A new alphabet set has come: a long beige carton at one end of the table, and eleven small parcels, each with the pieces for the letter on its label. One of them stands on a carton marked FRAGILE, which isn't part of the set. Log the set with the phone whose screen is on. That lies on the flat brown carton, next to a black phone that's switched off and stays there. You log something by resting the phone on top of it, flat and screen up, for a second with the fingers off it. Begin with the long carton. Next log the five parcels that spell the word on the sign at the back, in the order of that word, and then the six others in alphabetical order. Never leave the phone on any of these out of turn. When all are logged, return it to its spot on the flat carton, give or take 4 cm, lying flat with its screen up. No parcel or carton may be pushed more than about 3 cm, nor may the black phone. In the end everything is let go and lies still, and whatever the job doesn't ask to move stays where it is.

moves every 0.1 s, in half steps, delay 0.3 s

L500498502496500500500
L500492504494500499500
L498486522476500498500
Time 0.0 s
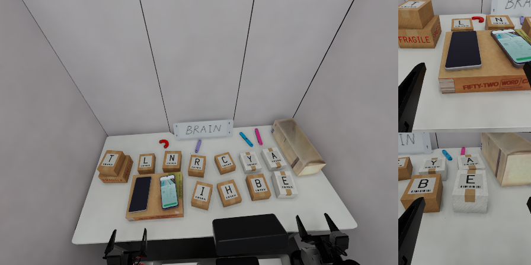C550 R605685302493501600600503507102 L434686290495501600600502505103

L496482536462500496500
L503490567445498485500
L513500590436498476500
L535522616432490475500
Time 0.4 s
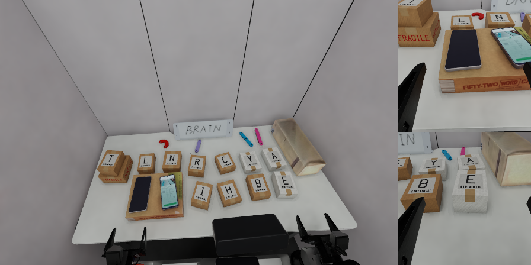C550 R605685302493501600600503507102 L434684291495508600600501505103

L567536639430492481500
L608562649430492493500
L639584656433486503500
L659602644442488512500
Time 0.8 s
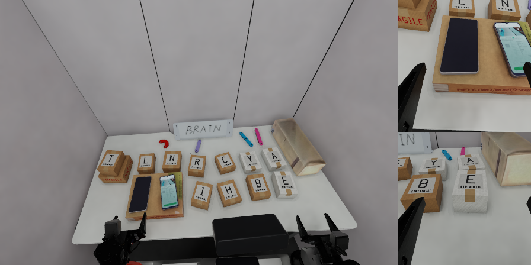C550 R605685302493501600600503507102 L434681302494534594599490510103

L676616630450490521500
L657612600460492522500
L635602574470496523500
L602584546478500520500
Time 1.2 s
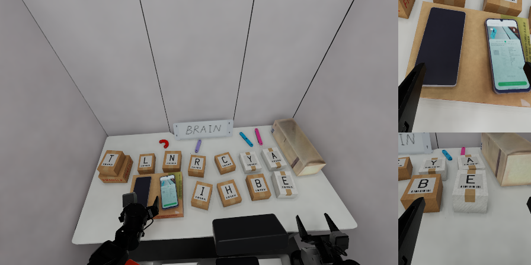C550 R605685302493501600600503507102 L444685318492553584598487518103

L562562522484504515500
L525536507491504509500
L506510503
hold
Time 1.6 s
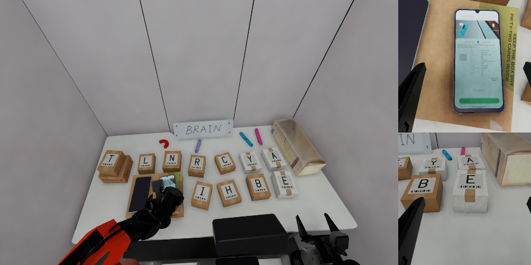C550 R605685302493501600600503507102 L461696328485563576597497522103

hold
hold
hold
hold
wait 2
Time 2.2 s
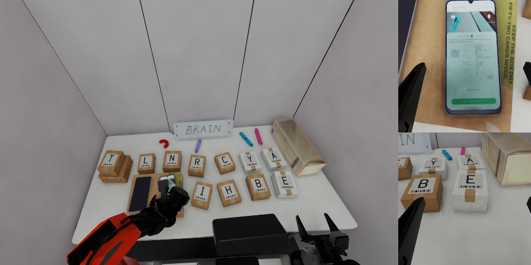C550 R605685302493501600600503507102 L463699328484564575598500521103

L499502506
L497506510
L495520512
L493534511
L491544505
L494544501
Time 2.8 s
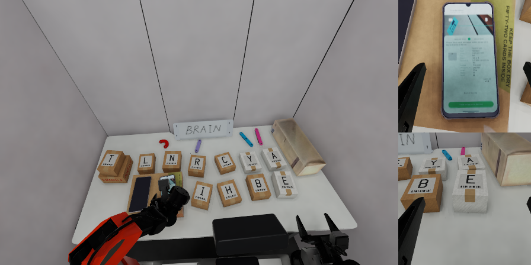C550 R605685302493501600600503507102 L463699330484563576598499521103

L494532497
L496522498
L496510500
L496506500
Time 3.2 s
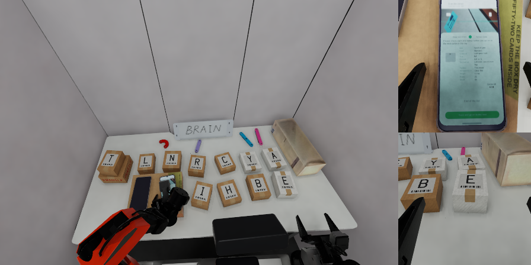C550 R605685302493501600600503507102 L463705331484563576598499521103

L496502502
hold
hold
hold
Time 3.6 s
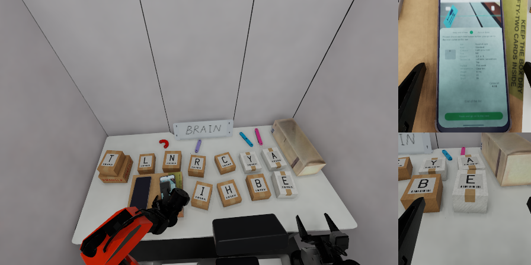C550 R605685302493501600600503507102 L463707331484564575598500521103

hold
hold
hold
hold
R500494500496500500500 L500500500500500500489
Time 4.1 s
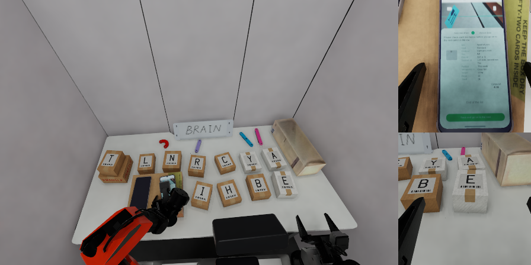C550 R605685302493501600600503507102 L462707331484564575598500521103

R500488500492500499500 L500500500500500500490
R499464510476500500500 L500502500500500500460
R498444518460498498500 L500500500500500500464
R482430544447484487500 L500500498498500500478
R463430567442470476500 L500500498498500500484
R440446578447452469500 L500486498500500500484
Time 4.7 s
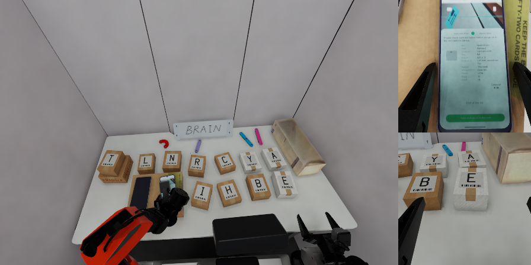C550 R605680303492511599600503507102 L462707331484564575598500521077

R423458583453438465500 L500474498500500500484
R411476584459430468500 L512462499500508500490
R412490580465432472500 L523450506504516498490
R404504575470432477500 L553448511507538495490
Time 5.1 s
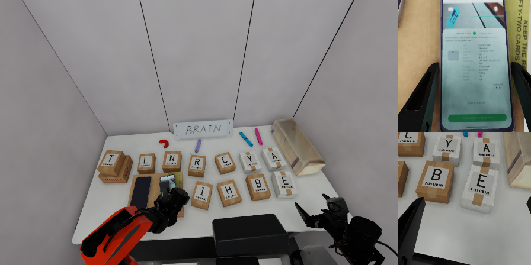C550 R597667312475541588595490531102 L462707331483565574598501521075

R396510574474430479500 L579452514507556495490
R388526571476428484500 L593458513507566493490
R383536569475426487500 L599462516507570493490
R375554560477426492500 L599468516507570495490
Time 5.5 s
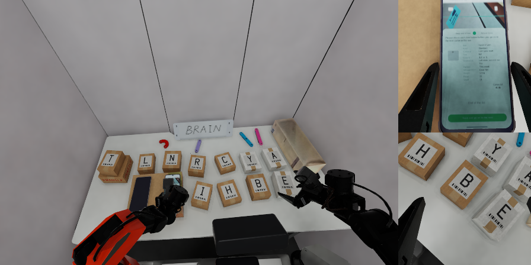C550 R579662326448562559564482574102 L468702331497568573600503501075

R370566557479426494500 L599474518507570495490
R365584541478426500500 L597482518505570494490
R362596533478428504500 L595488519502568496490
R378602518477440506500 L583494518502560498490
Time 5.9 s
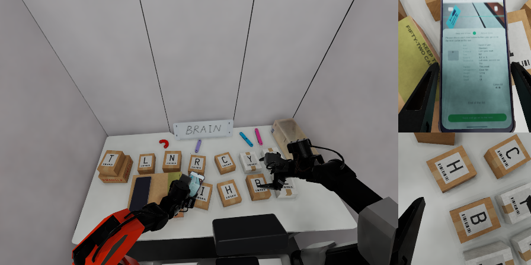C550 R556666337432570520516487598102 L489697331538567564586500449075

R391604507479450508500 L574498519502552500490
R422590496486468503500 L547502515500532500490
R445574491490484499500 L527500515500516498490
R463552488496494500500 L511498509
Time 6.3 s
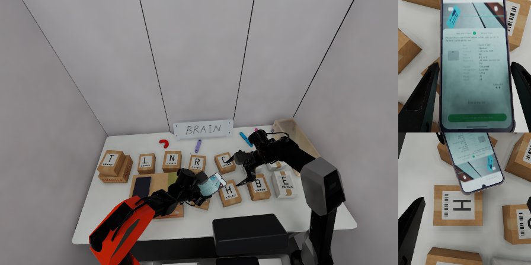C550 R531680341428567480469495595102 L507695333565565539552499414075

R471538487 L505492509
R481524488 L503490506
R489514491 L504488504
R496506496 L504488504
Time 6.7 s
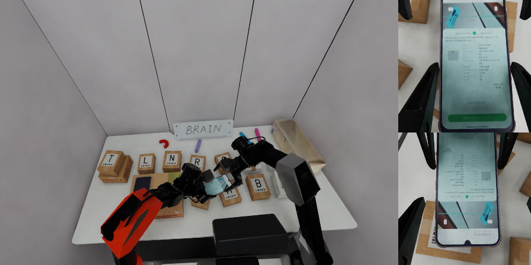C550 R521692340430565469459500591102 L511697334569566530541498409074

L504488504
L504488504
L504490504
L502492502
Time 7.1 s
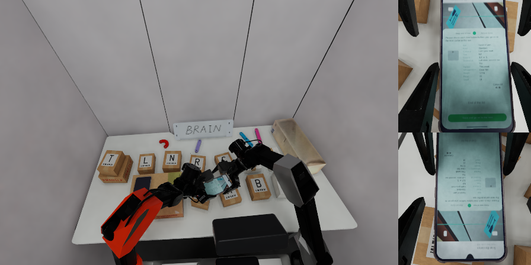C550 R519695339430564468459500591102 L511697334569566530541498409074

L500494500
hold
hold
hold
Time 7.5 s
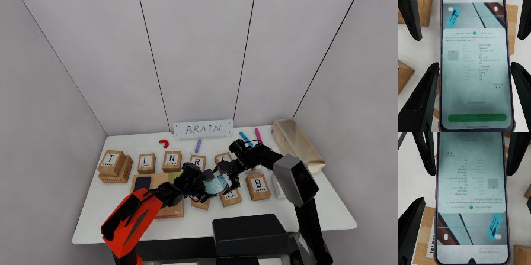C550 R519695339430564468459500591102 L512696334569565531541499409074

hold
R500500496500500500491
R503500492500500500491
R503498494500500500460
R502496498500500502464
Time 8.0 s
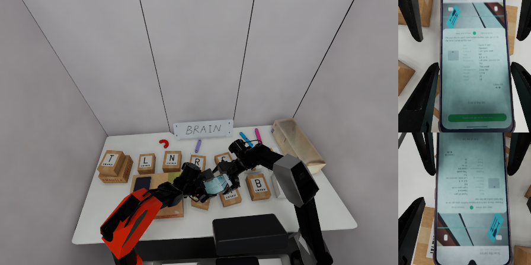C550 R519695338431565468459501591100 L512695334570565531541499409074

R500496500500500502479
R500498500502500500485
R500498500502500500485
R500496500500500502485
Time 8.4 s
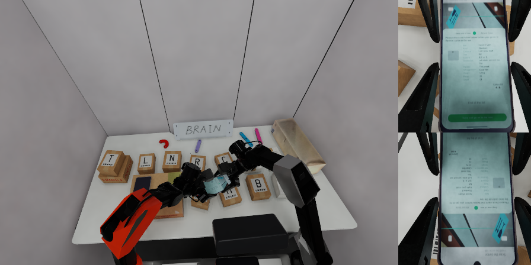C550 R519696338431565468459501591074 L511695334570565531541499409074

L498496498500500500529
L496492498500500500529
R510494505500504500490 L480480494500498502520
R515490508500508500490 L463474490
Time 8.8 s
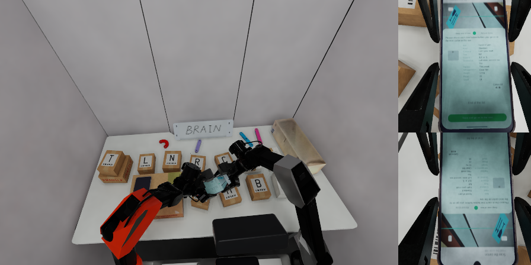C550 R519696338431565468459501591074 L512695334570565531541500409078

R550482521502524502490 L425466491
R585474537504540502490 L394462494
R624468548504556502490 L378466498
R635462554506564503490 L380472496498494502500
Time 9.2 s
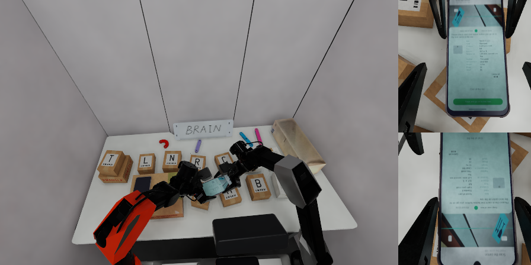C550 R521696338430565470462502593074 L508690333571564531540500408102

R643460554506568503490 L414484497496494502500
R644460552506566503490 L448494499496494502500
R644462552506566501490 L478502498
R643466554506566501490 L490510497496498502500
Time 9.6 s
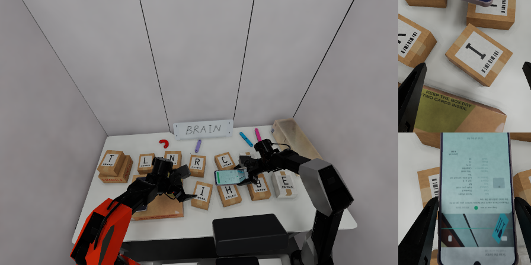C550 R544693347425566498501503600074 L488683333571563531540501408102

R643468554508566501490 L494510497
R645470555506566501490 L494512495494498503500
R645474555506566501490 L496512496494498503500
R645478557506566499490 L496512496
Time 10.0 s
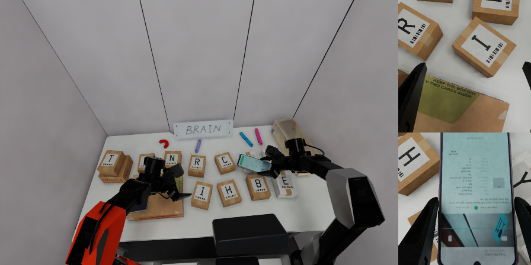C550 R572688358432566532545503589074 L484681333571563532541501409102

R645484555504566498490 L498510498
R643488556504566500490 L498508498
R641500556504562498490 L498504500
R639510554504560498490
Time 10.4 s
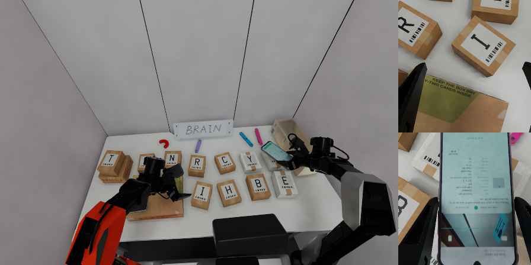C550 R600685368455566560581502559074 L484682333570563532541500409102

R608524543502546500490
R579534532502532500490
R540542518500518500490
R517546510500506500490
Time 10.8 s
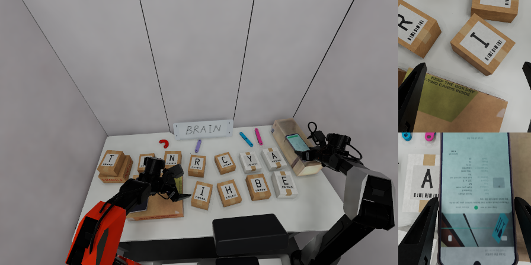C550 R627686378485565574598501520074 L483682332570564531541500409102

R506536505
R504522502
R504506504502502498520
R504502502502502500520
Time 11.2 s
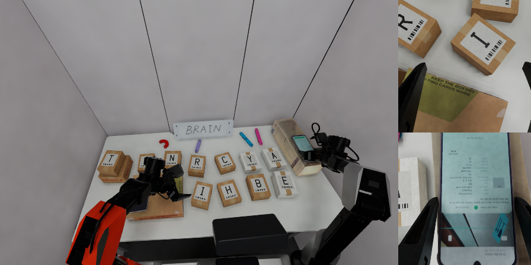C550 R634694381493566575600501509074 L483682332570564531541499409102

R502502502500500500514
hold
R502504498
R502504498
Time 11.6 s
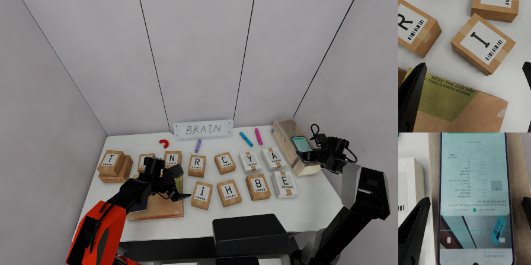C550 R634694381493564576600500509092 L483682332570564531541499409102

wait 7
R498502500
R494502499
R494500501500500500465
R496500502500500500465
R498500500500500500479
R500498500500502500485
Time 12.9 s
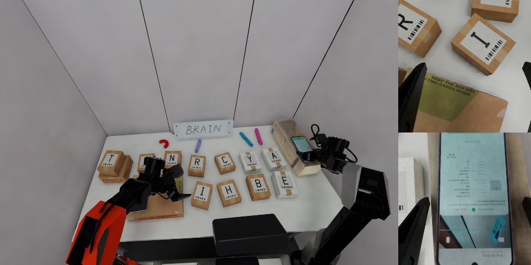C550 R634695381494564576600500509086 L483682332570564531542499409102

R500484500500502500485
R500472502500500500485
R487460493
R475450487
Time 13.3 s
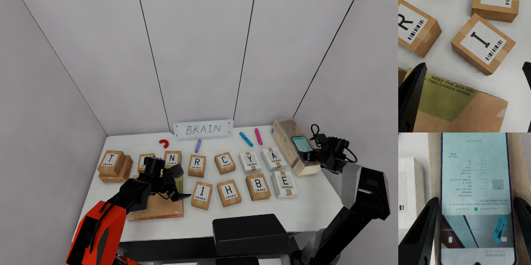C550 R634695381494565576600500508074 L483682332570564531542499409102

R439450468508494499490
R410454451510490499490
R388472433508488499490
R383484428506488497490
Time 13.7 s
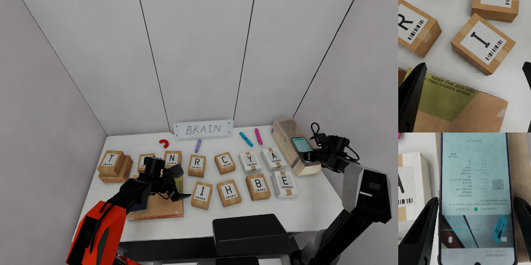C550 R631691378494567574600501507074 L483682332570564531542499409102

R379494428508488499490
R377502427510486499490
R377514425508486499490
R375520425508486501490
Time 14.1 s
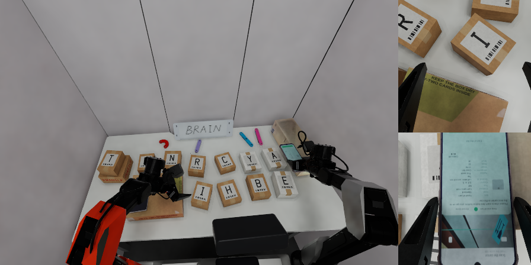C550 R611691365490568573599501513074 L483682332570564531542499409102

R377526427506484503490
R379530428506484503490
R405532446506486501490
R426536460504486500490
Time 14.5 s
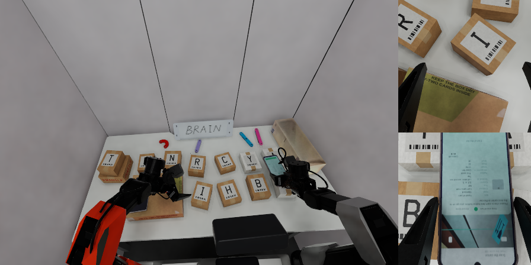C550 R589697350487567573598500518074 L483682332570564531542499409102

R460536482502494500490
R481536492
R494526501
R496518502
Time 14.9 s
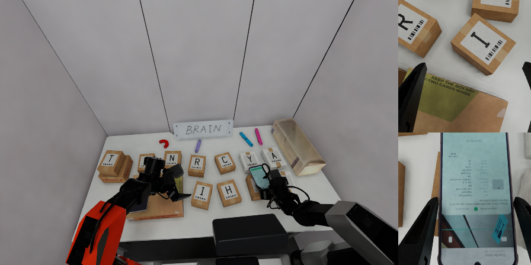C550 R573703340482565574597500524074 L483682332570564531542499409102

R496506502502500502520
R496502502500500502520
R498502502500500500513
R498502500
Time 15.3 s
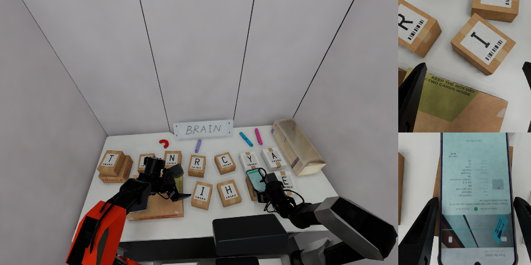C550 R572708340481564574597500525077 L483682332570564531542499409102

hold
hold
hold
hold
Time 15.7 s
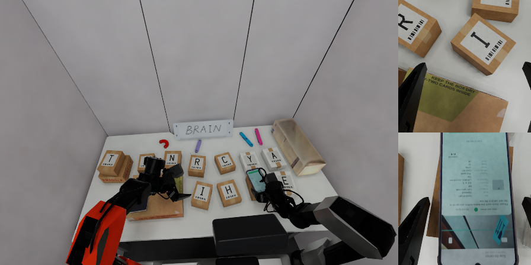C550 R572708340481564574597500525092 L483682332570564531542499409102

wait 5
R500500500500500500466
R500500500500500500466
R500500500500500500480
R500500500500498500485
R500486500500498500485
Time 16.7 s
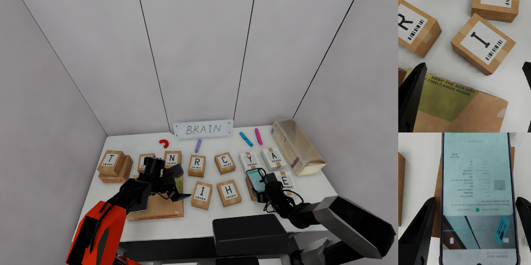C550 R571708340481564574597500525076 L483682332570564531542499409102

R498470502500500500485
R483458506500498502490
R468448515504496504490
R426446535508490505490
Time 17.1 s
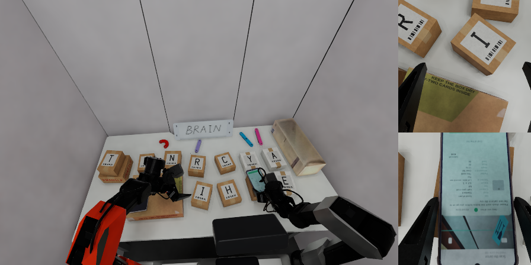C550 R572708340482565573597499525074 L483682332570564531542499409102

R395452548506486505490
R368466557504482502490
R362480559502482500490
R357488560502482500490
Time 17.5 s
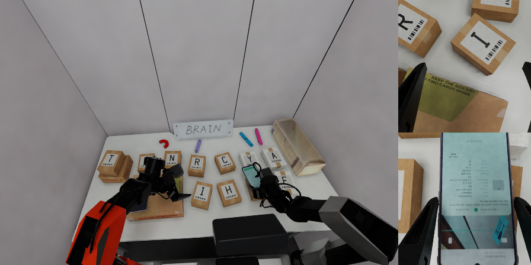C550 R563700343478565572596500529074 L483682332570564531542499409102

R357494560500482500490
R357502560500482500490
R357506560500482500490
R362516559500482500490
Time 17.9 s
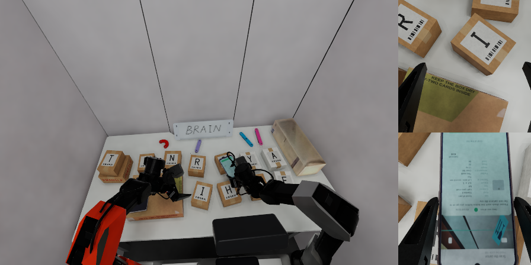C550 R537696354469565570591500540074 L483682332570564531542499409102

R364520557502482500490
R393532546502486500490
R420540532500490500490
R460544518
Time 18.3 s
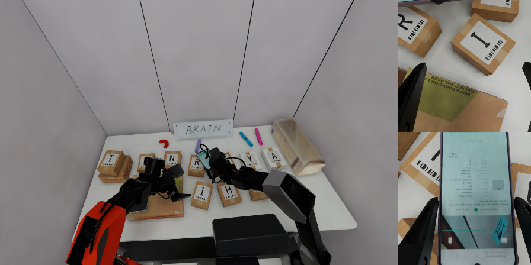C550 R511697365461565565586500552074 L483682332570564531542499409102

R483536510
R493520505
R498510504
R500506502502500500520
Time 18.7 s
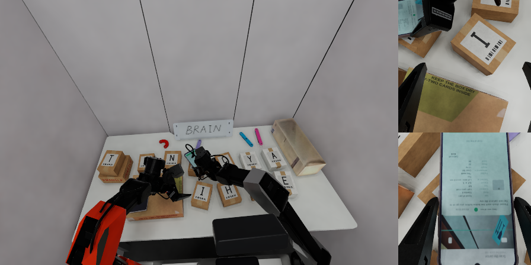C550 R498705370458566562583500556074 L483682332570564531542499409102

R500500502502500502520
R502500500500500500513
hold
hold
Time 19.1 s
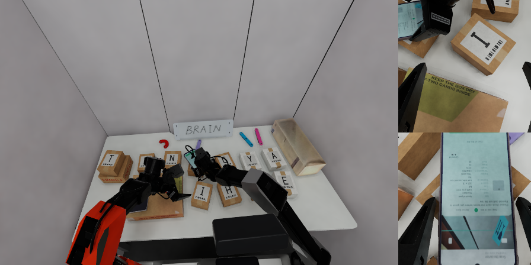C550 R497706370456564563583500556085 L483682332570564531542499409102

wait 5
R500498500
R500496500
R500496500500500500466
R498496500500500500466
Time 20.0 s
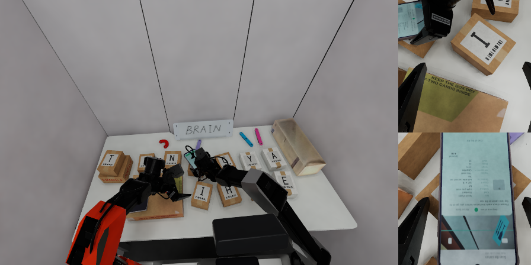C550 R497706370457564563583500556092 L483682332570564531542499409102

R498498500500500500479
R498498502500500502485
R498482502502500502485
R500470502502500500485
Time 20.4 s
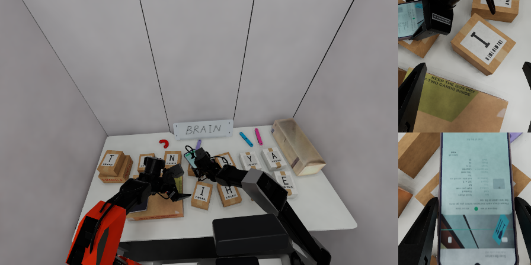C550 R497706370457565563583500557074 L483682332570564531542499409102

R514458503502502502490
R528446505502504504490
R565438510504510504490
R601436518506516505490
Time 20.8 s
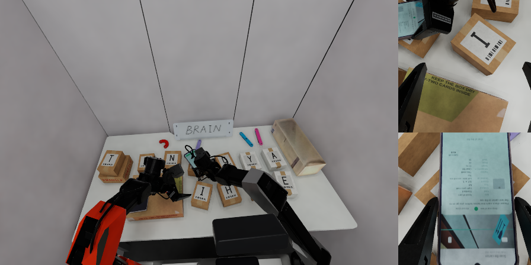C550 R498706370458566562582499557074 L483682332570564531542499409102

R630440523505522507490
R641442522505522507490
R643444520505522507490
R643448520507522507490
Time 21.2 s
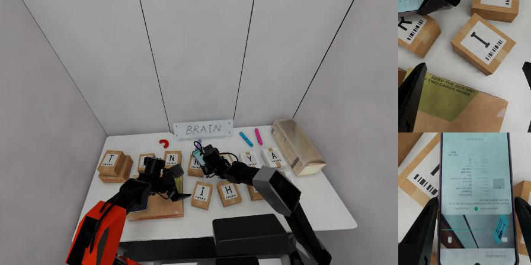C550 R511700370463568564586499551074 L483682332570564531542499409102

R641456518508522505490
R643460518508522505490
R643468518506522505490
R643474518506522505490
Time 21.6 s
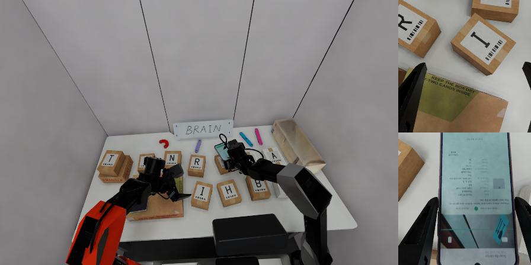C550 R539695373472567568592499539074 L483682332570564531542499409102

R643486518508522503490
R643494518508524503490
R641510518506524503490
R637520518506522503490
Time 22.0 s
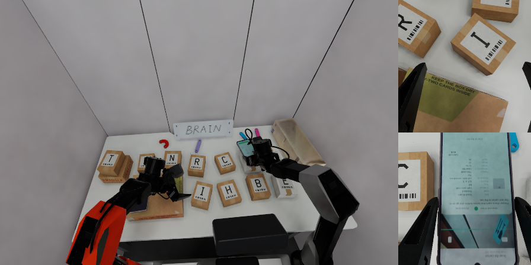C550 R566694376481567572597499526074 L483682332570564531542499409102

R609538513504516500490
R581554510504514500490
R542558506502508500490
R514556503
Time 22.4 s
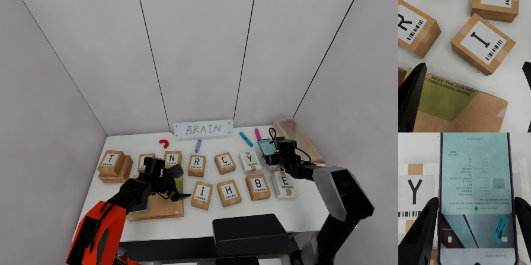C550 R592698379491566575599500513074 L483682332570564531542499409102

R502536504
R499520506
R499504506504500500520
R500500504502500502520
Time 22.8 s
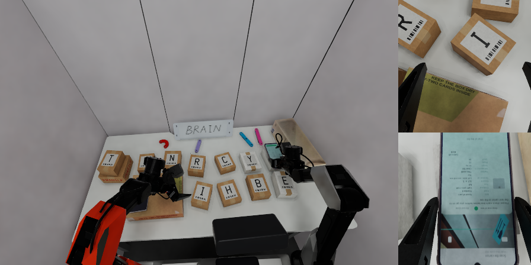C550 R600709379495566575600500508074 L483682332570564531542499409102

R500498502500500502514
hold
hold
hold
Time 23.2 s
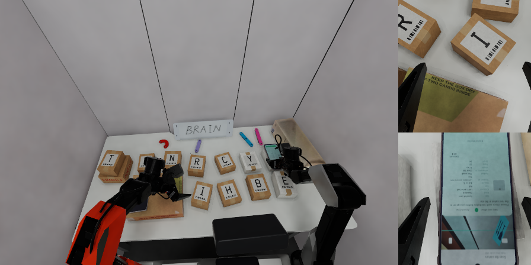C550 R600710380494565576600500508092 L483682332570564531542499409102

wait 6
R500502500
R500502500500500500465
R500500500500500500465
R500500500500500500479
R500500500500500500485
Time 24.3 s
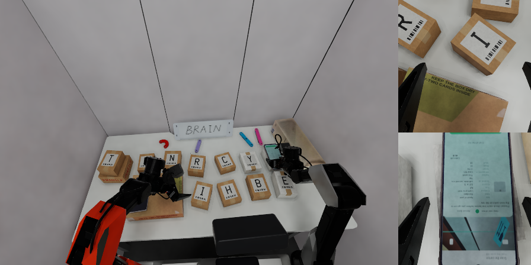C550 R600710380494565576600500508086 L483682332570564531542499409102

R500474500500498500485
R500446500500498500485
R486424495504494498490
R474408497510490499490
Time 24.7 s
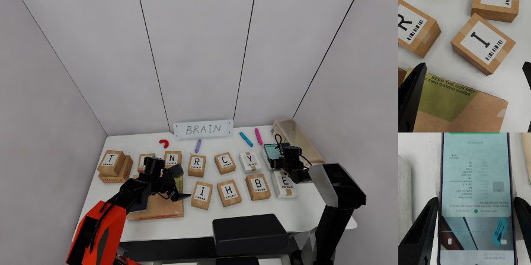C550 R600710380494565576600500508074 L483682332570564531542499409102

R436412480510478501490
R401424462510466501490
R377442448508456501490
R371452441508454501490
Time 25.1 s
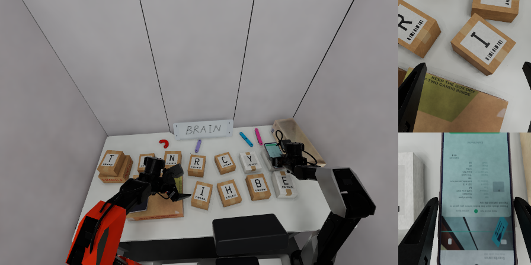C550 R597701377490568573599500513074 L483682332570564531542499409102

R368466437506452503490
R368472437506452503490
R370482437506452501490
R368488435504452502490
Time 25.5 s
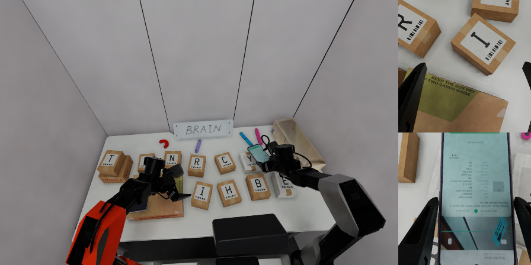C550 R574693367469567568591501541074 L483682332570564531542499409102

R368494435504452502490 L502504500500506500500
R368502437504452500490 L504508502500510500500
R365508438504452502490 L511524507500526500500
R363512438504452502490 L519538510500542500500
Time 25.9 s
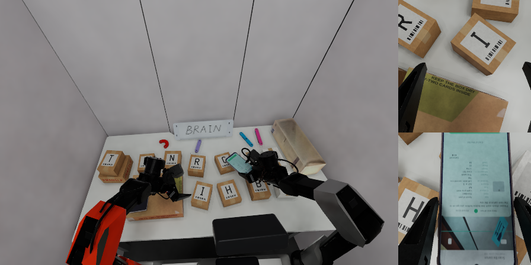C550 R549692354449566555574501568074 L483682332570564531541500409102

R367518441502454502490 L524556518494556501500
R371524441502456502490 L526568521492564503500
R400530456502466502490 L528576525490556503500
R425536466502474502490 L528578521488550503500
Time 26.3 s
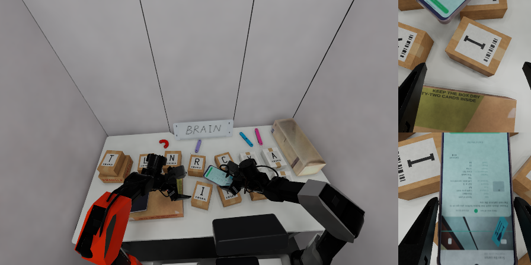C550 R524694341434566535548501588074 L486685333576563515517504401102

R459536486502488502490 L531570511488532503500
R480534498 L534564503490516501500
R492524501 L533552491494508501500
R494516501 L531540489
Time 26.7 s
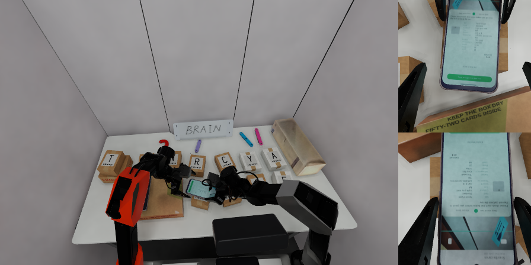C550 R507701332427566520528501596074 L491695336575565486479504402102

R496508502502498500530 L523524490
R498502502502498500530 L515514493
R500498500502500500521 L506506497
R504492500 L504502498
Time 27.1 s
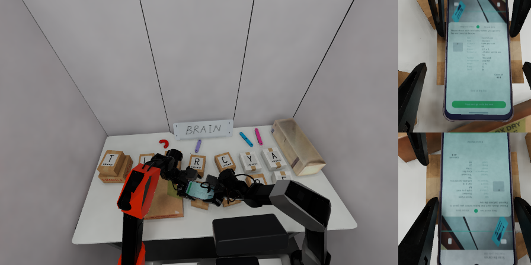C550 R506705332427565520527501596078 L496704336574564480474500403102

R517476494 L504502498
R529460489 L504502498
R560442478 L504500498
R584434466 L504500498
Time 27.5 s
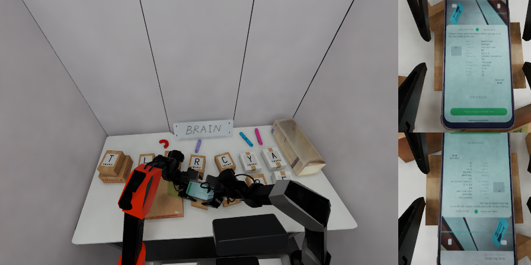C550 R506705332426565520527500596102 L497705335574564480474500404102

R609426457
R619420452
R613424455
R600430460504502504500
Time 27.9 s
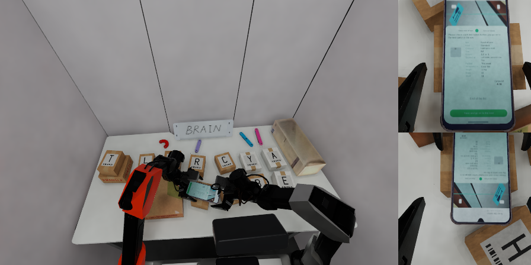C550 R518697326427566519526501597102 L497705335574564479473500404102

R567452474
R537470488504502504500
R517488496
R508498499
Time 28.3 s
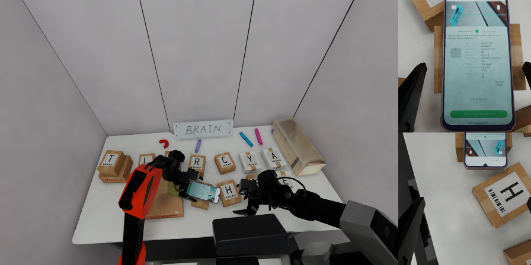C550 R537685318427565519525501597102 L497705335574564479473500404102

hold
hold
hold
L498500498500500500491
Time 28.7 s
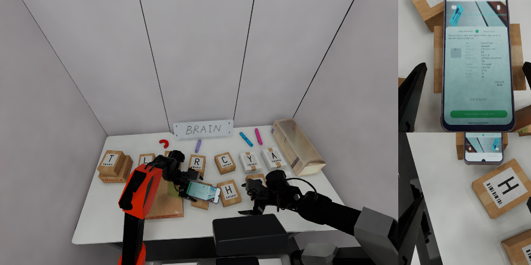C550 R540683317426564520526500597102 L497705335574564479473500404102

L499502494500500500491
L498500496500500500460
L498498498500500500464
L500496498502500498478
L500496498502500498484
L498482500500500500484
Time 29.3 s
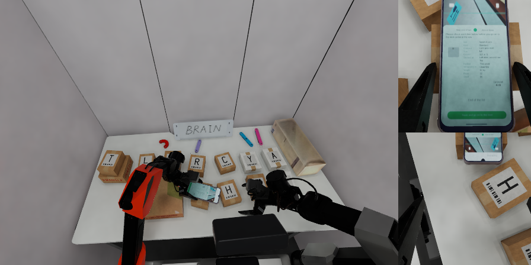C550 R541682317426564520526500597102 L497706335574564479473499404077

L498468500500500500484
L491456513502496498490
L482448524504490498490
L454452554504476496490
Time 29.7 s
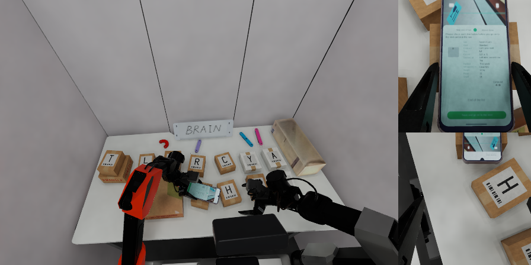C550 R541682317426564520526500597102 L497705334573565479474498404074

L428458579504466496490
L408472595504458498490
L403484603502454498490
L401496603502454498490
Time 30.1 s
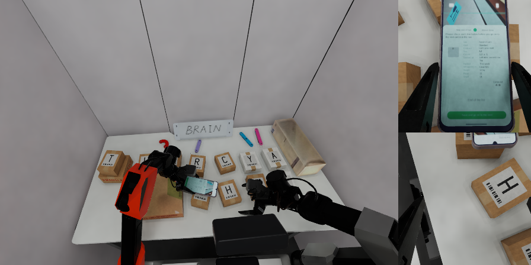C550 R541682317426564520526500597102 L492698340575565486482499402074

L399506605502454498490
L402516601502456498490
L404522599502458498490
L424532577502468500490
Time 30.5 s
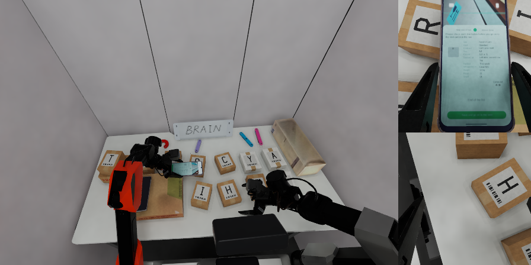C550 R541682317426564520526500597102 L474695359576565509513499401074

L444540557502476500490
L471544529500488498490
L487544511
L496532502
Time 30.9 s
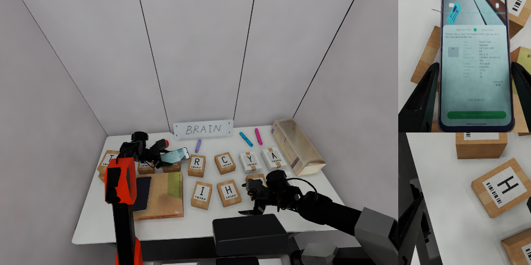C550 R541682317426564520526500597102 L458699376570565529538500408074

L498518502
L498502504502500498519
L496498502502498500519
L496498502502498500514
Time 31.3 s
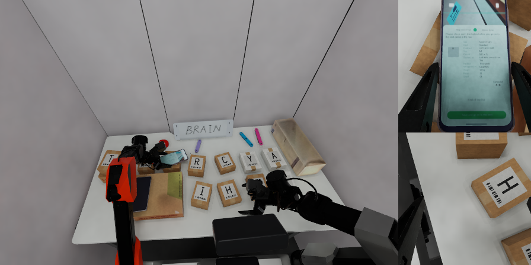C550 R541682317426564520526500597102 L456707378570565530541498409074

L498498502
L498496502
L496496500
L496498500
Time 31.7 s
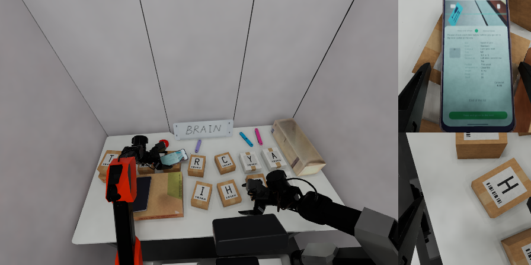C550 R541682317426564520526500597102 L456708378570564531541500409092

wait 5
L502500498
L503500494
L502500496498500500465
L502498498500500500465
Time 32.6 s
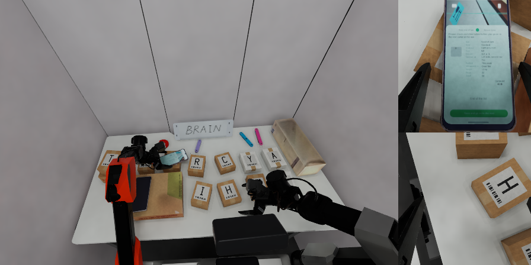C550 R541682317426564520526500597102 L456707378570564532541500409092

L504500500500502500479
L504500498500502500484
L502478498498500500484
L502454500498500500484
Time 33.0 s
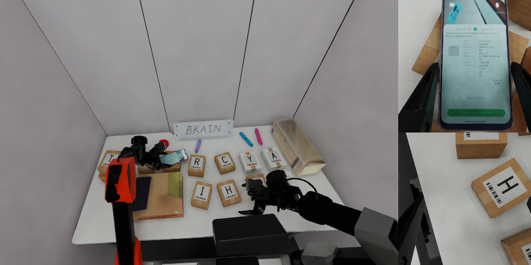C550 R541682317426564520526500597102 L456707378570564532541500409074

R495500506 L519440496502506498490
R493502511 L531440489506510499490
R476506542500494500500 L574450463504520498490
R459512566500488500500 L610456443506530499490
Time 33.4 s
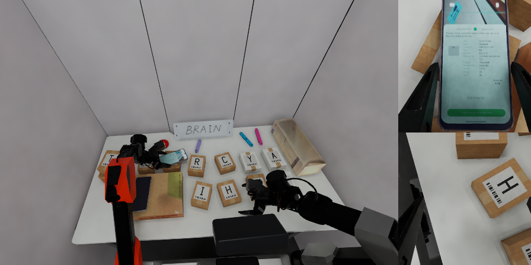C550 R541682317426564520526500597102 L456704377569566530542498409074

R446524595498486498500 L640462425506538499490
R439532607496484496500 L647468420504542496490
R440536603494488495500 L647474420506542497490
R443540591494490495500 L645480418504542498490
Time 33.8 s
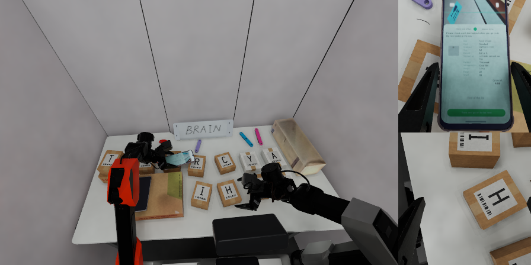C550 R536682325424563516519498598102 L469698369572566521530497405074

R452544560494492497500 L632486425504538498490
R458548536496496498500 L617492433502534498490
R466548515 L575494457502522498490
R467542507 L543498476502512498490
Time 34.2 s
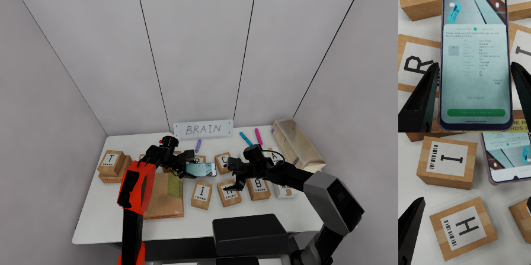C550 R525685342423563509510498599102 L496696354576565501504497400074

R476530502 L517500492
R484522498 L508498499
R492512499 L506496501
R494506497 L506496501
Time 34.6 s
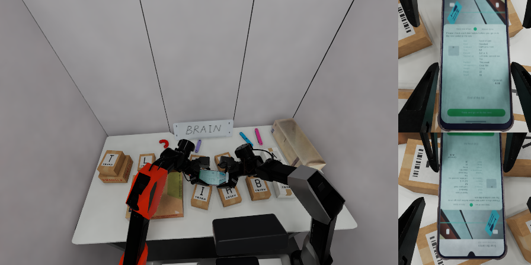C550 R519692346423564508510499600102 L509695347575565492491498400074

R496504500 L506496501
R496504500 L506496499
R496504500 L504496498
R496504500 L502498498
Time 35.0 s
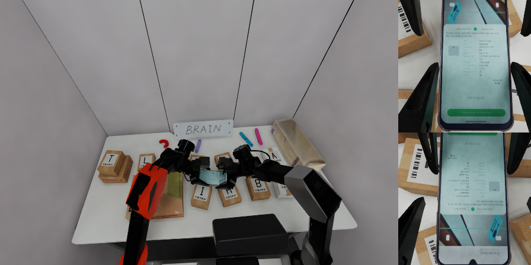C550 R518694346424564508510499600102 L509695347575565492491499400074

R496504500
hold
hold
hold
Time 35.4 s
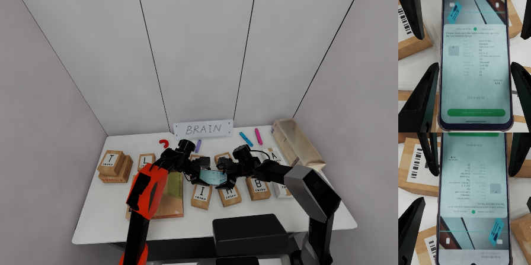C550 R518694346424564508509499600102 L509695347576565492491499400074

hold
R500502500500500500491
R500504500500500500491
R500504498498500500460
R500502498498500500464
R500502500500500500478
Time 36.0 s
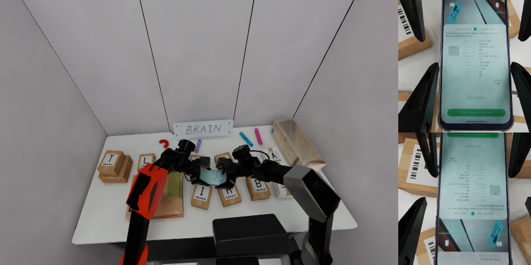C550 R518694346424564508509499600096 L509695347576565492491499400074

R502500502500500500485
R502500502500500500485
R502500502500500500485
L498494500500500500529
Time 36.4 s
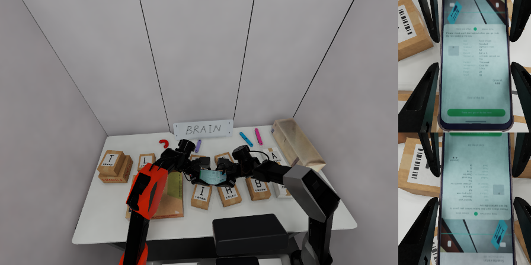C550 R518695346424564507509500600074 L509695347576565493491499400074

L496490500500500500529
R502498504500504500490 L478478498500496502521
R505490511502508502490 L462474494500494502500
R516486538504522504490 L430466477500482502500
R530484561504536504490 L401464460500470502500
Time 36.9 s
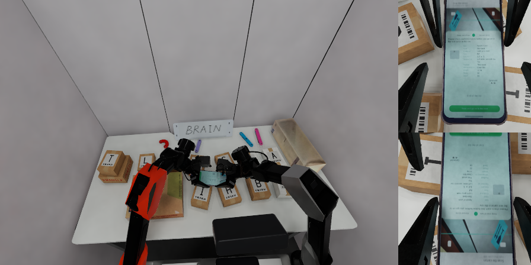C550 R518697345425566506510502599074 L509692346577564492490500400100

R544488583506550503490 L389462447502466502500
R549490591506558503490 L389456445506466503500
R549498591506556503490 L421466462506476503500
R547508589504554502490 L452478479506486503500
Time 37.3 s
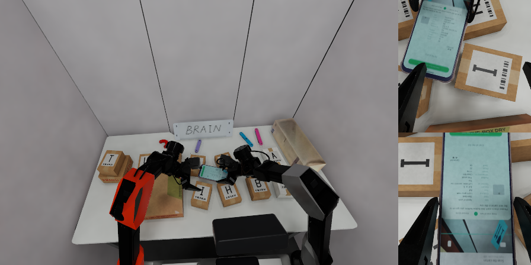C550 R522698353428566520529502596074 L497688340577564500502497400102

R537528570502542502490 L476494496504492502500
R525540553504528502490 L488506499
R511546527502514502490 L492510503
R505548513 L493510505
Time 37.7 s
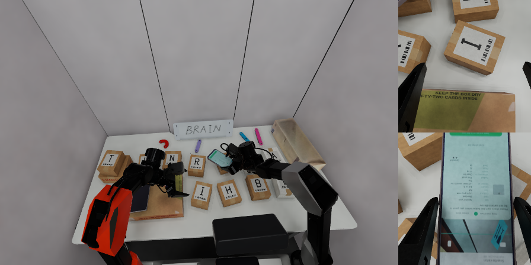C550 R532700370442566547564501577074 L485681333577563511515500401102

R501532506 L493510505
R501518506 L493510505
R502508502502502500520 L496508504
R502504502500502500520 L498506504
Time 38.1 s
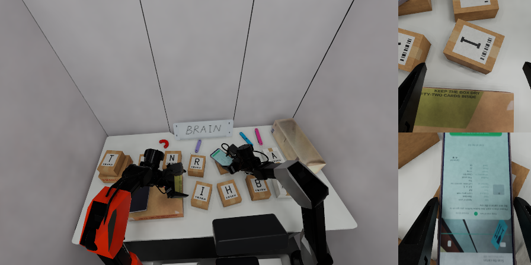C550 R534708375446565553570501571074 L484681333577563512515500401102

R502502500500502500513 L498504502
L500504502
hold
hold
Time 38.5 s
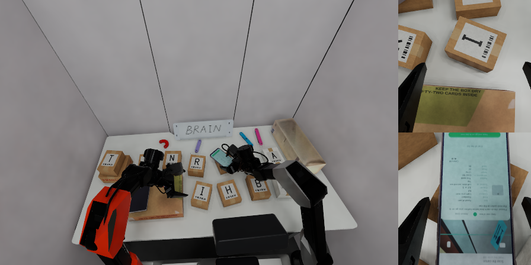C550 R534709376445564554571500571092 L483682333576564513516501401102

hold
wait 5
R500500500500500500466
R500500500500500500466
R500500500500500500480
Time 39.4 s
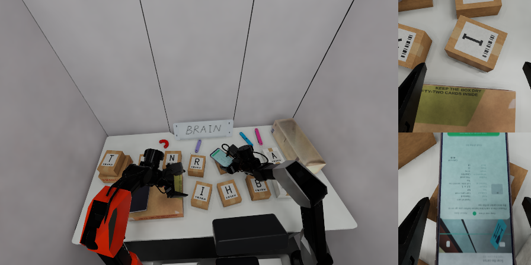C550 R534709376446564555571500570092 L483682333576564513517500401102

R500500500500500500485
R500486500500500500485
R500472500500500500485
R515460493
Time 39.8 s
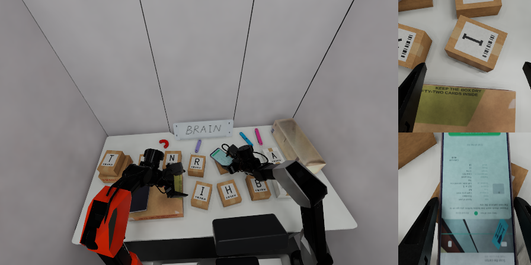C550 R534709376446564555571500570074 L483682333576564513517500401102

R527450489502504500490
R563442476504510502490
R592438463506514505490
R617442451508518505490
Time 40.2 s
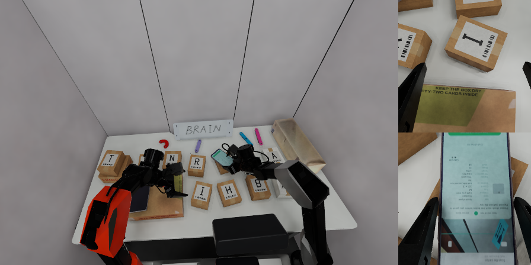C550 R536708374447567553571501570074 L483682333576564513517500401102

R624444446510518505490
R626448446510518505490
R628452446510520503490
R628462446510520503490
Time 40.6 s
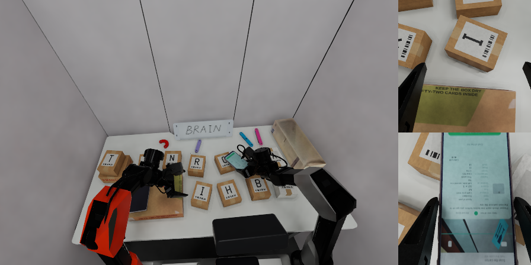C550 R555703365453568556578501563074 L483682333576564513517500401102

R628470442510520503490
R626482444508520503490
R624490446508520503490
R598504460506518501490
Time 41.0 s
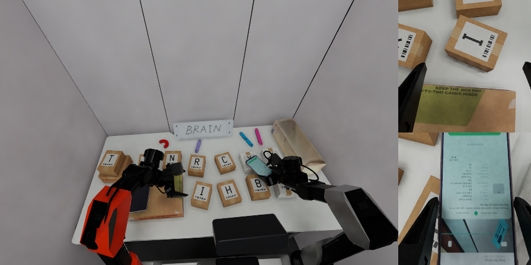C550 R579699354460567562585501553074 L483682333576564513517500401102

R573514471506514501490
R535520487506506501490
R518526500504504500490
R506522505
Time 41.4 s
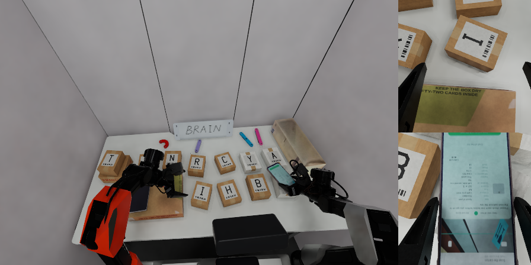C550 R600701344466566567590501544074 L483682333576564513517500401102

R502518504
R500506504502500500520
R500500502502500500520
R500500500500500500513
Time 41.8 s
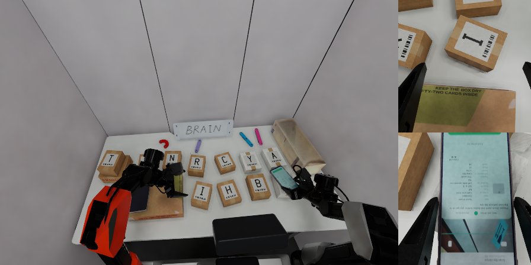C550 R604706343468565569591501542074 L483682333576564513517500401102

hold
hold
hold
hold
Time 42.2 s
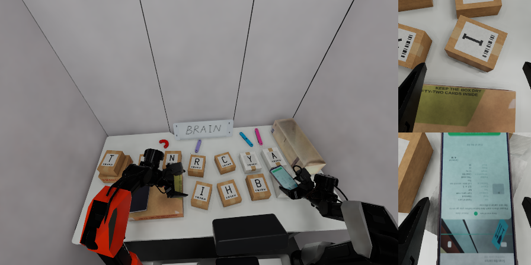C550 R604706343468564570591500542092 L483682333576564513517500401102

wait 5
R500500500500500500466
R500500500500500500466
R498500500500500500480
R500500500500500500485
R500486500500500500485
R500472500500500500485
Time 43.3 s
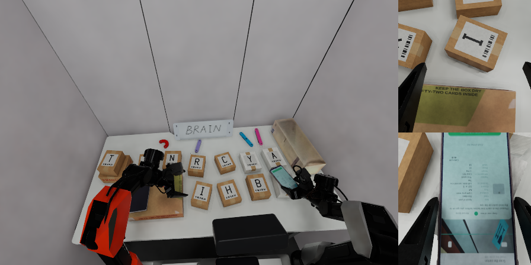C550 R604706343468564570591500542074 L483682333576564513517500401102

R482460498
R468448501
R418450498510496499490
R382458492510496499490
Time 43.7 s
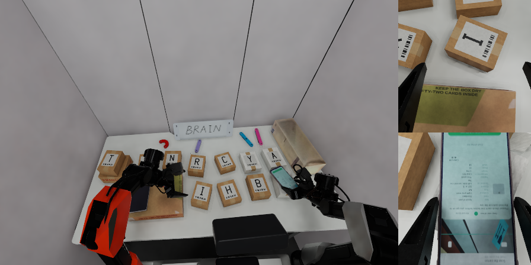C550 R604705342468567567591502541074 L483682333576564513517500401102

R345472485510488501490
R333482481508488501490
R325496479506486501490
R325508479504486500490
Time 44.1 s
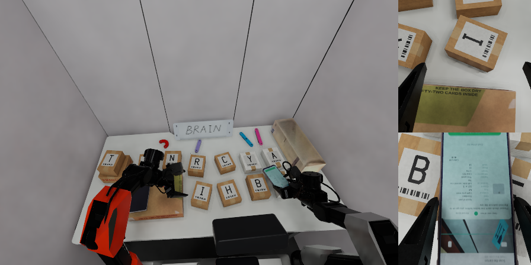C550 R589699341472567569593501537074 L483682333576564513517500401102

R329522479502488500490
R335530480500490500490
R369540483500492500490
R405546487500494498490
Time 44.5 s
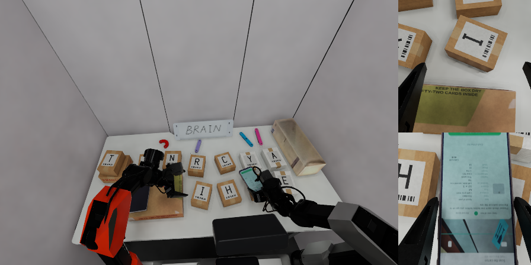C550 R559699337470564571592500538074 L483682333576564513517500401102

R450544493
R476538500
R492528501
R496520502
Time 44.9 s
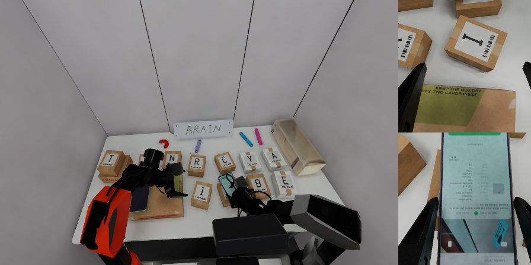C550 R537706334469565569591500542074 L483682333576564513517500401102

R496508500500500500520
R498504500500500500520
R498502498500500500514
hold
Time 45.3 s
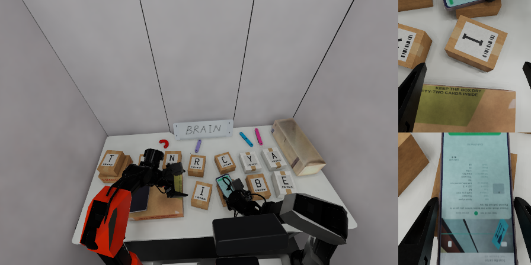C550 R535711334468564570591500542076 L483682333576564513517500401102

hold
hold
hold
hold
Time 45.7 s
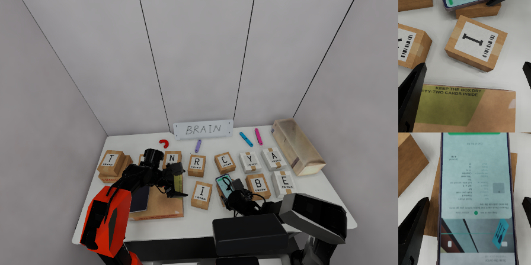C550 R535711334468564570591500541092 L483682333576564513517500401102

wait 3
R500498500
R500496500
R500496500500500500465
R500496502500500500465
R500496502500500500479
R500496500500500500485
R500476500500500500485
R500456500500498500485
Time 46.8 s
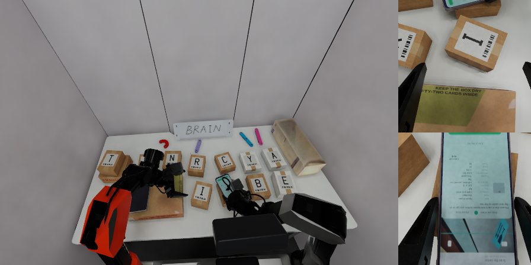C550 R535711334468564570591500541074 L483682333576564513517500401102

R494434503502490502490
R485418507503484506490
R473420511503466508490 L508502501500504500500
R468430515503448508490 L516504504500506500500
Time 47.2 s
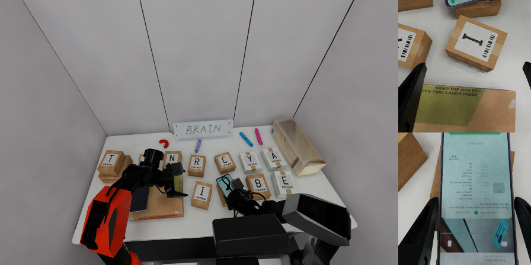C550 R536708333469567568590497543074 L483682333576564513517500401102

R468448519503440508490 L549512511498516500500
R468460521503438508490 L581520516498528500500
R468472521503436506490 L601532518498534502500
R468484523504436504490 L605542518496534502500
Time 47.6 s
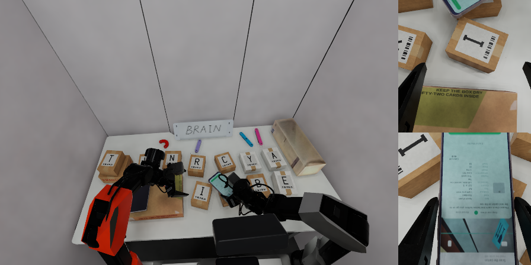C550 R529698333448567553571499570074 L485682334576564512515501401102

R472496521502444502490 L583550510494524501500
R474502522500452502490 L564554504494514501500
R482506518498470502490 L542550498496506502500
R488504517500486502490 L535542495
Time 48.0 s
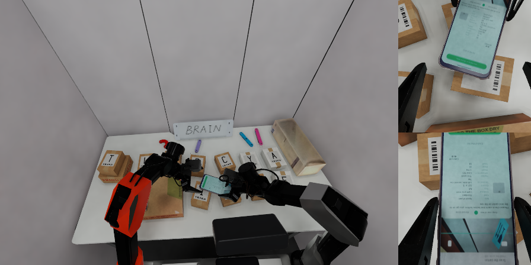C550 R522694334427565522529500596074 L502685338577564498495503400102

R495500510 L521528494
R497496506 L513516495
R500492504 L504506498
R498490504 L502502498
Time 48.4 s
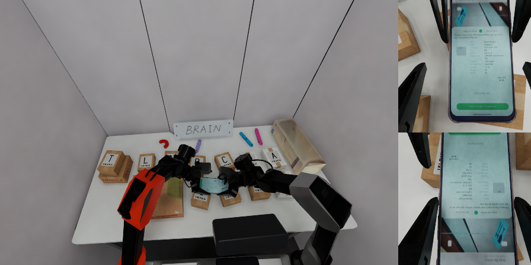C550 R519696336425566506509501600074 L511693339577564493491501400102

R498490504
R498490504
R500492504
R500494502
R498494502
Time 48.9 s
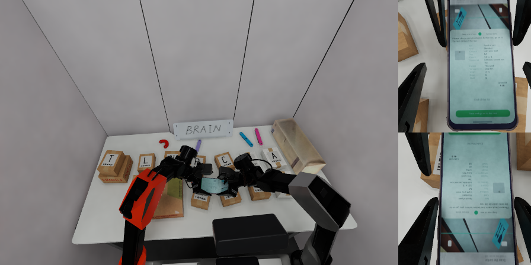C550 R519696336425565506509501600074 L511694339577564493491501400102

R498494502
hold
hold
hold
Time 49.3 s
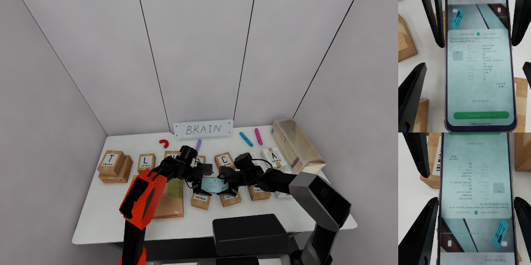C550 R519695336424565506509501600074 L512694338577564493490501400102

hold
L498504496500500500490
L499506492500500500490
L499502492500500500460
L500496496500500500464
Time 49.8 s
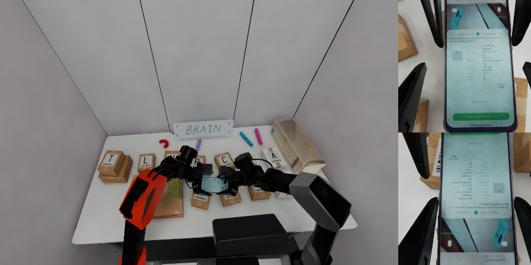C550 R519695336424565506509500600074 L512695338577564493490500400100

L500492500502500498479
L500494500502500498484
L500492500502500498484
L500492500502500498484
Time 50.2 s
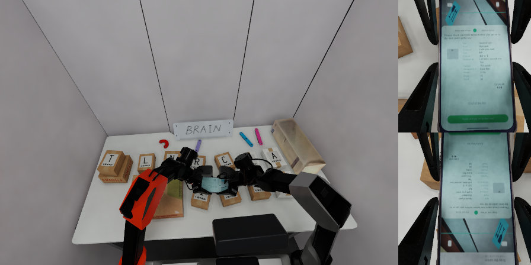C550 R519695336424565506509501600074 L511696337576565492490499400075

R504496498500500500530 L500494500
R506494499498502500530 L500496500
R524482500498502498521 L493492505500496500490
R540476498 L485488511500490500490
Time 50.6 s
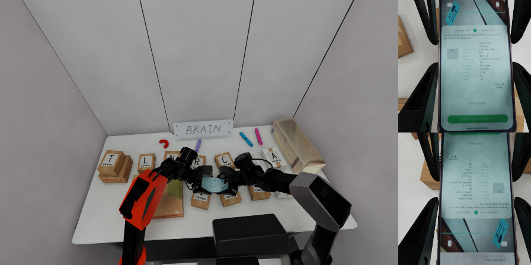C550 R519694336424564506508500600078 L511696337576565493491499400075

R578468504 L449484527502470498490
R608466507 L413482546504450498490
R623472512496504498500 L375476560504432498490
R621474512496506498500 L361470565506424499490
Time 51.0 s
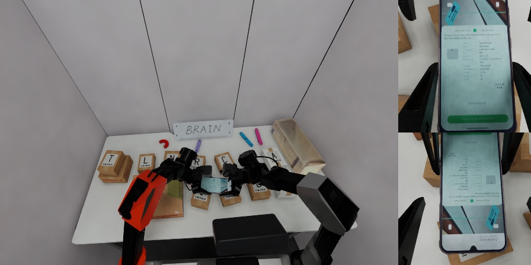C550 R524689337423564506508499600102 L510696338576565496496498400075

R585486510496506498500 L353470568508422499490
R550496505496506498500 L353472566508422499490
R518506498 L353480566506422501490
R509508495 L353486566506422501490
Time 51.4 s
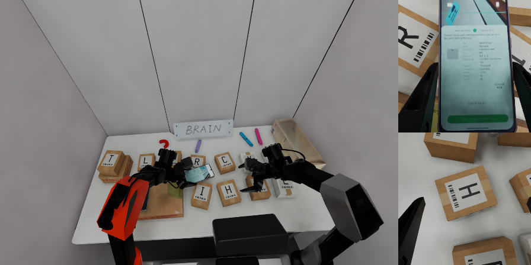C550 R545683339423564507508499600102 L487695349569566530542497409075

R505508494 L355496566506422501490
R505510494 L355504564504422500490
R505510494 L357520562502426500490
R505510494 L361534565502428500490
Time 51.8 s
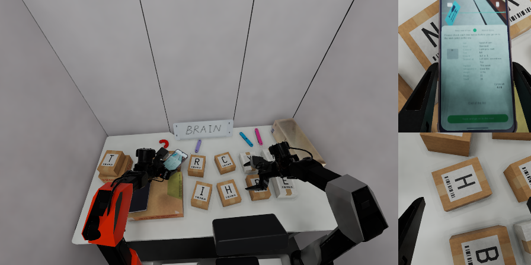C550 R548682340423564508509498600102 L459693362542566563584499445075

R502510496 L390554551500444500490
R502506498 L422570538498460500490
R500504498 L458574518496480500490
L481568508498494502490
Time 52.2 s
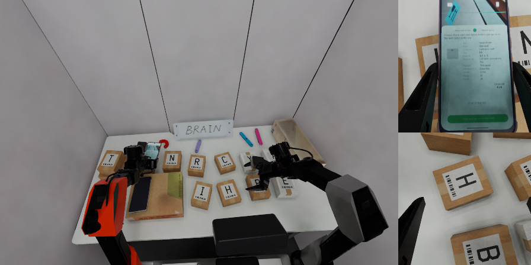C550 R549682339424564508509499600102 L432696373505564577600500494075

L492548501
L494530501
L494512503500498500519
L494504503500498500519
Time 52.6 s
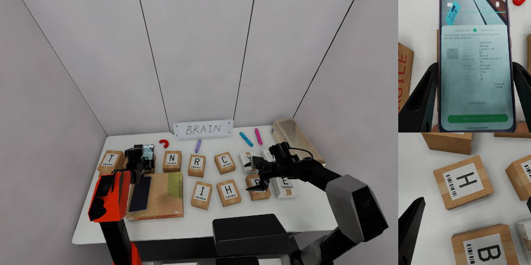C550 R549682339424564508509499600102 L426707377495565576600500506075

L494502501500498500513
L494506499
L494508499
L494508499
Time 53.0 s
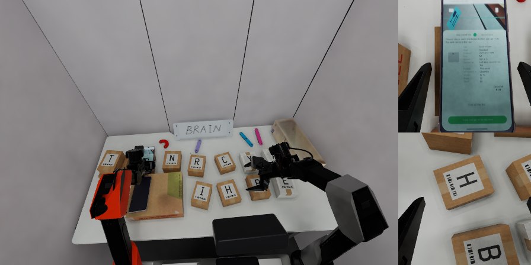C550 R549682339424564507509500600102 L426709377495564576600500506091

L494506499
L496504498
L498504500
hold
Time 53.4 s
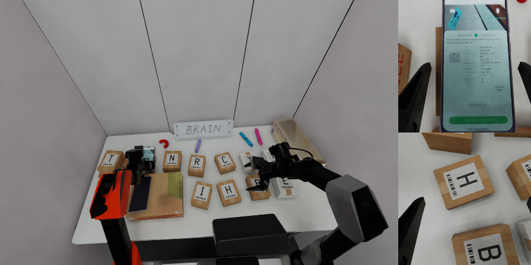C550 R549682339424564507509500600102 L425709377495564576600500507092

hold
hold
hold
hold
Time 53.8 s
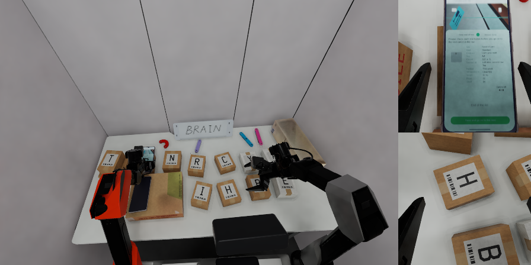C550 R549682339424564507509500600102 L425709377495565576600500507092

L502498500
L506496501
L506496499500500500466
L506496501500500500466
L504496500500500500479
L502496500500502500484
L502468500500502500484
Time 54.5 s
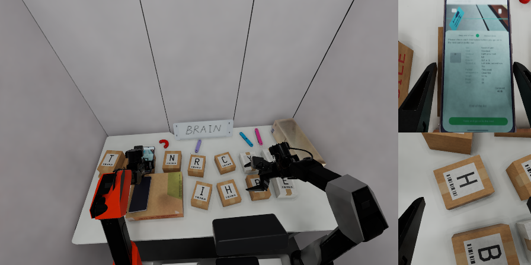C550 R549682339424564507509500600102 L425709378494564576600500508077

L502440500500500500484
L490404497504502500490
L478376500510504501490
L440366492512508501490
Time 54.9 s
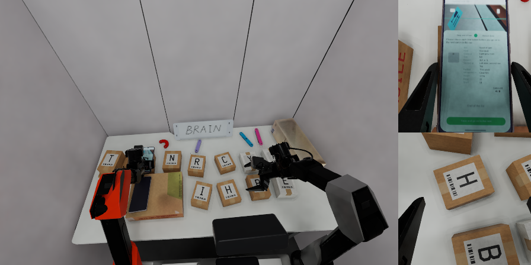C550 R549682339424564507509500600102 L425708377494567574600500508075

L409372483512510501490
L380402474510506503490
L374430469510508503490
L375464467506508501490
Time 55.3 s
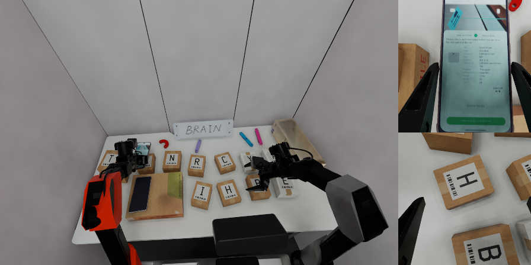C550 R549682339424564507509500600102 L419692374500568573600499502075

L377488468504506500490
L402512476502504500490
L429530483500502500490
L465538492
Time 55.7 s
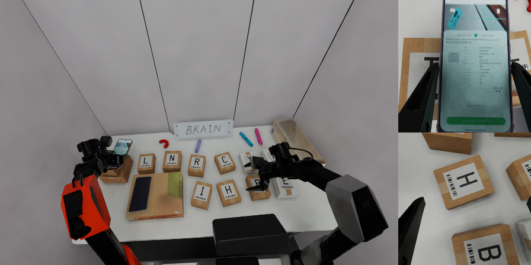C550 R549682339424564507509500600102 L398681369506565575600499493075

L486536499
L498524502
L502512502
L502504500504502500519
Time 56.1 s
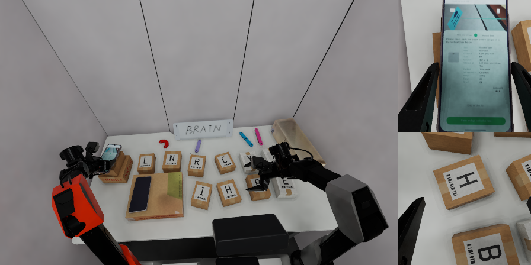C550 R549682339424564507509500600102 L385687365507566575600499492075

L500500500502502500519
L500498498500502500513
hold
hold
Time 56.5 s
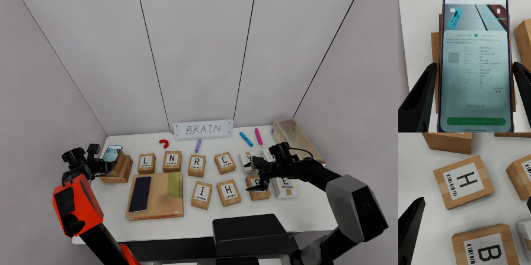C550 R549682339424564507509500600102 L385690366507565576600500491085

hold
hold
hold
hold
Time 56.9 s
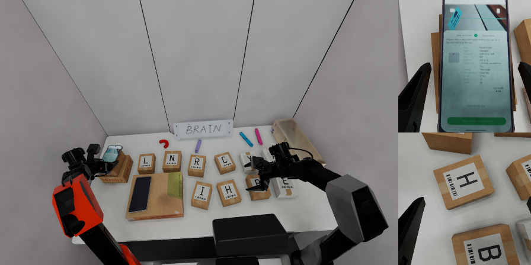C550 R549682339424564507509500600102 L385690366507565576600500491092

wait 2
L502500502
hold
L500500500500500500466
L500500500500500500466
L500500502500500500479
L500500502500500500484
L502484500500500500484
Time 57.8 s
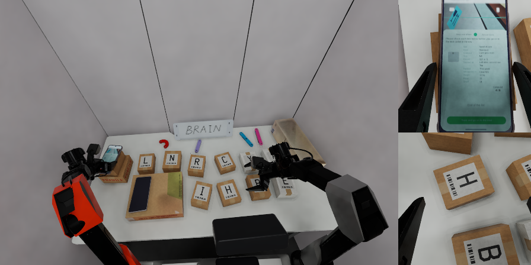C550 R549682339424564507509500600102 L385690366507565576600500491077

L502468500502500500484
L516456502502506500490
L532446503504512502490
L578450500506526503490
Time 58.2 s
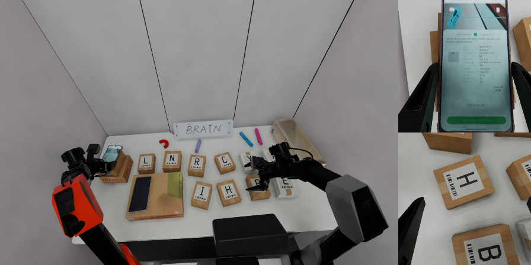C550 R549682339424564507509500600102 L386689365508566575600498491075

L623458498508538503490
L655472493506548503490
L664478490506550503490
L668486488506552501490
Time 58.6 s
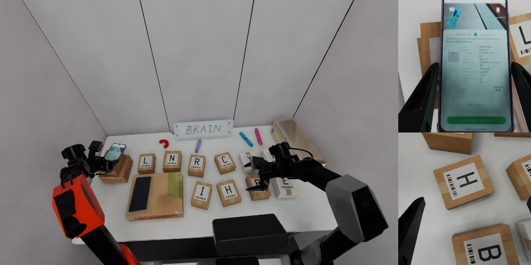C550 R549682339424564507509500600102 L395684365516566573598498480075

L668492488504552500490
L668500488504552500490
L668506488504552498490
R495502506 L668512487504552498490
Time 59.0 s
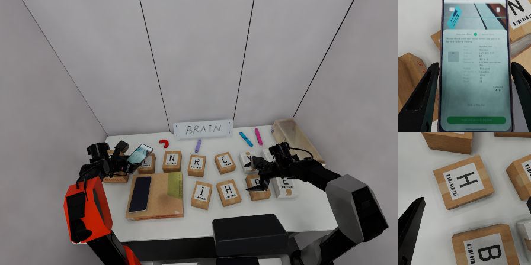C550 R549682339424564507509500600102 L425684362540566564586498449075

R489502509500498500500 L666516488504554498490
R465508527500492500500 L668524488502554500490
R442512542500486500500 L668528488500552500490
R418522556498482500500 L668530487498552500490
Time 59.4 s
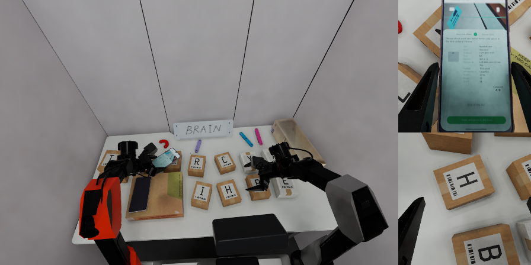C550 R549682339424564507510500600102 L456686360559565548564499423075

R407528563496482500500 L668530487498554498490
R410534559496482498500 L652532489498548498490
R416538554496484498500 L634534489498542500490
R434542536496490498500 L587532493498528500490
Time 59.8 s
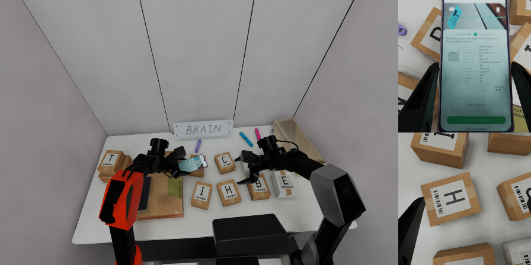C550 R537683348423564502502498600102 L487690357572565525533500406075

R448546519498494500500 L553526497498514500490
R461544504 L520516500
R468540499 L508502503
R480528496 L504496500
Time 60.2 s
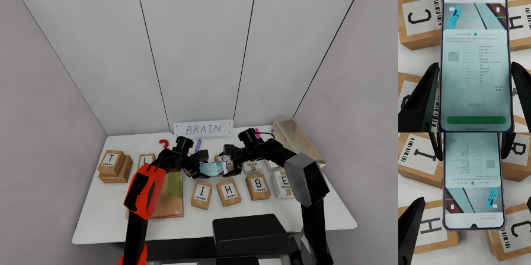C550 R523688357423564495493499600102 L509694355576565507510499400075

R488518497 L504494500
R494508499 L504494500
R496504500 L504494500
R498504500 L504494500
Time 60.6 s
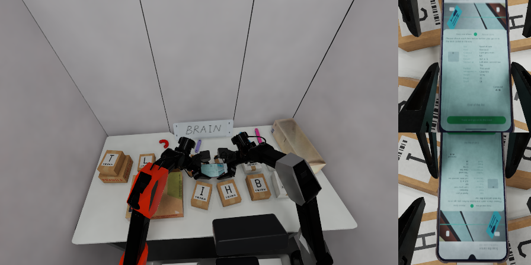C550 R518694357423564494492500600102 L509696356575565506509498400075

L504494500
L502494500
L500496500
hold
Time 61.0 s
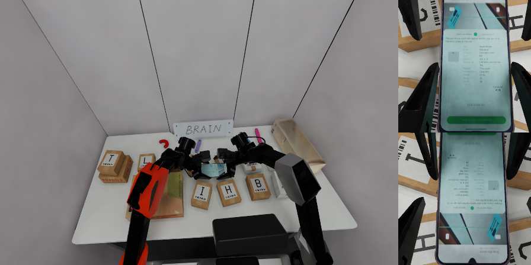C550 R518694357423564494492500600102 L510696356576565506509499400075

hold
hold
hold
hold
R500502496500500500491
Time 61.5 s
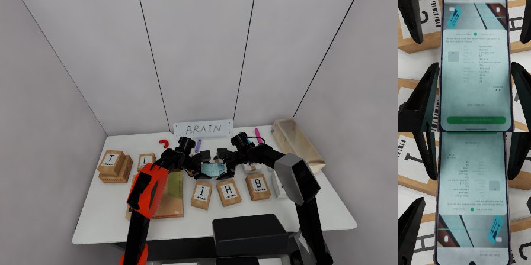C550 R518694357423564494492500600102 L510696356576565506509499400075

R501502492500500500491
R501500494500500500460
R500496498500500500464
R500494500500500500478
R500494500500500500485
R500494502502500500485
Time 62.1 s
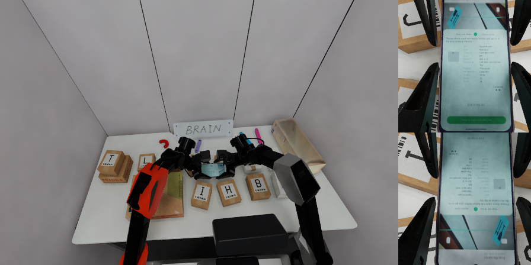C550 R518696356424564493492501600077 L510696356576565506509499400075

R500496500502500500485
L498496500500500500529
L496492500500500500529
R506494503500504502490 L482480494500500502520
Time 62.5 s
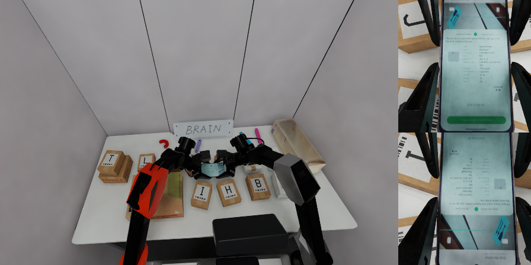C550 R518696356424565493492501600074 L510695356576565506509499400075

R511492507500506502490 L471474489
R546492525502522502490 L449470471498496502500
R574492540504538502490 L430470453498492500500
R609492553504550500490 L414470431498490502500
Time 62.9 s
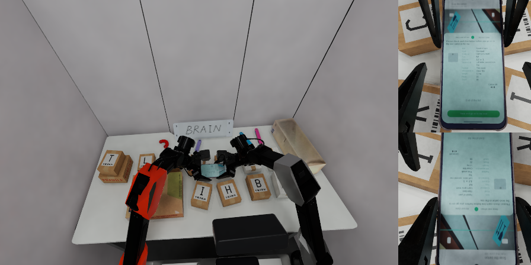C550 R518697355425565494493502600074 L509692355577564506507500400102

R621490556504554502490 L407464422502488502500
R627492561506558503490 L413464427504488500500
R629498559506558501490 L422466434504490500500
R623508554504556500490 L448476457502494500500
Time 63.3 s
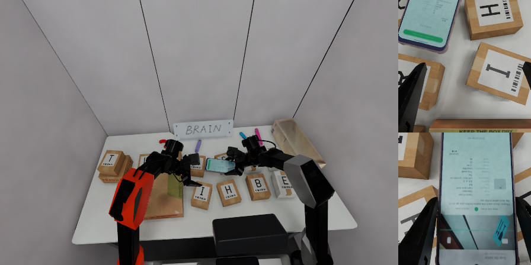C550 R533698363426566513520503598074 L497688345576565507511498401102

R619514554504556502490 L468488475
R594526543504542500490 L485498490
R569536531504530500490 L492508495
R536544518502516500490 L496510498
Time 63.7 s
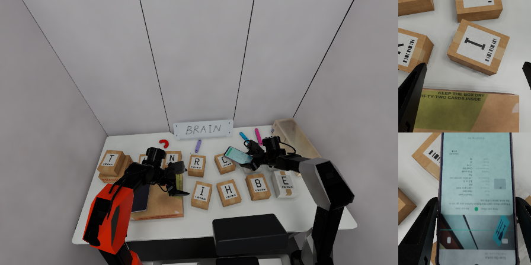C550 R557700374437566542557502582074 L485682335576563512515501401102

R514550505 L496510498
R504538502 L496508498
R502524502 L496508498
R502510504502500500520 L496508500
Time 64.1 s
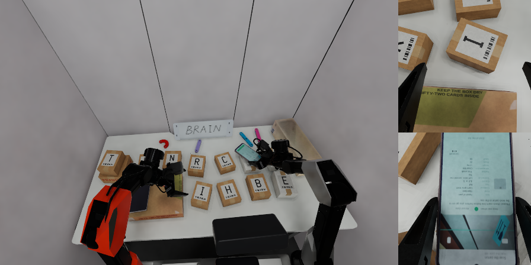C550 R569707379446565554571500570074 L484681334576563513516501401102

R502502504502500500520 L498506500
R502502502500500500513 L498504500
R502504500
R502504500
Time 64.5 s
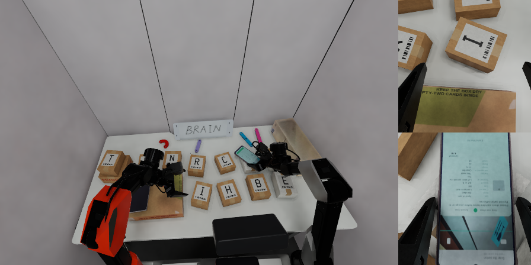C550 R569711380446565554571500570085 L484681334576563512516500401102

R502506500
R502504500
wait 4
R502502500
R500502500500502500466
R500502498500500500466
R500500500500500500480
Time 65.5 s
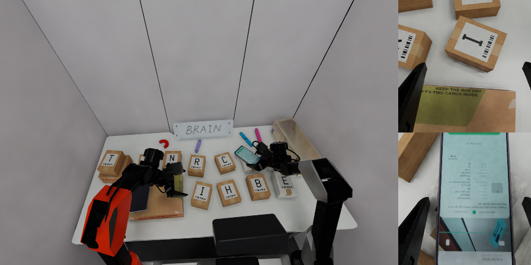C550 R569710380446564554571500571092 L483682334576564512516500401102

R500500500500500500485
R500482500500500500485
R500462500500500500485
R485446490500492500490
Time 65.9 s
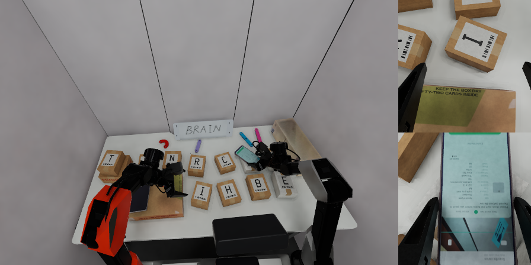C550 R569710380446564554571500571074 L483682334576564512516500401102

R471430487504484500490
R433428469508462503490 L508502505500498500500
R397436448508444505490 L517504508
R374452431506432505490 L552512525502494500500
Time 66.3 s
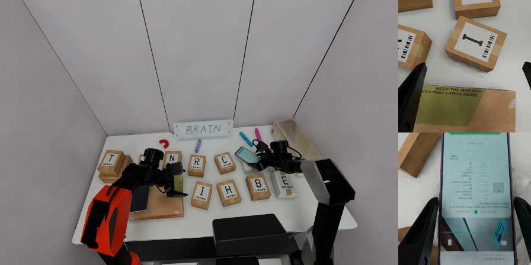C550 R568707378446568550569503572074 L483682334576564512516500401102

R369462427506428503490 L583520538500492500500
R367472425504428502490 L603526540500496500500
R367484423500428502490 L606534543500496500500
R380492432500434502490 L589538531
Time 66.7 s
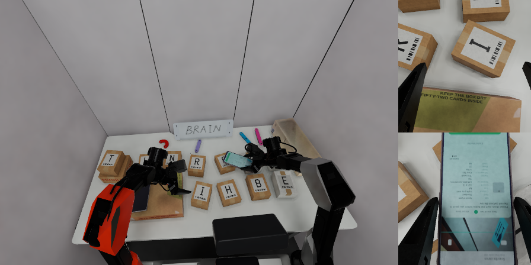C550 R550698366429566526535501593074 L488683338575564517522500402102

R391496441500442502490 L569546517
R429500463498464502490 L547544511
R458500480498480502490 L538540506
R482498494500492502490 L524528502
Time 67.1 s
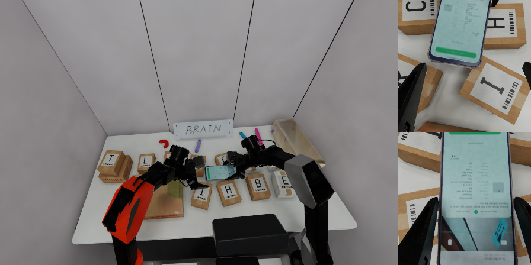C550 R526695352425565491488500599074 L505688345574564520525501403102

R490494499 L516516498
R494492499 L508506499
R496490500 L506502497
R496490500 L506500499
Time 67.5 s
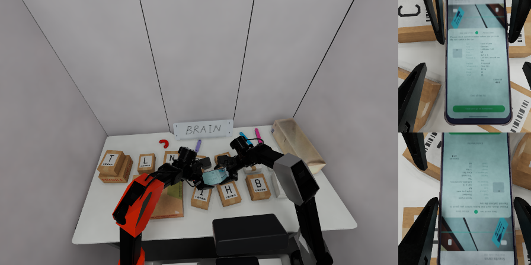C550 R519696348427566480475502597074 L510694347574564519525501403102

R496490500 L506498499
R496492502 L506498499
R498492502 L506498497
R498494500 L504500496
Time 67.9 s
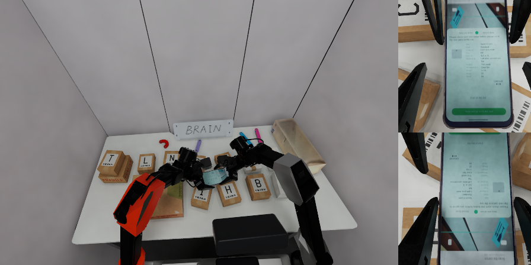C550 R519696348427565480475502597074 L510695347574565519525500403102

R500496500
hold
hold
hold
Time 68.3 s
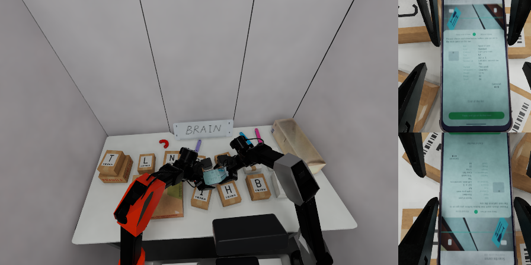C550 R519696348426565480475501597074 L511695347574564519524500403102

L500502500500498500491
L500504500500498500491
L500502500500500500460
L500502500500500500464
L500500500500500500478
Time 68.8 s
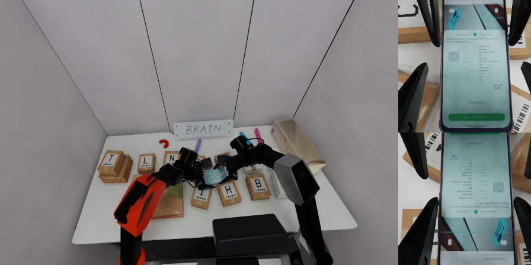C550 R519695348426565481475501597074 L511695347574564519525500403096

L500500500500500500484
L500500500500500500484
L500500500500500500484
R502496500500500500530
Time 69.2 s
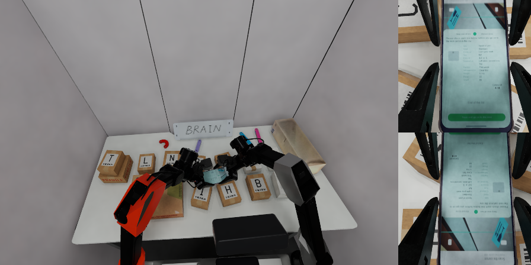C550 R519695348426565480475501597074 L511695347574564519525500403074

R504492500500500500530
R522478500500504498521 L496498500500496500490
R538470498498506498500 L492492499502492498490
R578462486500518498500 L473486493504474498490
R609462473500528498500 L453482487504458496490
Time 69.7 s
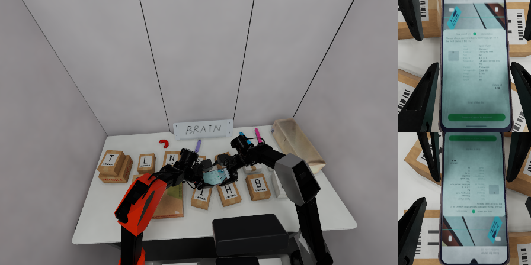C550 R519693348426564481475500597100 L511697346573566519526499403074

R625462460500532498500 L436476476506446497490
R623460460504532498500 L426472473508438497490
R587472470504522498500 L427466471510436497490
R550482483502514500500 L427466471510438497490
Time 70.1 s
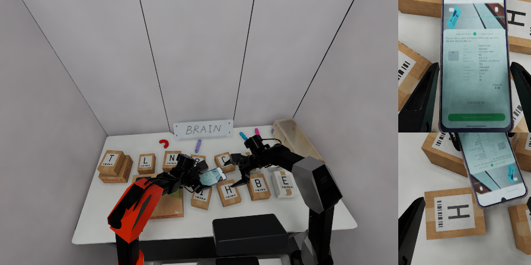C550 R534687344424564488487502599102 L504700345566567534548497412074

R521496494500506498500 L429472471510438497490
R510506497 L429478471508436497490
R506508501 L429486471508438497490
R504510502 L429490471506438497490
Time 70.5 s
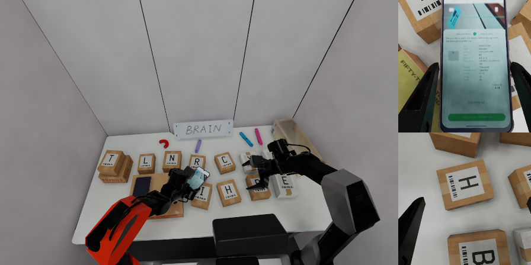C550 R548681339423563500500499600102 L487699340540568561583500445074

R504510500 L430498473506438499490
R504510500 L432506473504440500490
R502508500 L448518479502456500490
R502506500 L463526484502470500490
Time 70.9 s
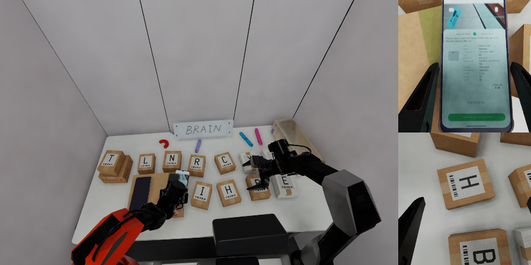C550 R548681339423563500500499600102 L472699334507566575600501491074

L480532494502484500490
L494536499
L498530502
L498522502
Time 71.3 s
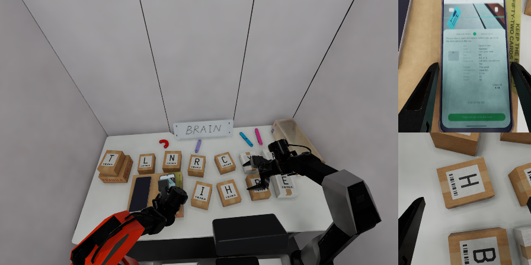C550 R548682339423564501500499600102 L462703330485565575598500520074

L498512502500498502529
L498508500498498500529
L496508498498498500521
L496504500
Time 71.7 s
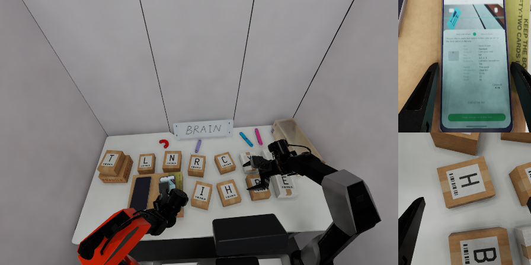C550 R549682339423564500500499600102 L462707330484564575598500521078

L496504500
L498504500
hold
hold
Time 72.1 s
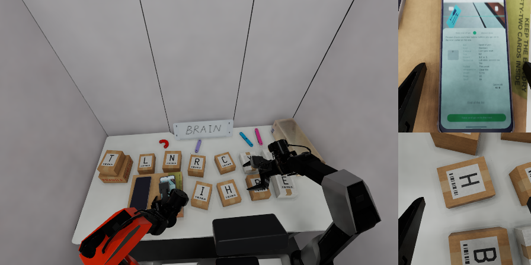C550 R549682339423564500500500600102 L462707330484564575598500521102

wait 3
L500494500
L500488500
L501464490
L504442480
L514424459
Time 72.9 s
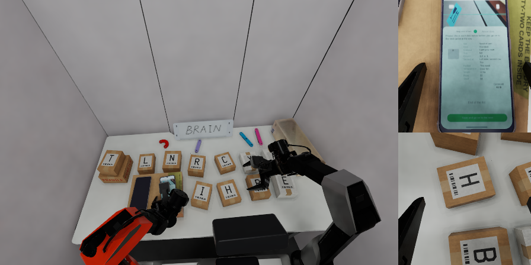C550 R549682339423564500500500600102 L462708330483565575598500521102

L520422440506502497500
L521442448504506496500
L517460468504506496500
L508478485
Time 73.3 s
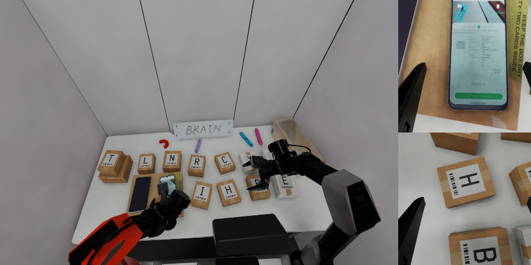C550 R549682339423564500500500600102 L462700324480566573597502524102

L505490494
L502494498
L500494498
L500494498
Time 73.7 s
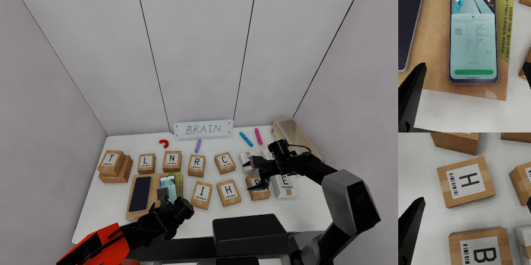C550 R549682339423564500500500600102 L464694318483565574598501522102

L500496500
hold
hold
hold
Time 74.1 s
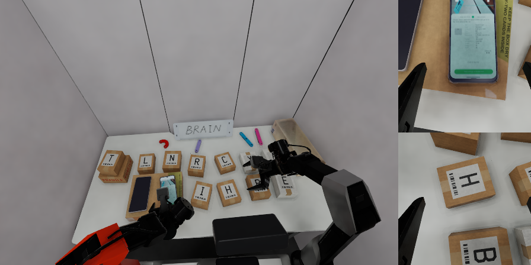C550 R549682339423564500500500600102 L464693318483565574598501522102

hold
hold
hold
hold
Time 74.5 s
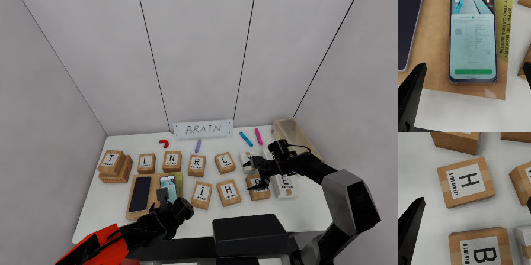C550 R549682339423564500500500600102 L464693318483565574598500522102

hold
hold
hold
hold
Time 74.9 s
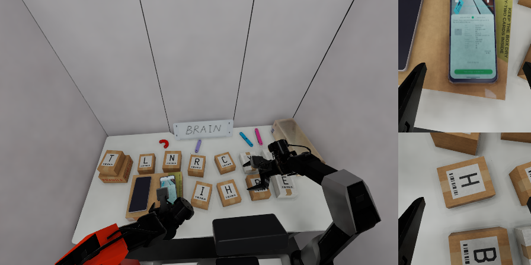C550 R549682339423564500500500600102 L464693318483565574598500522102

hold
hold
hold
hold
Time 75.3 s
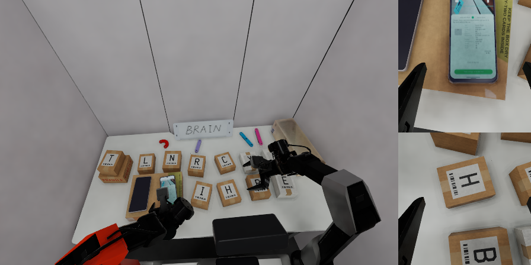C550 R549682339423564500500500600102 L464693318483565574598500522102

done
